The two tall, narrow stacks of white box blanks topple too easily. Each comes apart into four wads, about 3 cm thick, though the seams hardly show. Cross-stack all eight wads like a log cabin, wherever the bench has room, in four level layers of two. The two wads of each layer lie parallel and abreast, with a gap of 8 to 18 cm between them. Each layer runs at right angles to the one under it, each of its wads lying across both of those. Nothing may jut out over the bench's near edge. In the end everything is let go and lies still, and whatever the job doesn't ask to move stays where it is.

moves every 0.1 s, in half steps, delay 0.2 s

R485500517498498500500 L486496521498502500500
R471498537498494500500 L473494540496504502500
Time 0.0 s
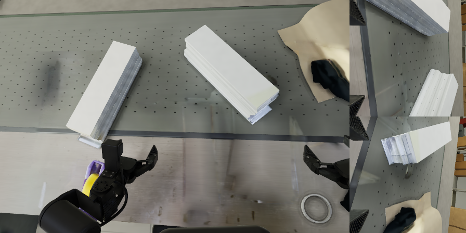C567 R585685309483556581598498522108e575676187 L449692312518561577598498479108e417677198

R458494552498490498500 L459486562498502504500
R457496554496492498500 L459484564498502502500
R455494556498492500500 L458484566496502502500e445486585
R455494558498490500500 L454488566496502504500e435474580
R457496556496490498500e527498578 L450490567496502504500
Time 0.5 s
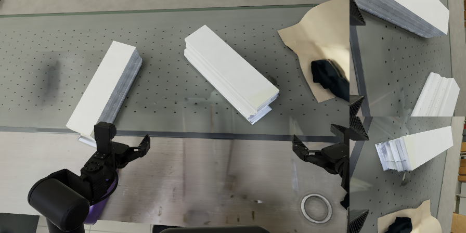C567 R575685320479559578596499527108e580677200 L442691324520565573597498475108e412678214

R455494558498490498500 L461492562494504503500
R457494556498492498500 L463492561494504503500
R455498554496492498500 L461492564494504503500e432444554
R455496556496490498500 L461494564494504503500e428434550
R457498556496490498500 L453500560492504505500
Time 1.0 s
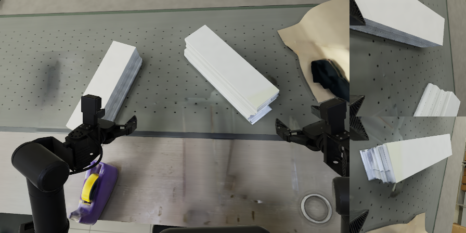C567 R564685334474562574594499534108e584677219 L431689340521569570596498472108e399669232

R457498556496492496500 L461500558492504505500
R457498556496492496500 L461498562494504505500
R455498556496490498500 L465498557494504503500e460430546
R457500554494492499500 L463500553494504505500e466430543
R457500554494492497500 L464502547494502505500
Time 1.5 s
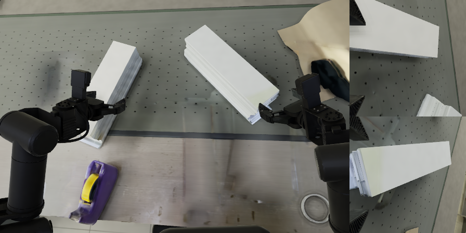C567 R553686347469566569591499542108e583674237 L421689356522573564595499469108e388655244

R457498556496492496500 L474500542494502503500
R457500556496492496500 L479498536496502502500
R455500554494492497500 L477496534496502502500
R455500554494492497500 L482500528e494464527
R455498556496490498500 L482498528498502502500e496468522
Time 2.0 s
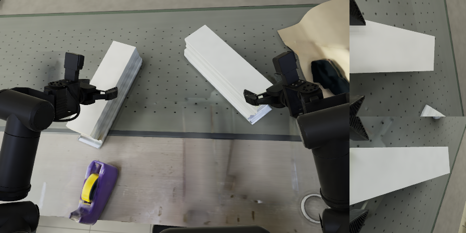C567 R543687361467571563588499548108e580667253 L414689366522577560594499466108e385644253

R455502554496490498500e489458557 L480502522
R456502552494492497500 L488500519496500502500
R464500549494494497500 L491500517
R462498546496492496500 L493498517498502500500
R467502541496494496500 L495500510
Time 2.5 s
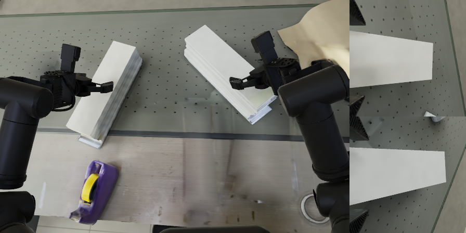C567 R532688374464574556584500554108e576657266 L410689371521579558594500466108e385639258

R471500537496494496500
R475500530498494498500
R478500528498496498500
R487502515e498474518 Le494490499
R487498513e501474516 Le492488499
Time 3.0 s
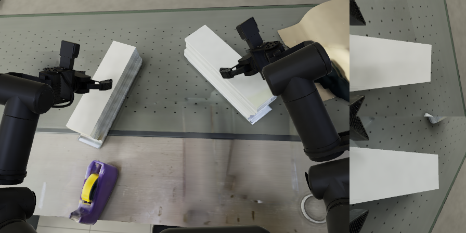C567 R526690383463577552581500558108e571649275 L410689372522579557594500465108e386638260

R496500518500498496500 L494498499
R493500513
R491498511
R489500511498498500500
R489500509
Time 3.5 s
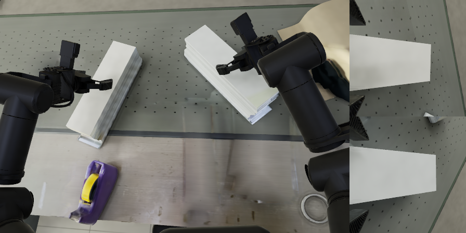C567 R523690386463578551581499559108e569644278 L410689372522579557594500465108e385637259

R491498511
R491500511498498500500e497476512
R491502509e499474512
R503498508
R504498502
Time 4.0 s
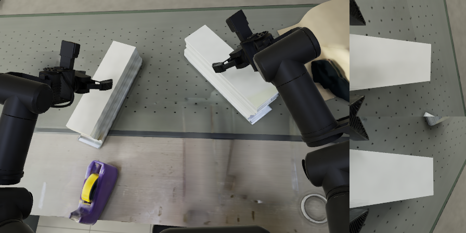C567 R520690388462579549580501561108e568640280 L410689372522579557594500465108e385636259

hold
hold
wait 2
L502508500
L504516500
L506522497
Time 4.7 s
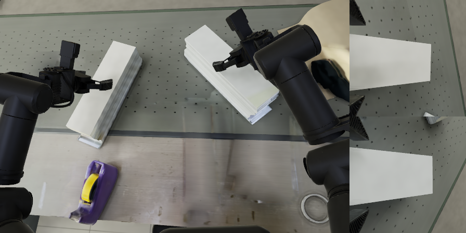C567 R521690388462579549580501560108e568639281 L410689373522579558594500465108e385637259

L508524497
L506530497
L504538498
L502540496
L502536496
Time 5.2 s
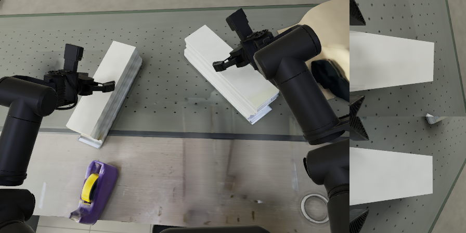C567 R521690388462579549580501560108e568639281 L411695373522578558594500465108e385638259

L502526498
L504518498
L504510498500502500466
L504506498500502500466
L502504496500500500471
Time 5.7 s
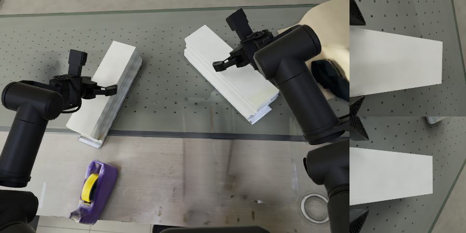C567 R521690388462579549580501560108e568639281 L411700373522579558594500465104e386640258

L502502498500500500480
L502502498498500500480
L500502498498500500480
L500498498
L500494498
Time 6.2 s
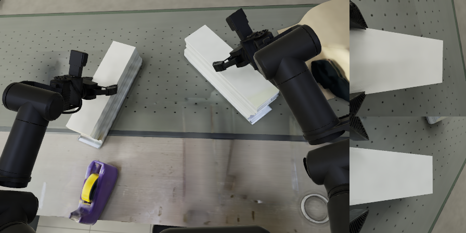C567 R521690388462579549580501560108e568639281 L411700372522579558594500465096e386640258

L502484500
L502474502
L501460506
L499446510
L499434514506500499490
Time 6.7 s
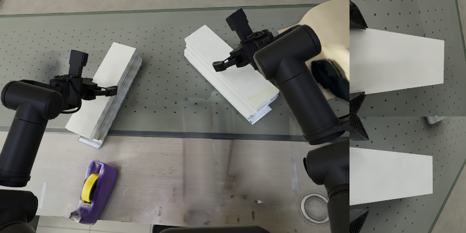C567 R521690388462579549580501560108e568639281 L411699370522581555593499464096e386639259

L499432516508500499490
L499450514508500497490
L497468512
L499480510
L501480512
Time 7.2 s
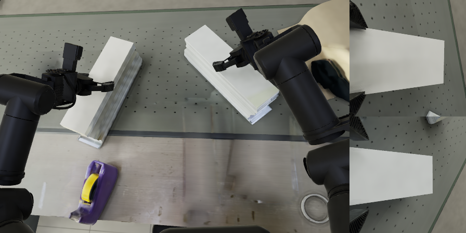C567 R521690388462579549580501560108e568639281 L411691371522580556593499464096e385637259

L501480512
L501480512
L501484510
L501490506
L500496502
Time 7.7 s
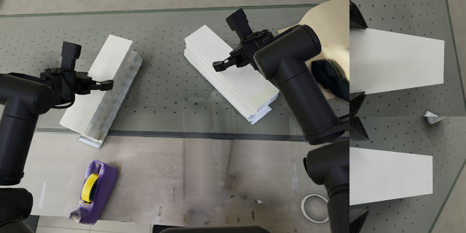C567 R521690388462579549580501560108e568639281 L411689372522579557593500464096e385636259

hold
hold
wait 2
L521500484498502500490
L539500468498506502490
L555502459500508500490
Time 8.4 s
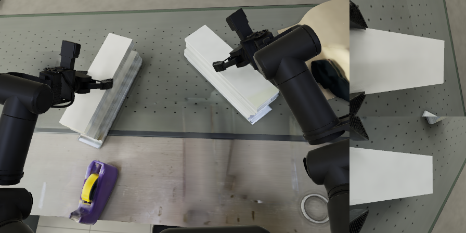C567 R521690388462579549580501560108e568639281 L412689371522579557593500464096e384637258

L552504455500508500490
L552506453498508500490
L552506453498508502490
L554504455500510500490e491500485
L558504455500510500490e489496485
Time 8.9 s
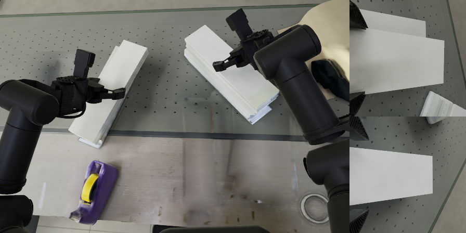C567 R521690388462579549580501560108e568639281 L426688360526579555591500458096e383640255

L550508453498508502490
L556510451496510502490
L556508453498510500490
L556506455500508500490
L554510455500508500490e495498492
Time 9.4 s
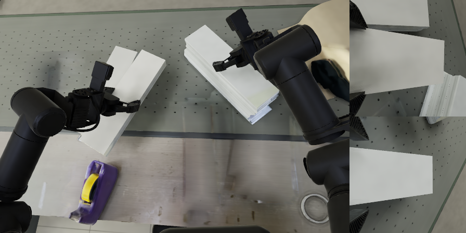C567 R521690388462579549580501560108e568639281 L441688349531579553587500450096e382641252

L558512453498510500490e493494495
L554514451498510502490
L556512453498510500490
L558516453498508500490
L558520451498508500490
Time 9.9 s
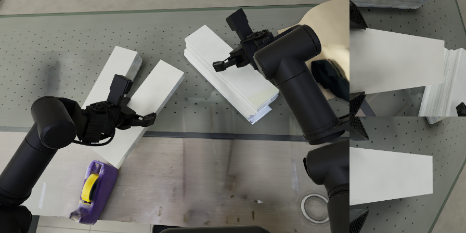C567 R521690388462579549580501560108e568639281 L455689338534579551583500444096e383643250

L560520451498510500490e506510501
L560520451498510500490e508508505
L558518451498510500490
L558518453498510500490
L558524451498510500490
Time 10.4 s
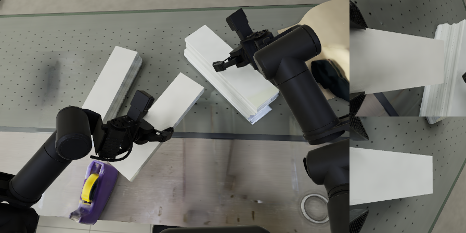C567 R521690388462579549580501560108e568639281 L469693327537579548579501438096e385647251

L558526449498510500490
L558526449496510500490
L560528449496510500490
L558532451498510500490
L556534449498510500490
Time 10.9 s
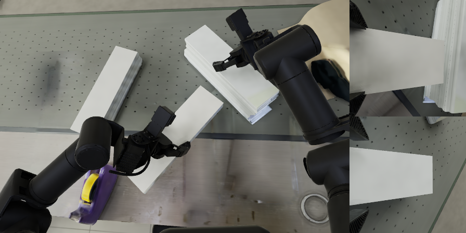C567 R521690388462579549580501560108e568639281 L483697317541580545574501432096e391653252

L554538451498508500490
L554540451496510500490
L548544454496508500490
L541546460498508500490
L533546465498506500490
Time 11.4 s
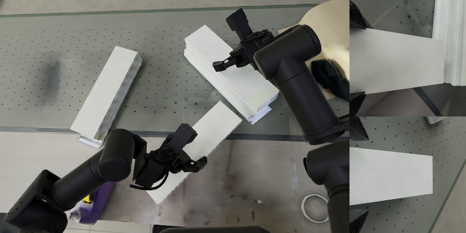C567 R521690388462579549580501560108e568639281 L495706307543580542569501428096e397660251

L529544467496506500490
L522544474
L514540481
L509526483
L509524485
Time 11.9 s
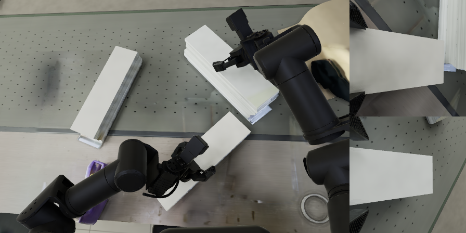C567 R521690388462579549580501560108e568639281 L500715303544580541567501426096e400664249

L507526489
L505522486
L505520486
L503518490
L501520490
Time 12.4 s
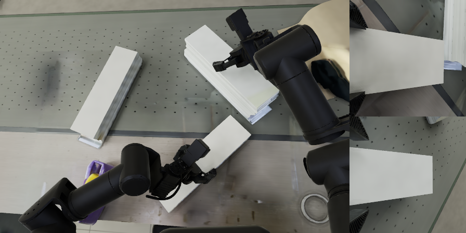C567 R521690388462579549580501560108e568639281 L501719302545580541567500426096e401665247

L503516490
L503516490
L503516490
L503516490
L501512490
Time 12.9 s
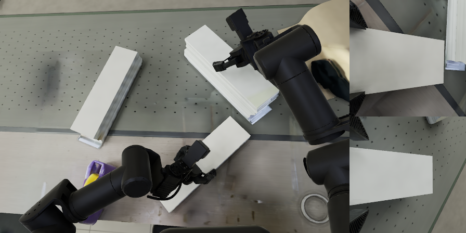C567 R521690388462579549580501560108e568639281 L501722302545580541567500426096e401665247

L501508490
L503506492
L503506492
L503504492
L503504492
L503504492
L501502494
hold
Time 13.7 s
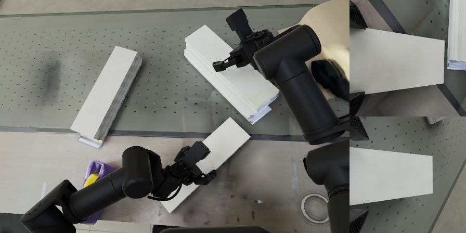C567 R521690388462579549580501560108e568639281 L502723301545580540567500425096e401665246

hold
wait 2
L500500498500502500514
L500498500500502500513
L498498500500500500511
L496500502500498502506
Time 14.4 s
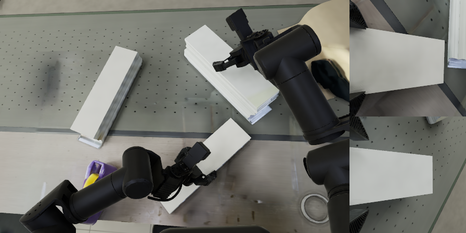C567 R521690388462579549580501560108e568639281 L502723301545580539566500425102e401666247

L496474502
L498448502
L482428524
L467424535504496500500
L450440549504492500500
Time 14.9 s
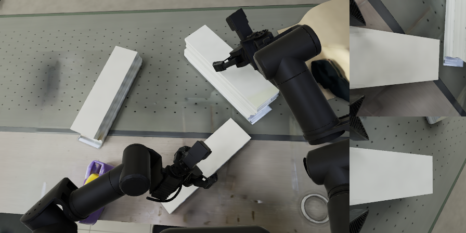C567 R521690388462579549580501560108e568639281 L502714300545581538566498425108e400664248

L450460547502492500500
L444474549502490502500
L442478549502490502500
L440482547502490502500
L442484549502490502500
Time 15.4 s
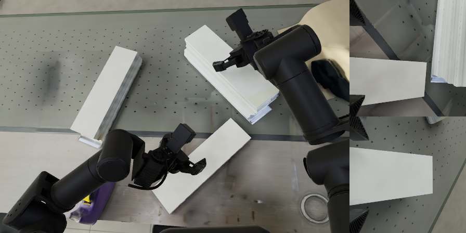C567 R521690388462579549580501560108e568639281 L489704310543580542571499429108e394658251

L442486549502492500500
L440488549502492500500
L438490550502490502500
L440490547500490502500
L440492547500490502500
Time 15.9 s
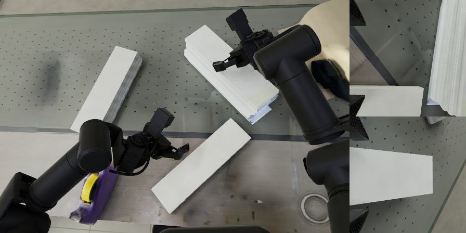C567 R521690388462579549580501560108e568639281 L476701321540580545576500434108e388651249

L438492550502490502500
L438494548502490500500
L438494548502490500500
L438496548500490502500
L440496547500490502500
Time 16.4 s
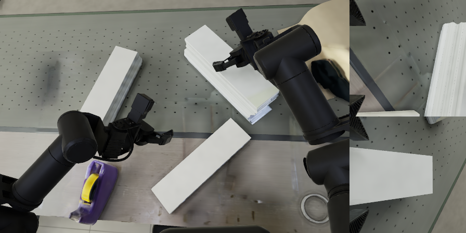C567 R521690388462579549580501560108e568639281 L462699332537579549580499440108e384646248

L438496548502490502500
L438496548502490500500
L440496545500490500500
L438496548500490502500
L438496548502490502500
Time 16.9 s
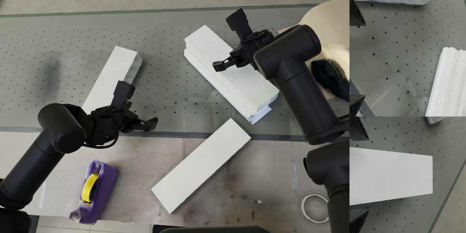C567 R521690388462579549580501560108e568639281 L448699343533579551585499447108e382642249

L440500543500492500500
L439502541500492500500
L438498546500490502500
L440498543500490502500
L444498543500490500500
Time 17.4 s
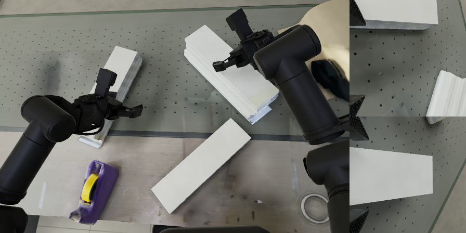C567 R521690388462579549580501560108e568639281 L434699354529579554588500453108e381640251

L447500539500492500500
L451500538500492500500
L457500534500494500500e509504513
L460498530500494500500
L466496525502494500500
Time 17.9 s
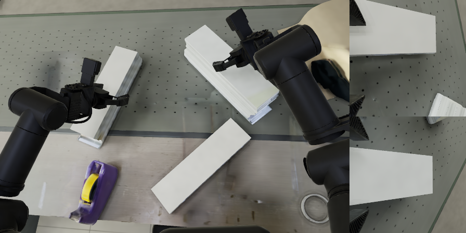C567 R521690388462579549580501560108e568639281 L422699364525579556591500459108e382639254

L466496523502494502500
L479500512
L483500512
L481500512
L483500510500496500500
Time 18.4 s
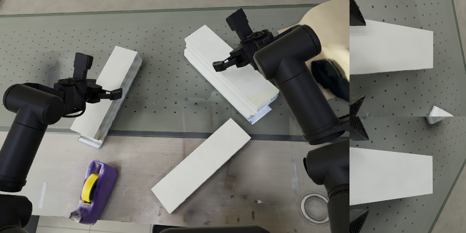C567 R521690388462579549580501560108e568639281 L416698369523579557592500462108e384639256

L487500509
L487500509
L485498509
L488500505
L488500505
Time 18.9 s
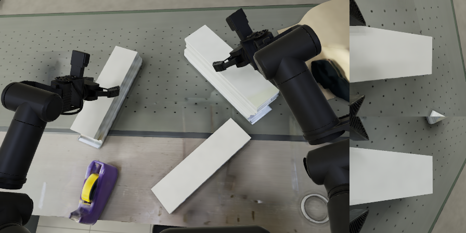C567 R521690388462579549580501560108e568639281 L413698371523579557593500463108e384638257

L487500507500498500500
L487500507
L492500505
L494500501
hold
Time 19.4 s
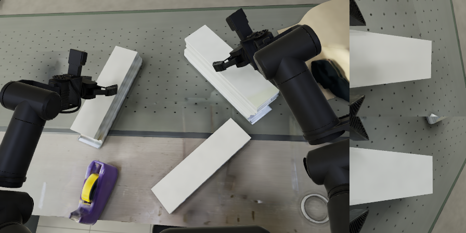C567 R521690388462579549580501560108e568639281 L411698372523578558593500464108e385638258

L496500500
L496500500
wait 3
L498508504
L501516508
L505528506
L504536502
L502538496
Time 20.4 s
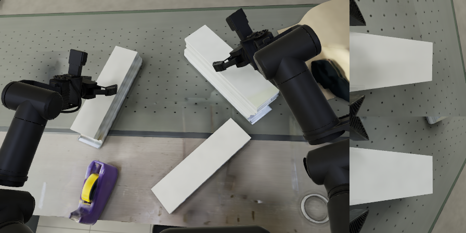C567 R521690388462579549580501560108e568639281 L411701374522578558593500464108e385639258

L504534496
L504524498
L504518498
L502510498498498500467
L502506498498498500467
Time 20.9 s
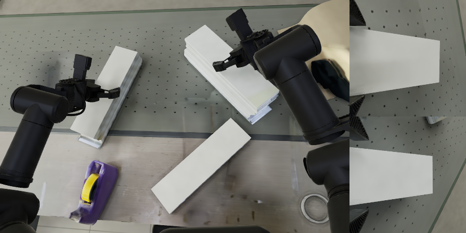C567 R521690388462579549580501560108e568639281 L411707374522578558593500464108e386641258

L504502500500500500472
L502500500500500500480
L502500500500500500480
L502500500500500500480
L500494500
L500490500
L502480502
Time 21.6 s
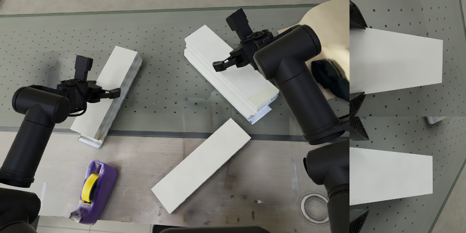C567 R521690388462579549580501560108e568639281 L411708373521579557594500465096e387641259

L500466504
L499450508
L497436512
L499448514506500499490
L499470514
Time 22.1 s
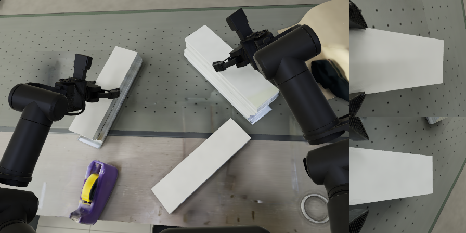C567 R521690388462579549580501560108e568639281 L411703371521581555594500465096e386640259

L499484508
L499486508
L499486508
L499486508
L499486508
L501490506
L500494504
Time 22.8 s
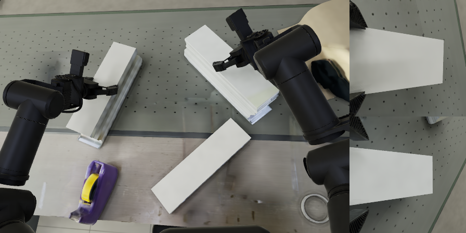C567 R521690388462579549580500560108e568639281 L411700373521580557593500465096e386638259

hold
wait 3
R496510498500498498500 L521500486500506500490
R493520495 L542500474500510500490
R493532495 L559504465498514500490
R496538496 L561508461498514500490
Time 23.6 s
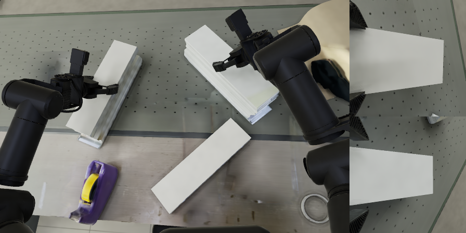C567 R520691388463579549579500561108e568640281 L415699371524579557592500461096e385638258

R498538496 L561508459498514500490
R498534496 L563512458498516500490
R498524496 L563512460498516500490
R498518498 L561514459498516500490
R498510500500500500467e508494501 L562518456498516502490
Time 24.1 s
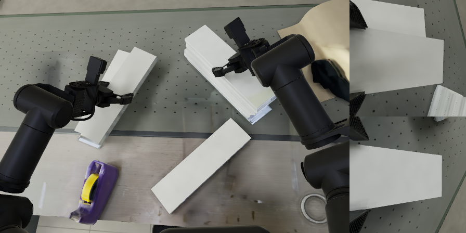C567 R520699387463579549579500561108e567642280 L431699362531579553586500449096e384640255

R498506498500500500467e510492501 L560520457498514502490
R506500501502500498472 L564520456498514500490
R500500500500500500480 L564522456498516500490
R500496500500500500480 L565524458498516500490
R500492500500500500480 L565524458498516500490e516526499
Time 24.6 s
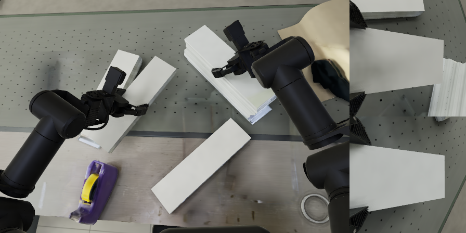C567 R520700387462579549579500561096e568642280 L446702352537579548579501439096e384642254

R500480500 L565526458498516500490e518528500
R500468502 L565524458496514498490
R497450506 L557528461498514500490
R493434511 L555532463498514500490
R491446513506498501490 L545536468496510500490
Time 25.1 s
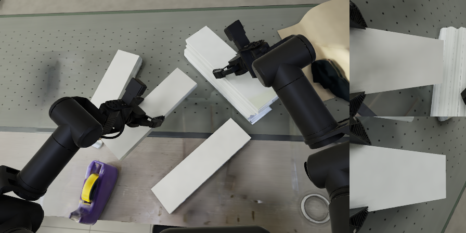C567 R521698385464581547580501561096e569640280 L460707344542580543571501429096e387647254

R493468513e510482505 L538538473498508500490
R495484507e510486503 L523540482
R499484510 L513542485
R497480510 L507530489
R493480509 L505526490
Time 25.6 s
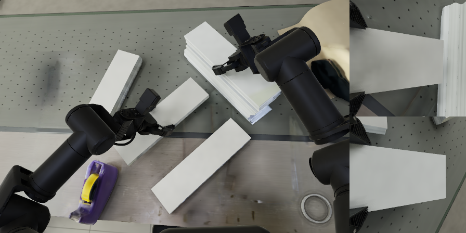C567 R521694386464580547579500561096e570638281 L467715340544580541567501426096e389650254

R493484507 L505526493
R496492504 L505526492
R498496502 L505522490
L505520492
L505520492
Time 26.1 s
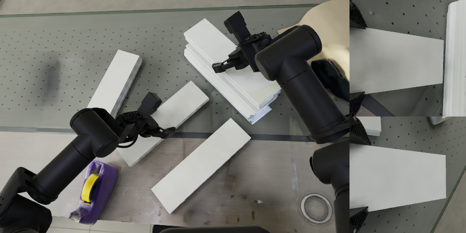C567 R520692387463579548579500561096e571637281 L467719340544580541567501426096e390651253

Re508490501 L505516492
Re510490501 L505516493
R508502501 L505518493
R504504500 L505518492
R498504498 L507514489
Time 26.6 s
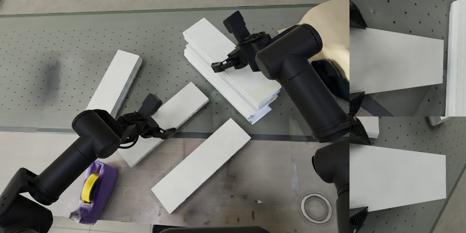C567 R520691387463579549579499561096e571636281 L467722340544580541567501426096e390652253

R498502498 L505508492
L505506493
L505506493
L505506493
L503506494
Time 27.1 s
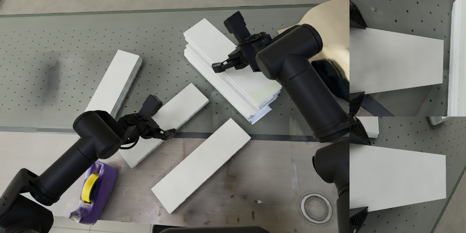C567 R520691387463579549579500561096e571636282 L467723340544580540567501426096e391652252

L502504496
hold
hold
L502500498500502500514
L502498498500502500513
L500496498498500500511
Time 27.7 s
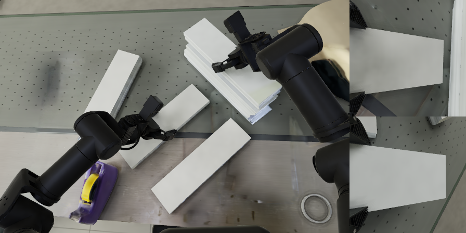C567 R520691387463579549579500561096e571636282 L468723339545580540566500425096e391652252

L494502497498500500506
L494480499
L494460497
L481448510500496502500
L466450519500492502500
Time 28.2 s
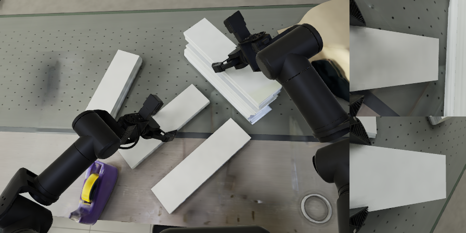C567 R520691387463579549579500561096e571636282 L469718339546579539566499425108e390651253

L448464529500488502500
L441476533500486502500
R486500479 L433488534498484502500
R472500460 L433492534498484502500
R457504446e515524485 L433496534498484502500
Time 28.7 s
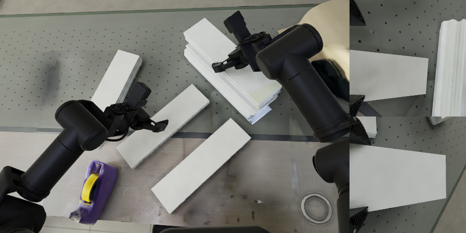C567 R520691386464579549580498561096e572637281 L458708346542579544573500431108e387647253

R457504444e511524485 L435498532498486500500
R463504443498496500490 L435498532498486500500
R459504441 L433500534500484502500
R457502442 L433500534500484500500e502502498
R453502440 L433504532498484500500
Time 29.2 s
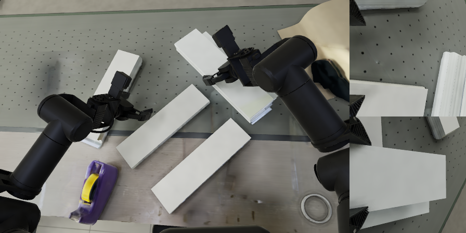C567 R510691373463579548579499562096e573643277 L443706355536579550581500441108e386645254

R453504440498496502490 L436508530498484500500
R453504440e491524487 L438506530498486500500
R453506442e491524487 L442502529498486500500
R457510444 L446504527498486500500
R457514440 L452506522498490500500
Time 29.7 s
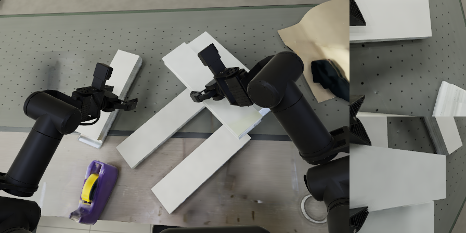C567 R499691359462579548578499563096e569652273 L428705364530579554588500452108e386644254

R450512438498496502490 L456506520498490500500
R453512440e482526481 L461506515498490502500
R455514440e486522483 L467508513498492502500
R457518440 L469506513498494500500
R454520438496496500490 L473506510498494500500
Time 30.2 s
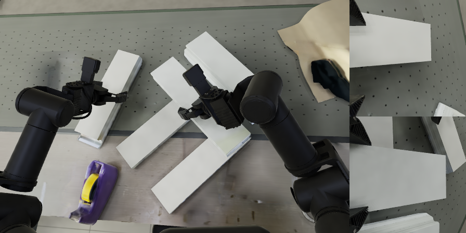C567 R489694345462579548578499563096e564660268 L418705370525579557591501460108e387643257

R450520436496494502490e482522479 L477508508498494500500
R455520440e494518480 L478508506
R459524439 L478508504498496500500
R456526438 L480508504
R452524436 L488508499
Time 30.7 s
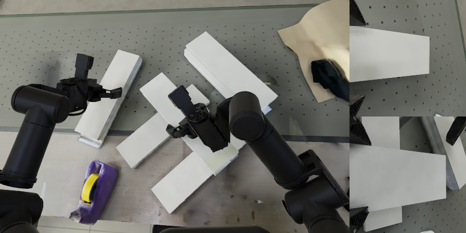C567 R479698332462580547577499564096e560665262 L413705373523578558593500463108e387643258

R450524434496494500490e499510486 L494508497
R452524436496494500490e507504493 L495508494
R461524443 L495508494
R463524445 L497508494
R461522443 L495508494
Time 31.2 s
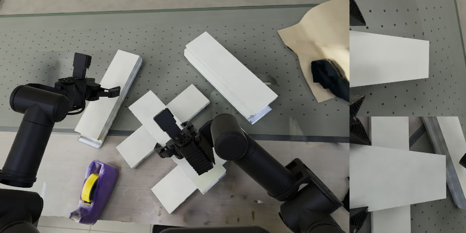C567 R469704318462580546576499564096e558669258 L412705374523578558593500464108e388643259

R463520449e506500499 L498508496
R468518455e513492511 L498504498
R477518464
R479516470
R484508477
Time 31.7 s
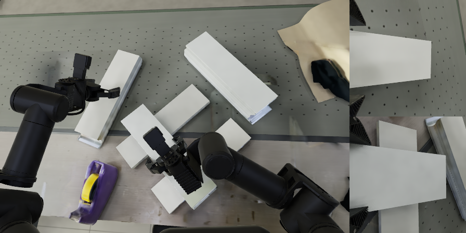C567 R462709308462580545576500565096e558670256 L411706373522579557593500464108e388643259

R484508477e507492511
R484510479e509488515
R491510485
R495510488
R495512492
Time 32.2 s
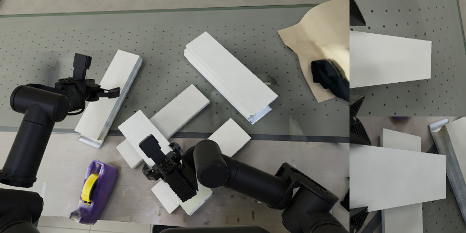C567 R459711304461580545576500565096e559669257 L411706373522579557593500464108e388642259

R495516490e509492511
R495516490e511490513
R499514494
R498512496
R497508494
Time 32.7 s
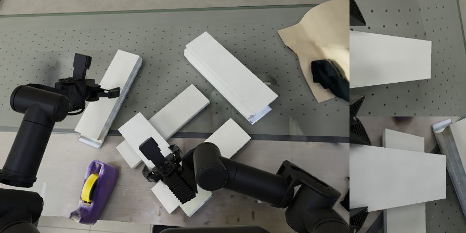C567 R459714304461580545576500565096e560668258 L411706373522579557593500464108e388642259

R497504494
R497502494
R495500492
R495500492
R495500494
R495500494
R497500494
R498500496
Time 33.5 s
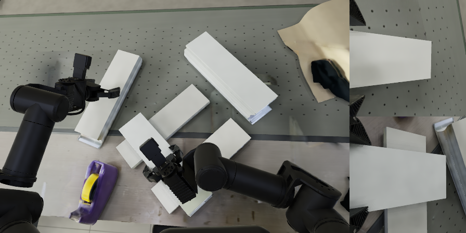C567 R459715304461580545576500565096e561668258 L411706373522579557593500464108e388642259

hold
hold
hold
R500498500500498500514
R500498500500498500513
R502496502500500500511
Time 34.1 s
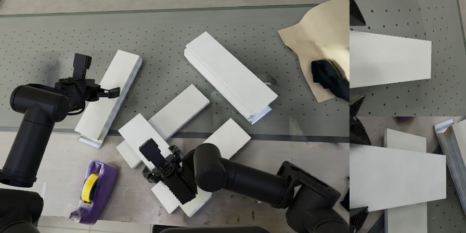C567 R458715303461580545575500566096e560668259 L411706373522579557593500464108e388642259

R506504499500500498506
R504478502e504482522
R504452500e501476530
R520448524
R532458541
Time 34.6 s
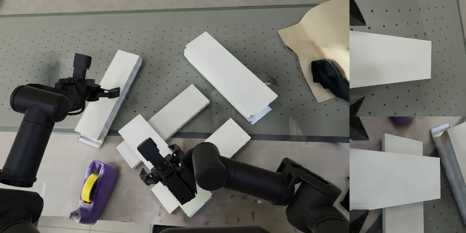C567 R458708303460580545575500566108e561666261 L411706373522579557593500464108e388642259

R545472558
R547482560500504498500
R550490562e536464525
R547492560e538464525
R552496562
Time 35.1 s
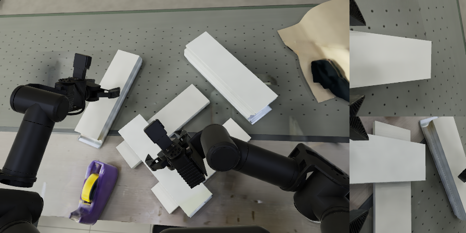C567 R466700315460580544575501566108e566659267 L411706373522579557593500464108e388642259

R549498558
R550498562502504498500
R550498562
R551500558
R551500560
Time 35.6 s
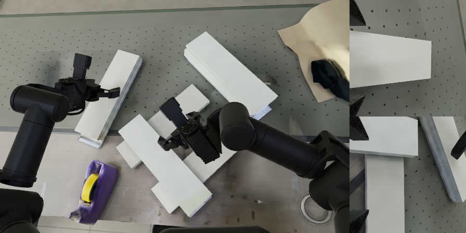C567 R476698329460580546576501565108e573652272 L411706373522579557593500464108e388642259

R551500560500504498500
R551500560
R551502560
R553502560
R553502558500504498500
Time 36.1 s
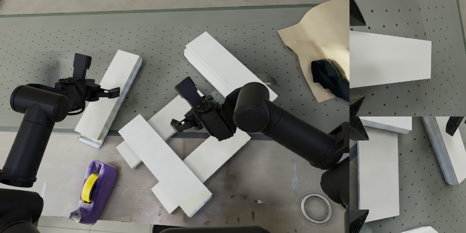C567 R486698344460579546576501565108e578646274 L411706373522579557593500464108e388642259

R553502558e510486503
R551504556
R549502558500504500500
R551504558
R553508556
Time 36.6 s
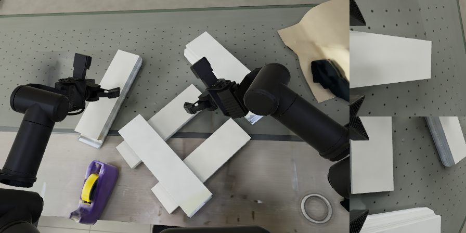C567 R497697358460579547577500564108e580641276 L411706373522579557593500464108e388642259

R553506556
R553504556
R551504552500504498500
R546506548
R540506541
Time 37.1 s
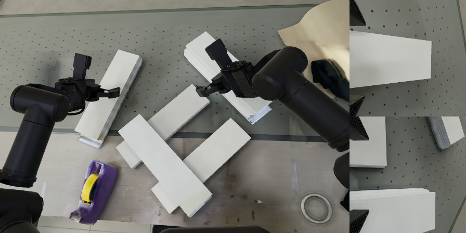C567 R508697372461579548578500563108e580635279 L411706373522579557593500464108e388642259

R535506535
R531504531500504498500e489496507
R529506528e488498505
R515506513
R519506512
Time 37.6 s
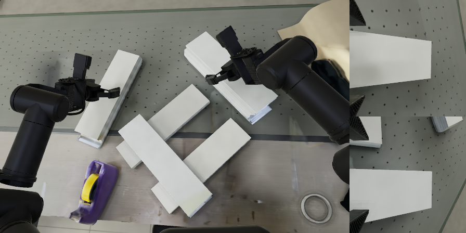C567 R515697381462578549578499562108e578632281 L411706373522579557593500464108e388642259

R517504515
R517506513
R515504509
R515506509
R517506511
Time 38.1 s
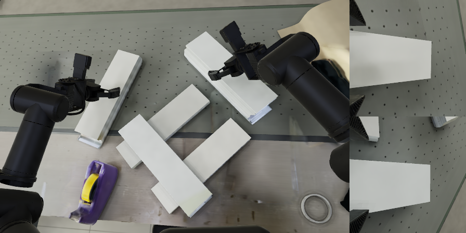C567 R517697385462578549579500562108e577631282 L411706373522579557593500464108e388642259

R515506509
R515506509
R513504507
R512506503
R508506499
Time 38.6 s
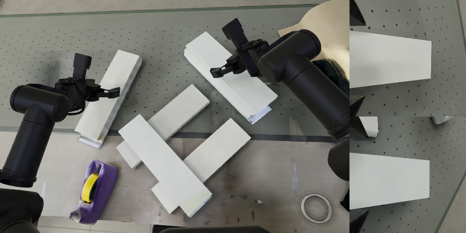C567 R519697387462578549579499562108e576630282 L411706373522579557593500464108e388642259

R508506497
R508506497
R508506499
R506506499
R506502499
R502500498
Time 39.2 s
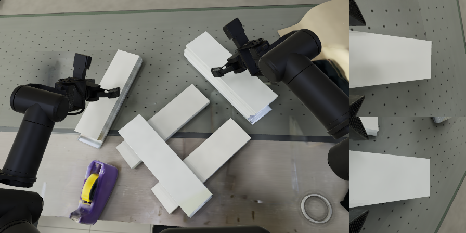C567 R520698387463579549579499561108e575630283 L411706373522579557593500464108e388642259

hold
hold
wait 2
R504506498
R506512495
R506516495
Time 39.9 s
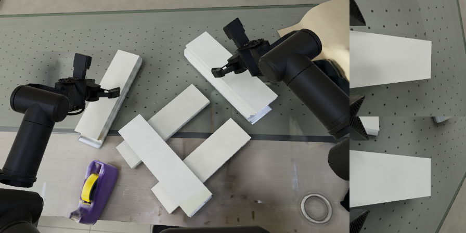C567 R520698387463579549579499561108e576630282 L411706373522579557593500464108e388642259

R504516496
R502524496
R502534498
R502538498
R498534496
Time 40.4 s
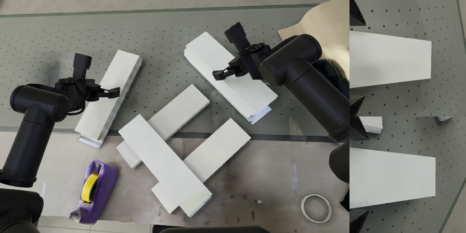C567 R521703387463579549579499561108e576632281 L411706373522579557593500464108e388642259

R494522499
R496516498
R496508498500500502467
R496504498498500502467
R498502498500500500472
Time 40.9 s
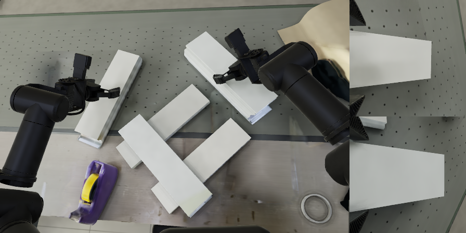C567 R521708386463579549579500561104e575634281 L411706373522579557593500464108e388642259

R500500500500500500480
R498498500500500500480
R498498500500500500480
R500496500
R500492502
R498478502
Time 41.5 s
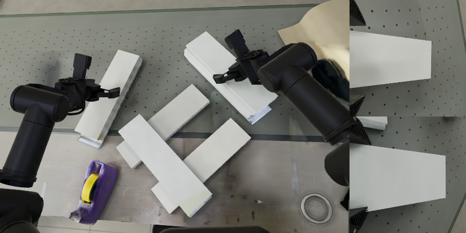C567 R521708386463579549579500561096e575634281 L411706373522579557593500464108e388642259

R498466502
R497448506
R493434513
R491448515506500503490
R491468515504500504490
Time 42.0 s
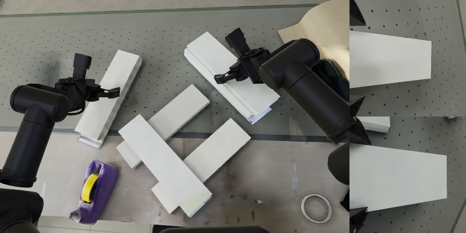C567 R522703384464581547579500561096e576633281 L411706373522579557593500464108e388642259

R495482508
R495482508
R491482509
R493482511
R495484508
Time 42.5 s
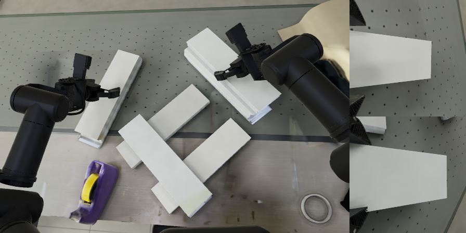C567 R522701385463580547580501561096e577631282 L411706373522579557593500464108e388642259

R494490505
R496496502
hold
hold
hold
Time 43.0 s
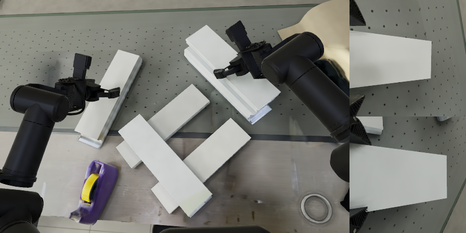C567 R521700386463579548579501561096e578631281 L411706373522579557593500464108e388643259

hold
R490500479500498500490 L496510500500498500500
R478500458 L492522501
R471506440 L494534499
R472512434498496498490 L498540496
R472512434 L502538496
R472512434 L502534496
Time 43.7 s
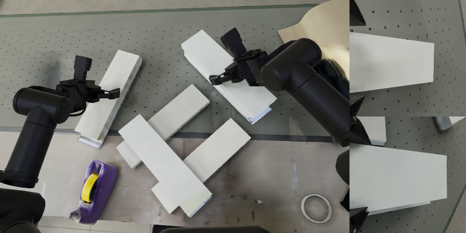C567 R516699376462579548578500562096e582635278 L410711374522578558594500465108e388644258

R472514434498496500490 L502524498
R472518434 L500518496
R472518436e502544474 L500508498500500500467
R472520434498496498490e498546474 L500506498500500500467
R466520435 L500504498500500500472
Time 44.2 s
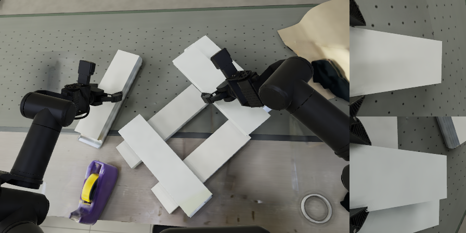C567 R509701361462580547577499563096e585642273 L410715374522579558594500465103e390646258

R464520433 L496504498498500502480
R470522438 L496500498498500502479
R473522442498496500490 L496498498500500502479
R478520450 L498484498
R480518454 L498470498
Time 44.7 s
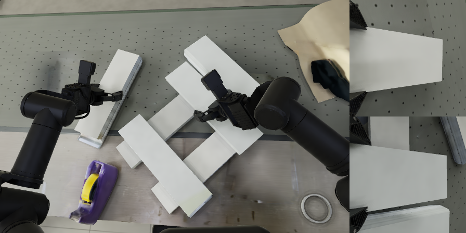C567 R501705347462580546576499565096e585650268 L411715374522579558593500464096e389645259

R483520461498498500490 L498450504
R483522465 L499430512
R488524473 L498416518506500497490
R490528475 L497414516506500499490
R492520483 L499438514506500499490
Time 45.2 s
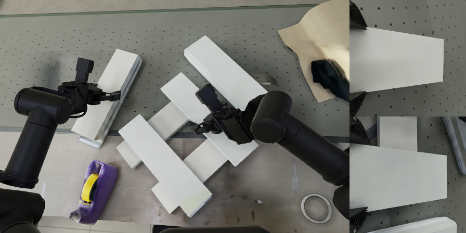C567 R498709339461580546576500565096e585654264 L411708371522581555593499464096e388643259

R495516488 L501444514506500499490
R497516492 L501448510
R497518490 L499440514506500497490
R499518490 L499450516506500497490
R499514492 L497460512
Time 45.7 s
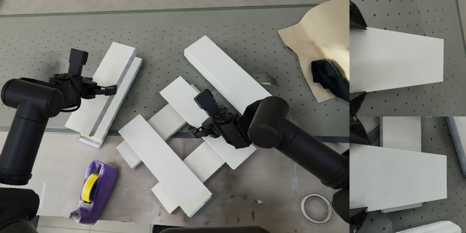C567 R497712338461580546576500565096e585656263 L411698372522580555593499464096e387639260

R499514492 L501462510
R499512492 L501462510
R499512492 L501462512506500499490
R499512494 L499464512
R499512492 L499466512
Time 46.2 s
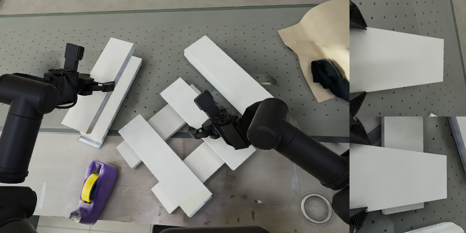C567 R497713338461580546576500565096e585656263 L410693372522580555593500464096e386637260

R499512492 L499466510
R499510492 L501468510
R499508492 L501474510
R499508492 L499478512
R499508492 L501480510
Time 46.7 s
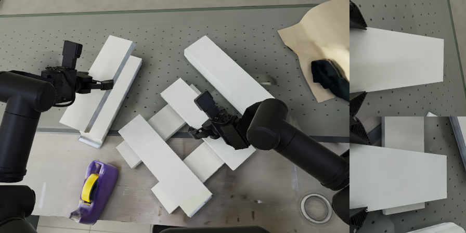C567 R497714338461580546576500565096e585656263 L410691372522580556593500464096e386637261

R499506494 L501480510
L501480510
L499484508
L498490504
L500496502
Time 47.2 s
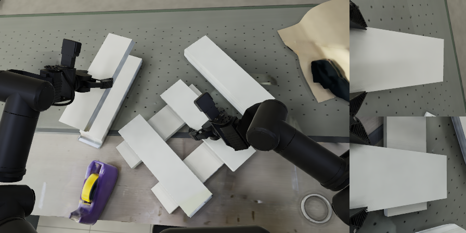C567 R497715337461580545575500566096e585656262 L410689373522579557593500464096e386636261

hold
hold
hold
R500498500500498500514
R500498500500498500513
R502496502500500498511
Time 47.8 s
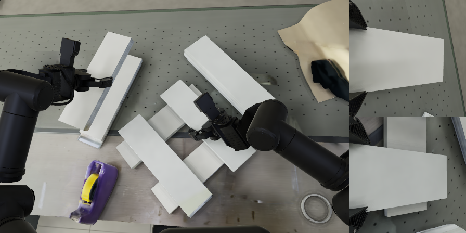C567 R497715337460580545575500566096e585656262 L410688373522579557593500464096e386636261

R506504497498500498506
R502480498
R504458498
R512452519 L519500484500502500490
R519460538 L539500468500506500490
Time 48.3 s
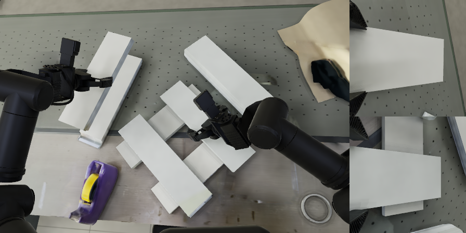C567 R497709337460580545575500566108e585654264 L410688373522579557593500464096e385636260

R529476552500502498500 L550504457498508500490e486504479
R533486557 L548506454498508502490e486502477
R535494557498504498500 L548508452498508502490
R535498557 L554510451498508500490
R533502557500502500500 L552506453498508500490
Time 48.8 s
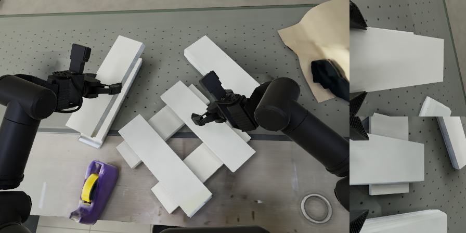C567 R502702350461579546576500565108e585648269 L423687364525579556591500459096e384638257

R533502557 L552504453498510500490
R537504557498502498500 L554506453500510500490e491498485
R539504559498504498500 L554508453500508502490e489496485
R533502557e483484518 L550512451498508502490
R533506555500502498500e479486516 L554514451496510500490
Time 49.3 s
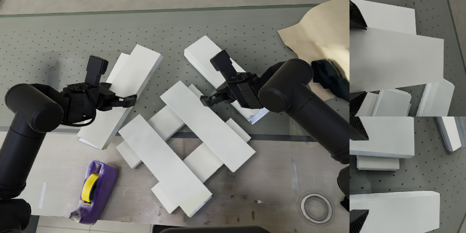C567 R510700366460579547577501564108e584642274 L437687353529579554588500452096e383640253

R528504550 L554512453498508500490
R530506546498504498500 L554510453500508502490
R526506540 L556512451498510500490e497500494
R523506536 L556514453498510500490e496496496
R521506530 L550516453498508502490
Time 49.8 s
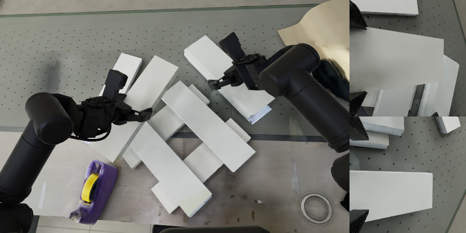C567 R517700379462579548578500562108e580637278 L452688341534579551584500445096e383643251

R520508526500502498500 L554516453498508500490
R516512519 L558520451498510500490
R513518513 L558522449498510500490
R508522505 L556522449498510500490
R506526497 L556522449496510500490
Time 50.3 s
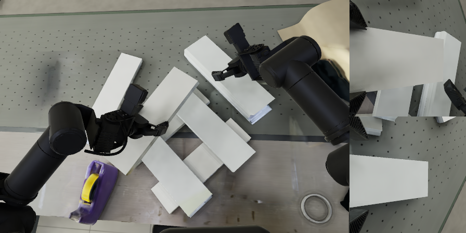C567 R520701387462578549579499562108e576635281 L465691331537579549580501440096e384645251

R503528494 L558522449496510500490
R505530493 L558524449498510500490
R505522493 L558524447498510500490e516516505
R503514494 L558524447496510500490e519518508
R503510494 L556524449498510502490
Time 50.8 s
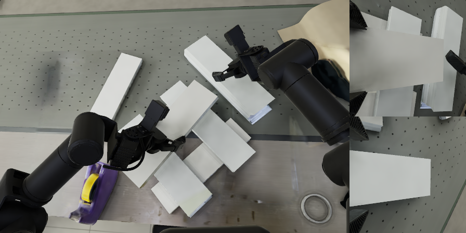C567 R521704387462578550579499562108e575635281 L479695320540579546575500434096e389650252

R503510494 L558522451498510500490
R505510493 L554524451496510500490
R505510493 L550524453498508500490
R504508496 L542522458498508500490
R504506498 L541522458496508500490
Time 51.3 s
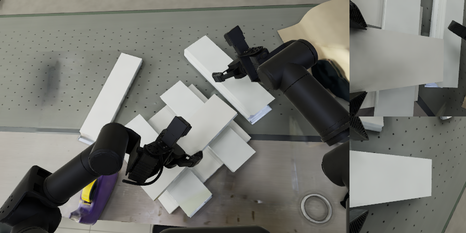C567 R520705387462578549579499562108e575635281 L492699310542579543571501429096e395656254

R502504498 L533520465498506500490
L529520467498506500490
L518514476
L516514480
L514516481498504502490
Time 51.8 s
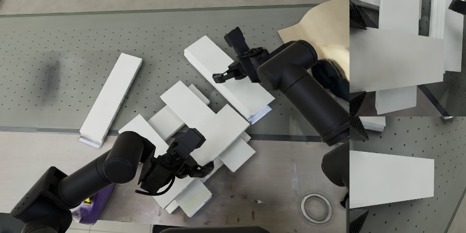C567 R521706386462579549579499562108e575636281 L499702303545580541568500426096e399660254

L514516479
L507518487
L503520492
L505520488
L505514488
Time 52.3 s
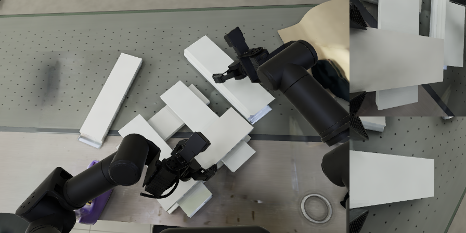C567 R521706386462579549579499562108e575636281 L501704302544580541567501426096e401661254

L503514488
L503518490
L503518490
L501514490
L501510490
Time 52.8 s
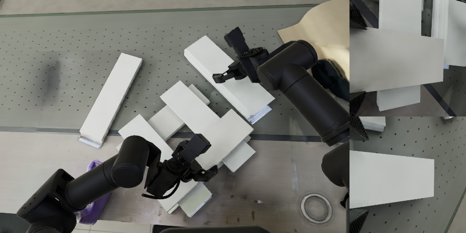C567 R521706386462579549579499562108e575636281 L502707302544580541567501426096e401662253

L501508490
L501506490
L501506492
L501506492
L501506494
L501504494
L501504494
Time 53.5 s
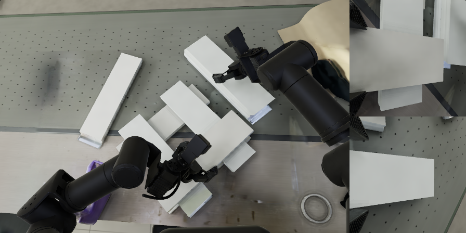C567 R521706386462579549579499562108e575636281 L502708301544580540567500425096e401662252

L500502496
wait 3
L500500498500502500514
L500500498500502500512
L500498500500500500511
L496496502500498500506
L496472504
L497446506
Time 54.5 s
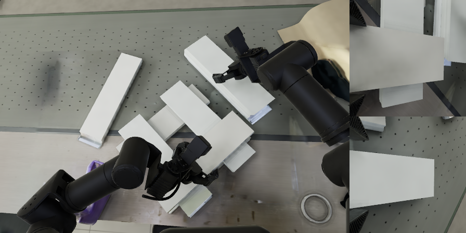C567 R521706386462579549579499562108e575636281 L502707300545580539566499425107e401662253

L478448528504496500500
L460462544504494500500
L444476549502492502500
L444484551502490502500
L442490551502490502500
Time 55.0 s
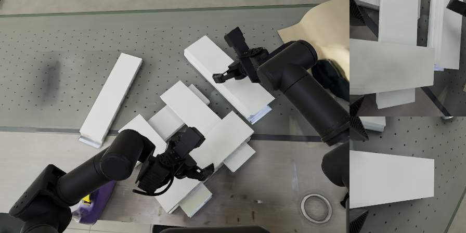C567 R521706386462579549579499562108e575636281 L496697305545580540568499427107e397657255

L442492549502490502500
L438492552502490502500
L440494549502490500500
L438494552502490502500
L440496547502490502500e471470490
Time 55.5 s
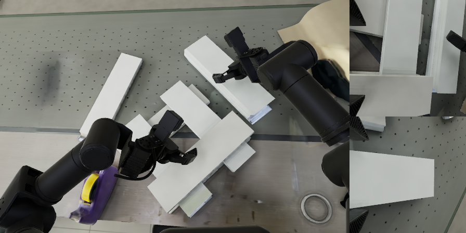C567 R521706386462579549579499562108e575636281 L482695316541580544574499432107e390651253

L440496549502490502500e473470490
L438498550502490502500
L440496549502490500500
L440496549502490500500
L440498547500490502500
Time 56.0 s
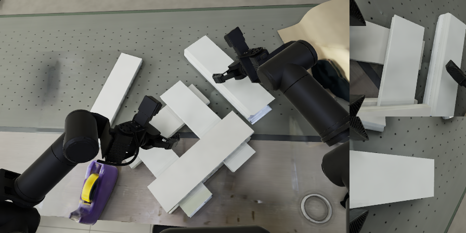C567 R521706386462579549579499562108e575636281 L468694328538579547578499438107e384645251

L440498547500490502500
L438496550502492502500
L438496548502490500500
L440496547502490500500
L440498547502490502500
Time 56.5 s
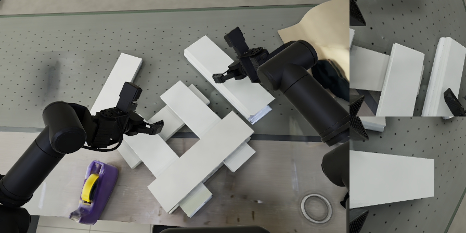C567 R521706386462579549579499562108e575636281 L454694339535579550583499444107e382641250

L438498550502490502500
L440498547500490500500
L440500545500490502500
L440500545500492502500
L442504545500492500500
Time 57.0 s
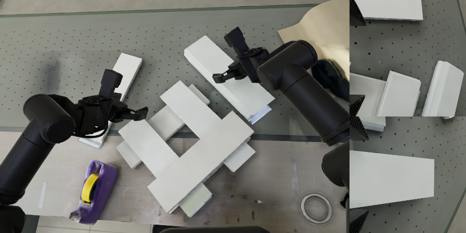C567 R521706386462579549579499562108e575636281 L440694350531579553587500450107e381639251

L440506547502490502500
L442510543502490502500
L446512543500492500500
L444516543500492500500
L446518543500490500500
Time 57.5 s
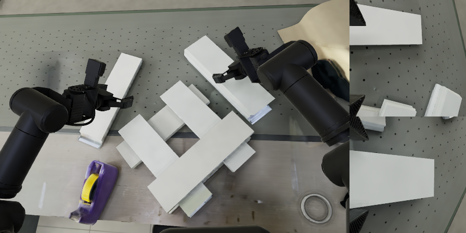C567 R521706386462579549579499562108e575636281 L426696361527579555590500457107e381637253

L451524536500492502500
L457528532500494502500
L464530525500494500500
L470532521
L477532516
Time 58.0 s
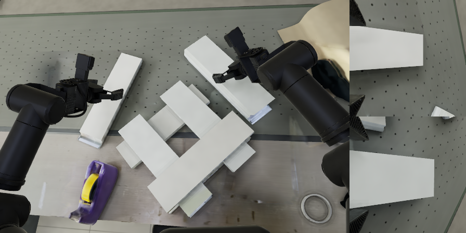C567 R521706386462579549579499562108e575636281 L415702370524579557593500462107e384638257

L481530512498496502500e515518507
L489516507e510514503
L494516503
L490518503
L492520501
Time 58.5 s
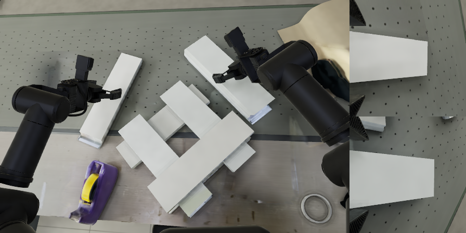C567 R521706386462579549579499562108e575636281 L412708373522579557593500464107e387641259

L494518501
L494516501
L494516501
L496512498
L496512498
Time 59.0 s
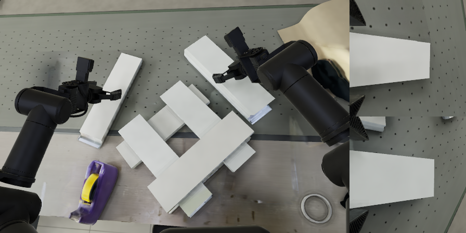C567 R521706386462579549579499562108e575636281 L411711374522579557593500464107e387642259

L496514498
L496514498
L496510498
L496504498
L496504498
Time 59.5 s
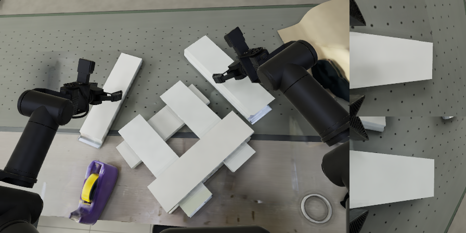C567 R521706386462579549579499562108e575636281 L411713374522579557593500464107e388642259

L496504498
L496502500
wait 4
L504510498
L507520493
L505532493
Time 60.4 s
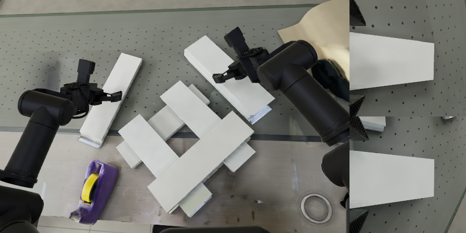C567 R521706386462579549579499562108e575636281 L411714374522579557593500464107e388643259

L502536496
L500536496
L500534496
L500524498
L500516498
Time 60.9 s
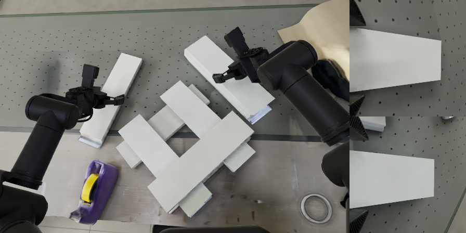C567 R521706386462579549579499562108e575636281 L411722373522579557593500464107e389645259

L500508498500500500467
L500504498500500500467
L500502498500500500472
L500502498500500500480
L500502500500500500480
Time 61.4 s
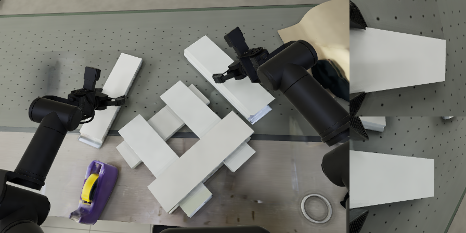C567 R521706386462579549579499562108e575636281 L411724373522579557593500464096e390646259

L502502500500500500479
L500498498
L500494498
L500480500
L500468502
L499446508
L497428514
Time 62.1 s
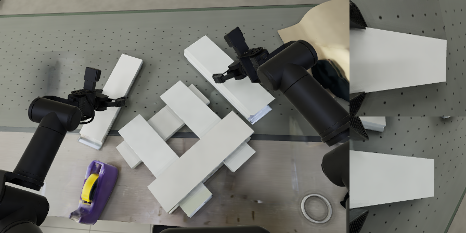C567 R521706386462579549579499562108e575636281 L412723371522580555593500464096e389645258

L496410520508498499490
L498406518508498499490
L500412518506500499490
L498418518
L497442516506500499490
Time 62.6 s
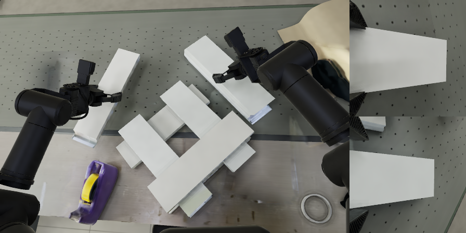C567 R521706386462579549579499562108e575636281 L412709370521581555593500464096e386641258

L497466516506500499490
L499480512
L499482512
L499482512
L499482512
L499486510
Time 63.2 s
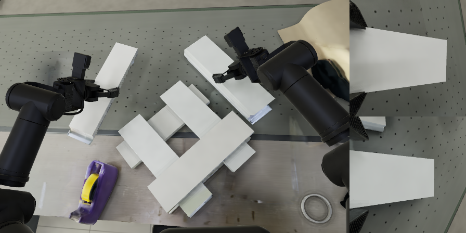C567 R521706386462579549579499562108e575636281 L411703371522580556593500464096e385639259

L499490506
L498494504
L500496502
hold
hold
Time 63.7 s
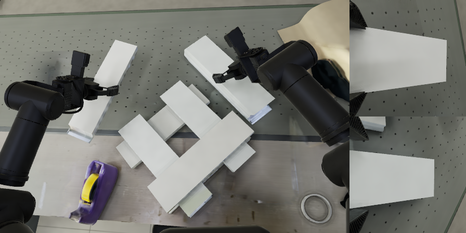C567 R521706386462579549579499562108e575636281 L411702372522579557593500464096e385638258

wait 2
R502510504 L521500488500504500490
R507518505 L542500474500510500490
R502530502 L557504463498514498490
R498536498 L557508461498514500490
R496536496 L557506461500514502490
R498532496 L561506461498516500490
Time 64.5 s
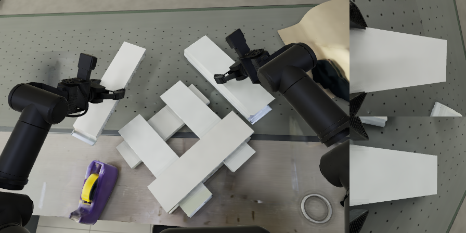C567 R522710387463579549579499561108e574637281 L422701367527579555590500456096e384639256

R498526496 L561506461498516500490
R499528492 L561506461498514500490
R501528490496502498467 L560510457496514500490
R500500500500500500467 L500500500500500500490
R500500500500500500472 L500500500500500500490
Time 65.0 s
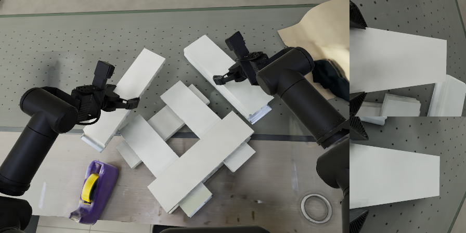C567 R521713388461578549579500561104e572638280 L437700358533579551584500445096e383640254

R503494506502500500480
R499492506502500500480 L517502490
R499492506502500500480 L504506496
R499492506 L500506496
R499492506 L500506496
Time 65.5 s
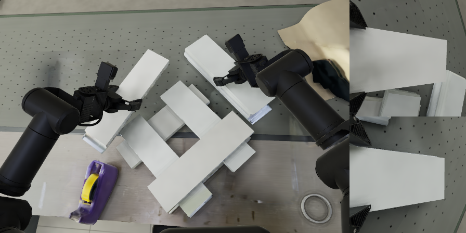C567 R521714387462579549579501561096e572638280 L437700358534579552584500445096e383640254

R499492506502500500514 L519506484498504500490
R499492506502500500513 L538504475498510500490
R497498506502500500511 L553504467498514500490
R494512503498500500506 L559506463498514500490
R494514501 L561506461498514500490
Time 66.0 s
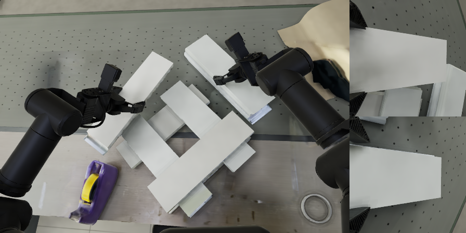C567 R521712388462578550579499561107e572638280 L442700355536579549581500441096e384640254

R496512500 L559508461498514500490
R498508498500500500467 L555508463498514500490
R498508496500500500467 L555508463498514500490
R498506496498500500472 L551508467498512500490
R502508496498500500480 L548508470498512500490
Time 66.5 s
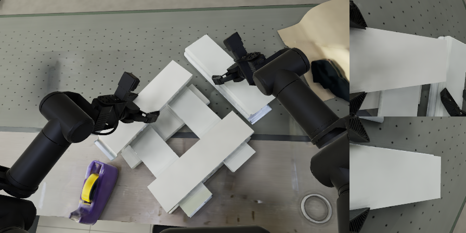C567 R520714389462578550579499561096e569638281 L456701346541580544573500432096e385642255

R504504496498500498480 L540508472498510500490
R504498496498500498480 L536506477500508500490
R502486496 L530506481500508500490
R502472498 L528510479498508500490
R498450504 L517516486
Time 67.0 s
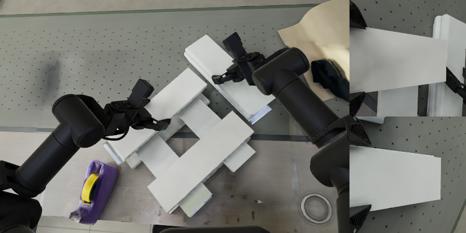C567 R520714388463579548579500561096e570637281 L466702340544580541567500426096e387644256

R495430510 L508522495
R491424513504500504490 L502524498
R493432511 L501522494
R495444508 L504516496
R495458508 L504512496
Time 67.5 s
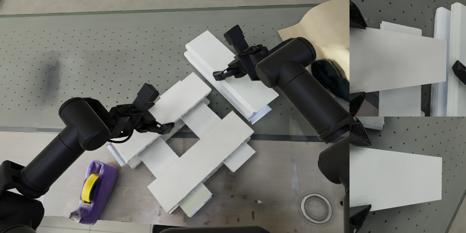C567 R521703387463580548579500561096e573634282 L468706339545580540566500425096e388645256

R495462508 L504510496
R495464508 L504508496
R495464510 L504508496
R495466508 L504510496
R495470507 L504510496
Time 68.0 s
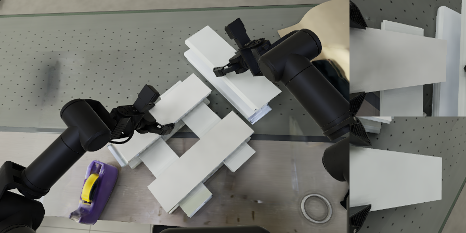C567 R521698388463580548579500561096e574631282 L468707339545580540566500425096e388646256

R495470507 L504508496
R495468508 L504508496
R495472508 L502506498
R495476508 L502506496
R495482507 L502506496
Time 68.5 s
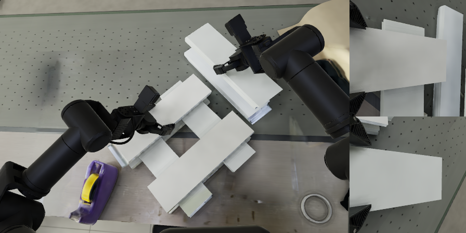C567 R521695388463580548579500561096e575630283 L468708339545580540566500425096e388646255

R495484507 L502506496
R495484507 L502506496
R495484507 L502504496
R494486505 L502504496
R496492502 L502504496
R498496502 L502502498
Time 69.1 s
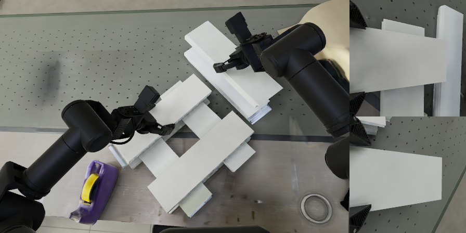C567 R521693388463579549579500561096e575629283 L468708339545580540566500425096e388646255

hold
L502502498
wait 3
L500500498500500500514
L500500498500500500513
L500498498500500500511
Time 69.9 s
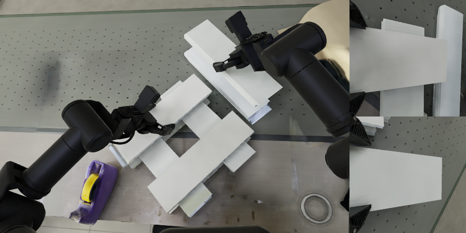C567 R521692388462579549579500561096e575629283 L468708339545580540566500425096e388646256

L496496502500500502506
L494472503
L496448504
R484500479 L485432513504498500500
R470500458 L471432515504496500500
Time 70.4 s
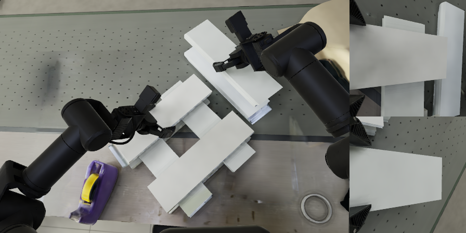C567 R521692388462579549579500561096e575630282 L469704337545581538565498424108e387645256

R457504442500496500490 L449444518506492499500
R457508440 L440454521506492499500
R457506440 L431468518504492500500
R456506438498496500490 L431474518504492500500
R454506438 L427480516504492500500
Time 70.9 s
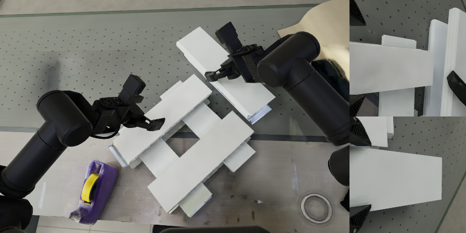C567 R511692376463578550579499561096e578636279 L458691340545579541568499427108e382638253

R457506440 L427484516504492500500
R455506440 L423488517504490500500
R450504436 L425490517504490500500
R452506436 L423492517502490500500
R452506436498496500490 L423492517502492500500
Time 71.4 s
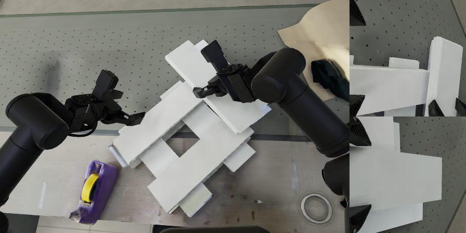C567 R501692362463579549578499562096e577644276 L442687344544577546573499432108e375631246

R450506436e491520491 L423492517504492500500
R450504436e495514492 L423494517504490500500
R454508438498496500490 L423496515502490500500
R456510438 L425496515502492500500
R452506434 L429496514504492502500
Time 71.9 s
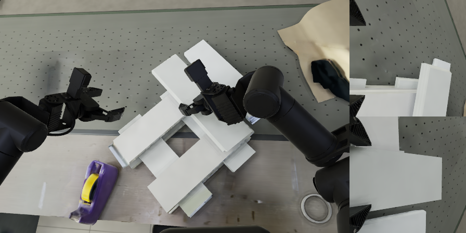C567 R490692348462579548578499563096e574650273 L425686347543575550577498436108e371624240

R450504434e490512495 L433498514504492502500
R450506434498496500490e494506497 L441498511502492500500
R456508436500494496490 L445498511502492500500
R454506436 L453496508
R448506430 L457498508502496502500
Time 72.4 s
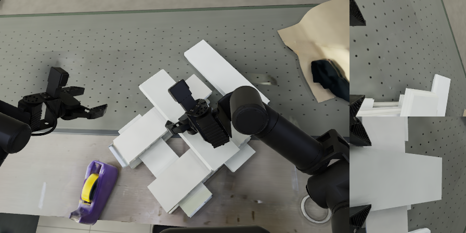C567 R479692333462579548577499563096e571654271 L410685350541573554581499441108e369620236

R450508430498494500490 L462498507
R452508432498494500490e484510495 L466500505502496502500
R454508434e486504499 L468500505
R458508437 L472502504500496500500
R463508445 L474500504
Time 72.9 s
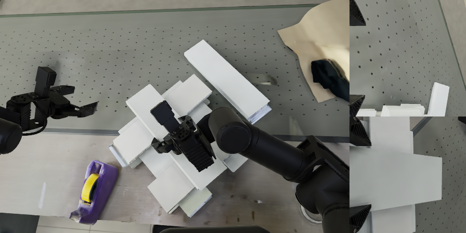C567 R468692319461579547576500564096e565658269 L403685352540572556582500443108e369619235

R463510447 L474500504
R468510455e493490509 L482500504
R472510458e499482516 L492498503
R488506477502494498490 L496498500
R490510479 L494498501
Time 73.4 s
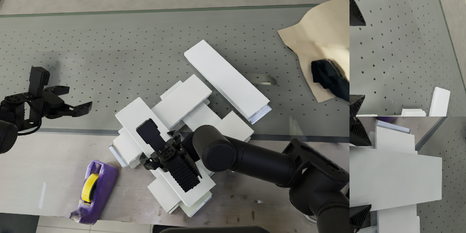C567 R460693308460579546576501565096e562658269 L399685352540572557583499444108e369619235

R488512479 L496498500
R488510477e499486512 L494498501
R490512481e505480516 L496498500
R497514490
R499518492
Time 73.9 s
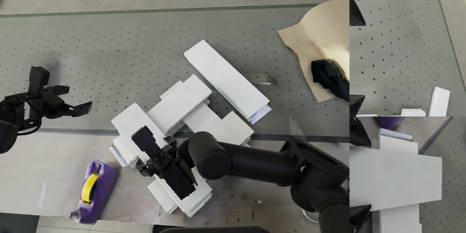C567 R458695305460579546575501566096e562656271 L399685352539572557583499444108e369619235

R499514492
R501514492e505486510
R499518492e507484511
R501514494
R501510494
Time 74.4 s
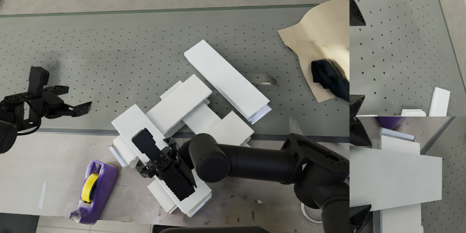C567 R458697305460579546575500566096e563654273 L399685352539572557583499444108e369619235

R501506494
R499506494
R499504494
R499504494
R499504494
R499504494
R500502496
hold
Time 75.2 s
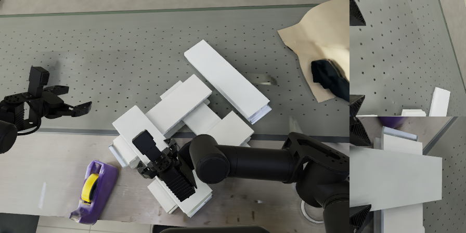C567 R458699305460579546575500566096e564653273 L399685352539572557583499444108e369619235

hold
hold
R500500498500500500514
R500498500500500500513
R500496500500500500511
R502500502498500498506e503482512
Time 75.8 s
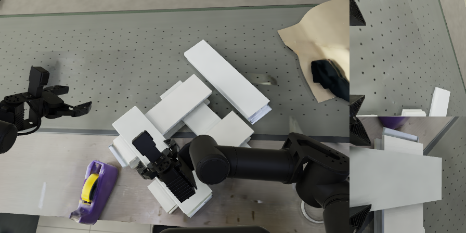C567 R457698304459579546575500567102e564652274 L399685352539572557583499444108e369619235

R502474502e502470520
R507450505
R518452526
R532464545502502500500
R545480560
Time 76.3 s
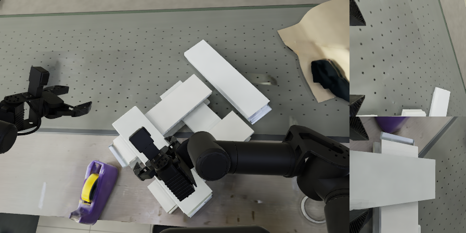C567 R458690305459580544574501567108e565647277 L399685352539572557583499444108e369619235

R548488562502504500500e545462510
R550494562e545466506
R552496562
R550498562502502500500
R550496564
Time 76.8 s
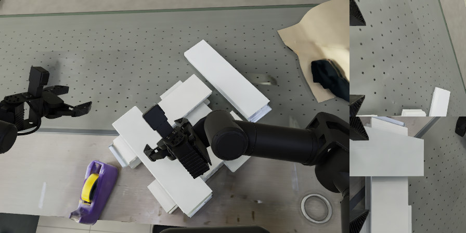C567 R468686319459579546575500566108e573640279 L399685352539572557583499444108e369619235

R551500560
R550498562502504500500
R550498562
R551500560
R552500562500506498500
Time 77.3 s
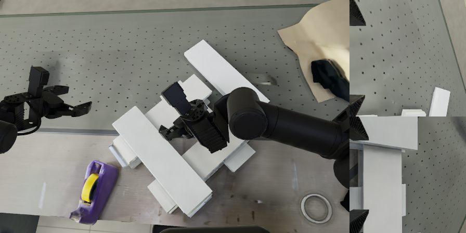C567 R479685334458578547575500566108e580635279 L399685352539572557583499444108e369619235

R551500560e514496495
R549500558e514498495
R549502558500504502500
R551504560
R551502558
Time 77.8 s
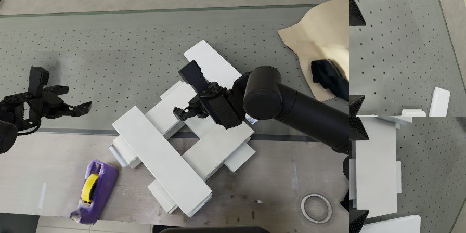C567 R490684348459577549576500564108e584632278 L399685352539572557583499444108e369619235

R551502558
R551504558500504500500
R553506558
R553506558
R553510558502504498500
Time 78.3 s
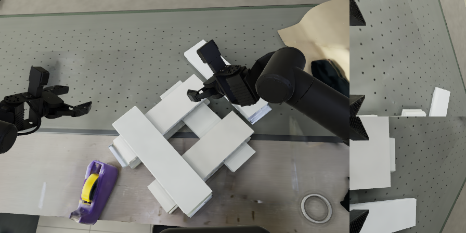C567 R501684363458576549577501564108e586628279 L399685352539572557583499444108e369619235

R551514558e496500502
R549526552500504500500e492506503
R542530548
R542544544
R540550541
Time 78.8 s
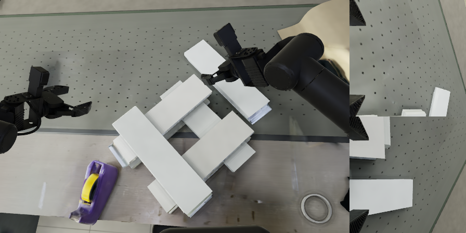C567 R512687377459575551578500562108e585627280 L399685352539572557583499444108e369619235

R533554531
R526558524
R519558514498502500500
R517556509
R514550505
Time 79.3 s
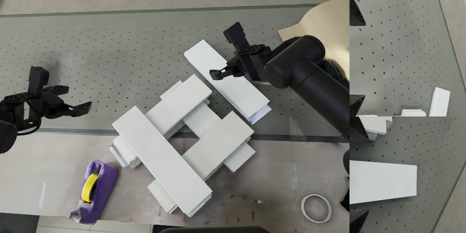C567 R518698386459575552578500562108e581629281 L399685352539572557583499444108e369619235

R510546501
R508532499
R508528497
R506526499
R508526497e493518495
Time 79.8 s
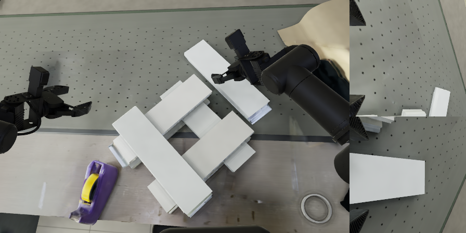C567 R519706387459575552579500562108e578633281 L399685352539572557583499444108e369619235

R506522497e493518495
R504520498
R504522498
R506516497
R506516497
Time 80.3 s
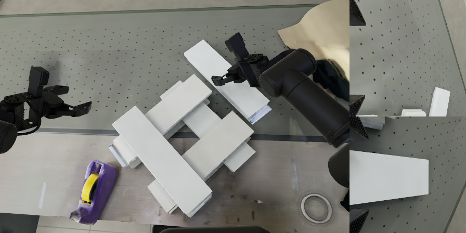C567 R520710387459575552579500562108e577635280 L399685352539572557583499444108e369619235

R506518497
R506518495
R504514496
R504510498
R506508497
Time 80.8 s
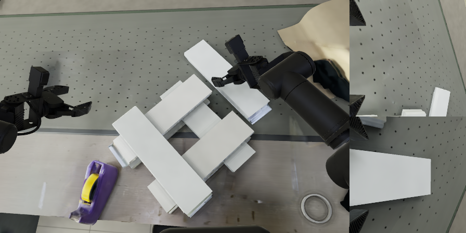C567 R520712387459575552579500562108e576636280 L399685352539572557583499444108e369619235

R506508497
R506508497
R506506497
R504502500
R502502500
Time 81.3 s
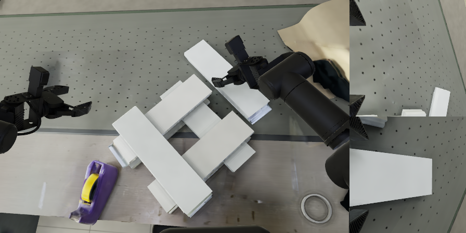C567 R520713387459575552579500562108e576636280 L399685352539572557583499444108e369619235

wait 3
R502510500
R502518500500502500500
R500532498
R498536498
R498536496
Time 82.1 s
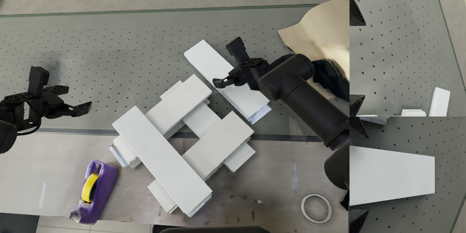C567 R521716387460575552579500561108e575637280 L399685352539572557583499444108e369619235

R498532496
R496522498
R498516498
R498506498500500500467
R498502498500500500467
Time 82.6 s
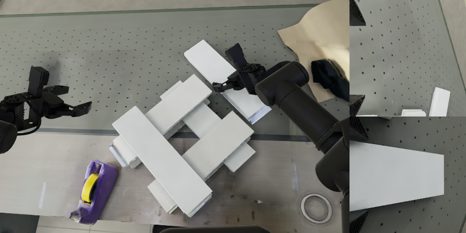C567 R521723387460576552579500561108e572640280 L399685352539572557583499444108e369619235

R498500500500500500472
R500502500500500500480
R500502500500500500480
R500500500500500500480
R500496500
R500494500
R500480500
R500468500
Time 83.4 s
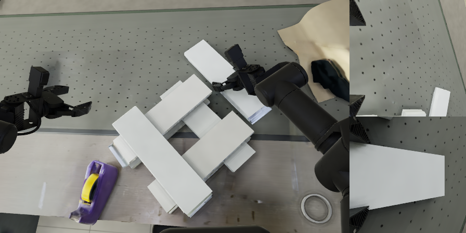C567 R520723387460576552579500561096e572640279 L399685352539572557583499444108e369619235

R499448506
R493428513
R489408517506500503490
R491402517506500503490
R493398517
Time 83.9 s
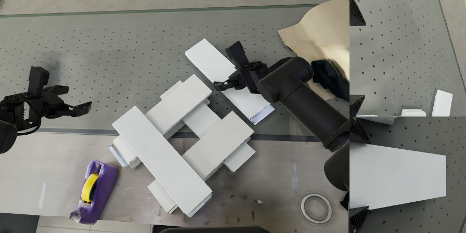C567 R521715385461577550579500561096e576637280 L399685352539572557583499444108e369619235

R493398517
R491406515e507478505
R491416515e502482504
R489444511
R493468511
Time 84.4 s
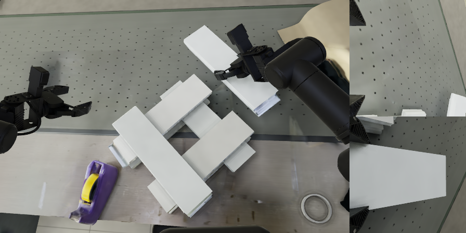C567 R521697385461577551580500561096e580631280 L399685352539572557583499444108e369619235

R495478510
R495478510
R495478510
R495478510
R495482507
R496490504
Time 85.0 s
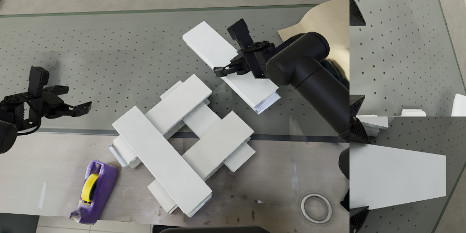C567 R521694386461576551580500561096e581630281 L399685352539572557583499444108e369619235

R498494502
hold
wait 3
R490500481
R480500460498498498490
R471506440
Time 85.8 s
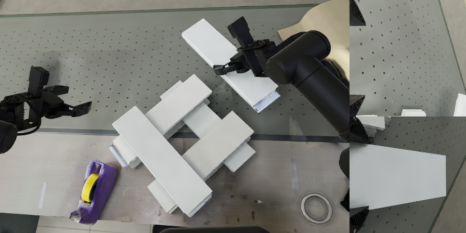C567 R520692386461575553580499560096e582630280 L399685352539572557583499444108e369619235

R470506436498496500490
R472506436
R474508436498496498490
R470508434
R470506434e506538479
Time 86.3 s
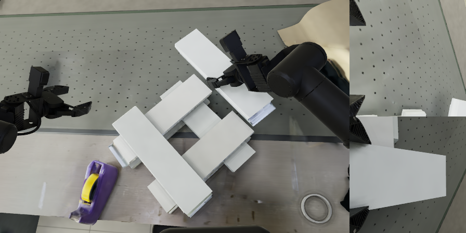C567 R513692371460576551578499562096e587635276 L399685352539572557583499444108e369619235

R470508434498496500490e504540478
R468508435
R468506435
R472508436498496500490
R475508442
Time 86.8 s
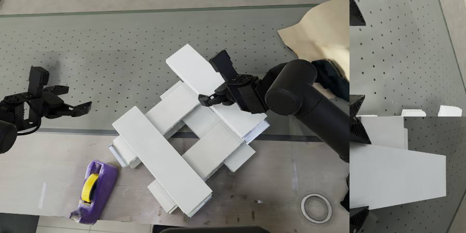C567 R505692355459576550577499564096e589642271 L399685352539572557583499444108e369619235

R477508446
R480506452498496498490
R480508456
R483508463e493522489
R483510465
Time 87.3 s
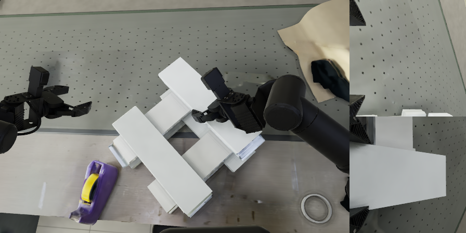C567 R500692344459577549576499565096e589646268 L399685352539572557583499444108e369619235

R488510475
R490516483
R493520487
R493518485
R493520487
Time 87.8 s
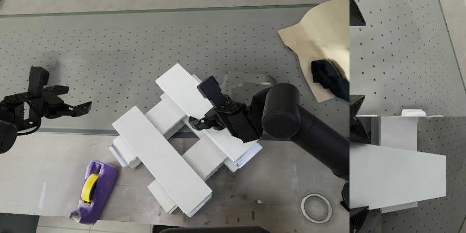C567 R498694340459577549576499565096e589649266 L399685352539572557583499444108e369619235

R495520492
R497520492
R497522490
R499522492
R499520492
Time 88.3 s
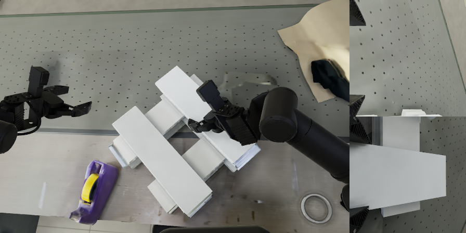C567 R497697339458577549576499565096e589651265 L399685352539572557583499444108e369619235

R499514492
R497510492
R497510494
R497508494
R497508492
R497506494
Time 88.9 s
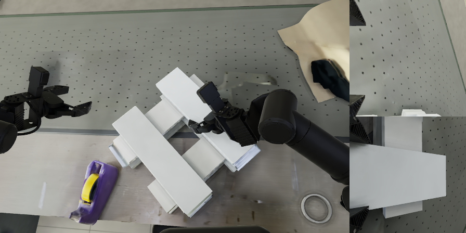C567 R498699339459577549576499565096e589651265 L399685352539572557583499444108e369619235

R498504496
hold
hold
hold
R500500500500498500514
R500498500500498500513
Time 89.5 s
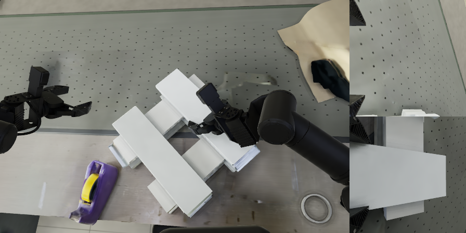C567 R497699338459577548576500566096e589651265 L399685352539572557583499444108e369619235

R502496500500500500511
R506504497498500498506
R504478498
R504452498
R512420501
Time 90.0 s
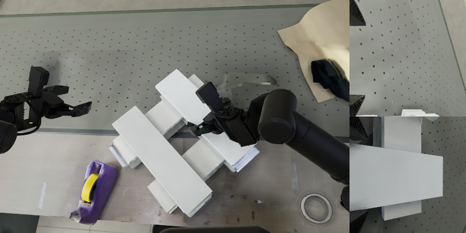C567 R497697337458577548575500566108e589650266 L399685352539572557583499444108e369619235

R522404496
R542414496
R557434491
R567458486
R565472486
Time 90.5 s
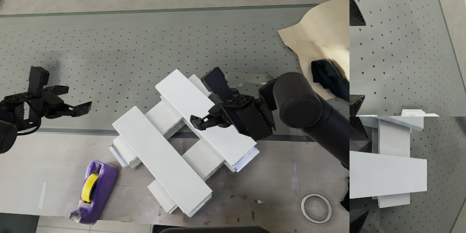C567 R503676335457577547575501566108e593643268 L399685352539572557583499444108e369619235

R541490490e541472482
R537498491e540474480
R541500486
R543500488
R529502489
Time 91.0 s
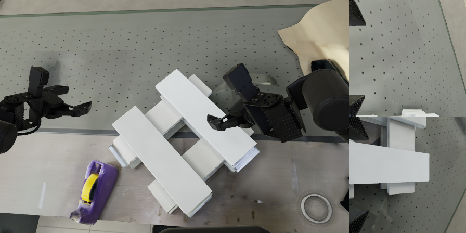C567 R515671332458577548575500566108e603636263 L399685352539572557583499444108e369619235

R525504492
R523504490e523482484
R523506492e523480484
R520506494
R518506494
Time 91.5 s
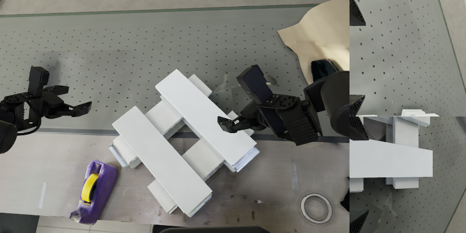C567 R520670331458577548575500566108e608634259 L399685352539572557583499444108e369619235

R516506495
R518506494
R515506493
R512506495
R506506497
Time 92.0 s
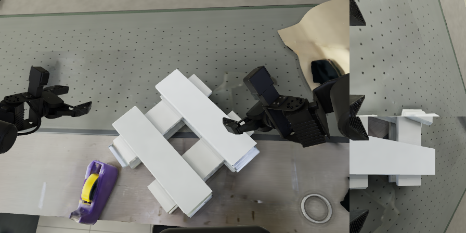C567 R523670330458577548575500566108e611632257 L399685352539572557583499444108e369619235

R504506498
R504506498
R504506498
R504506498
R504506500
R502504500
Re506492497
Re506492497
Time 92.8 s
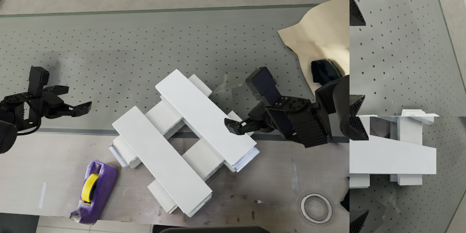C567 R524670329458577548575500566108e611632256 L399685352539572557583499444108e369619235

hold
hold
hold
hold
hold
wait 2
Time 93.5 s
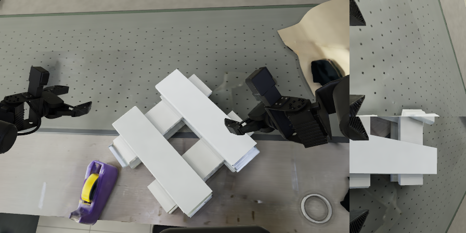C567 R524671329458577548575500566108e612631256 L399685352539572557583499444108e369619235

hold
hold
hold
hold
hold
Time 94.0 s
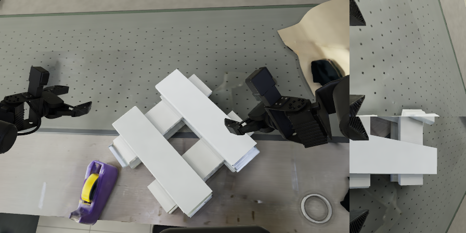C567 R524671329458577548575500566108e612631256 L399685352539572557583499444108e369619235

hold
hold
hold
hold
hold
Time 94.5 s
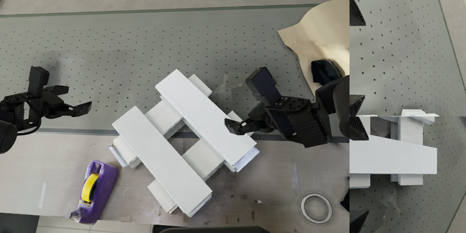C567 R524671329458577548575500566108e612631256 L399685352539572557583499444108e369619235

done
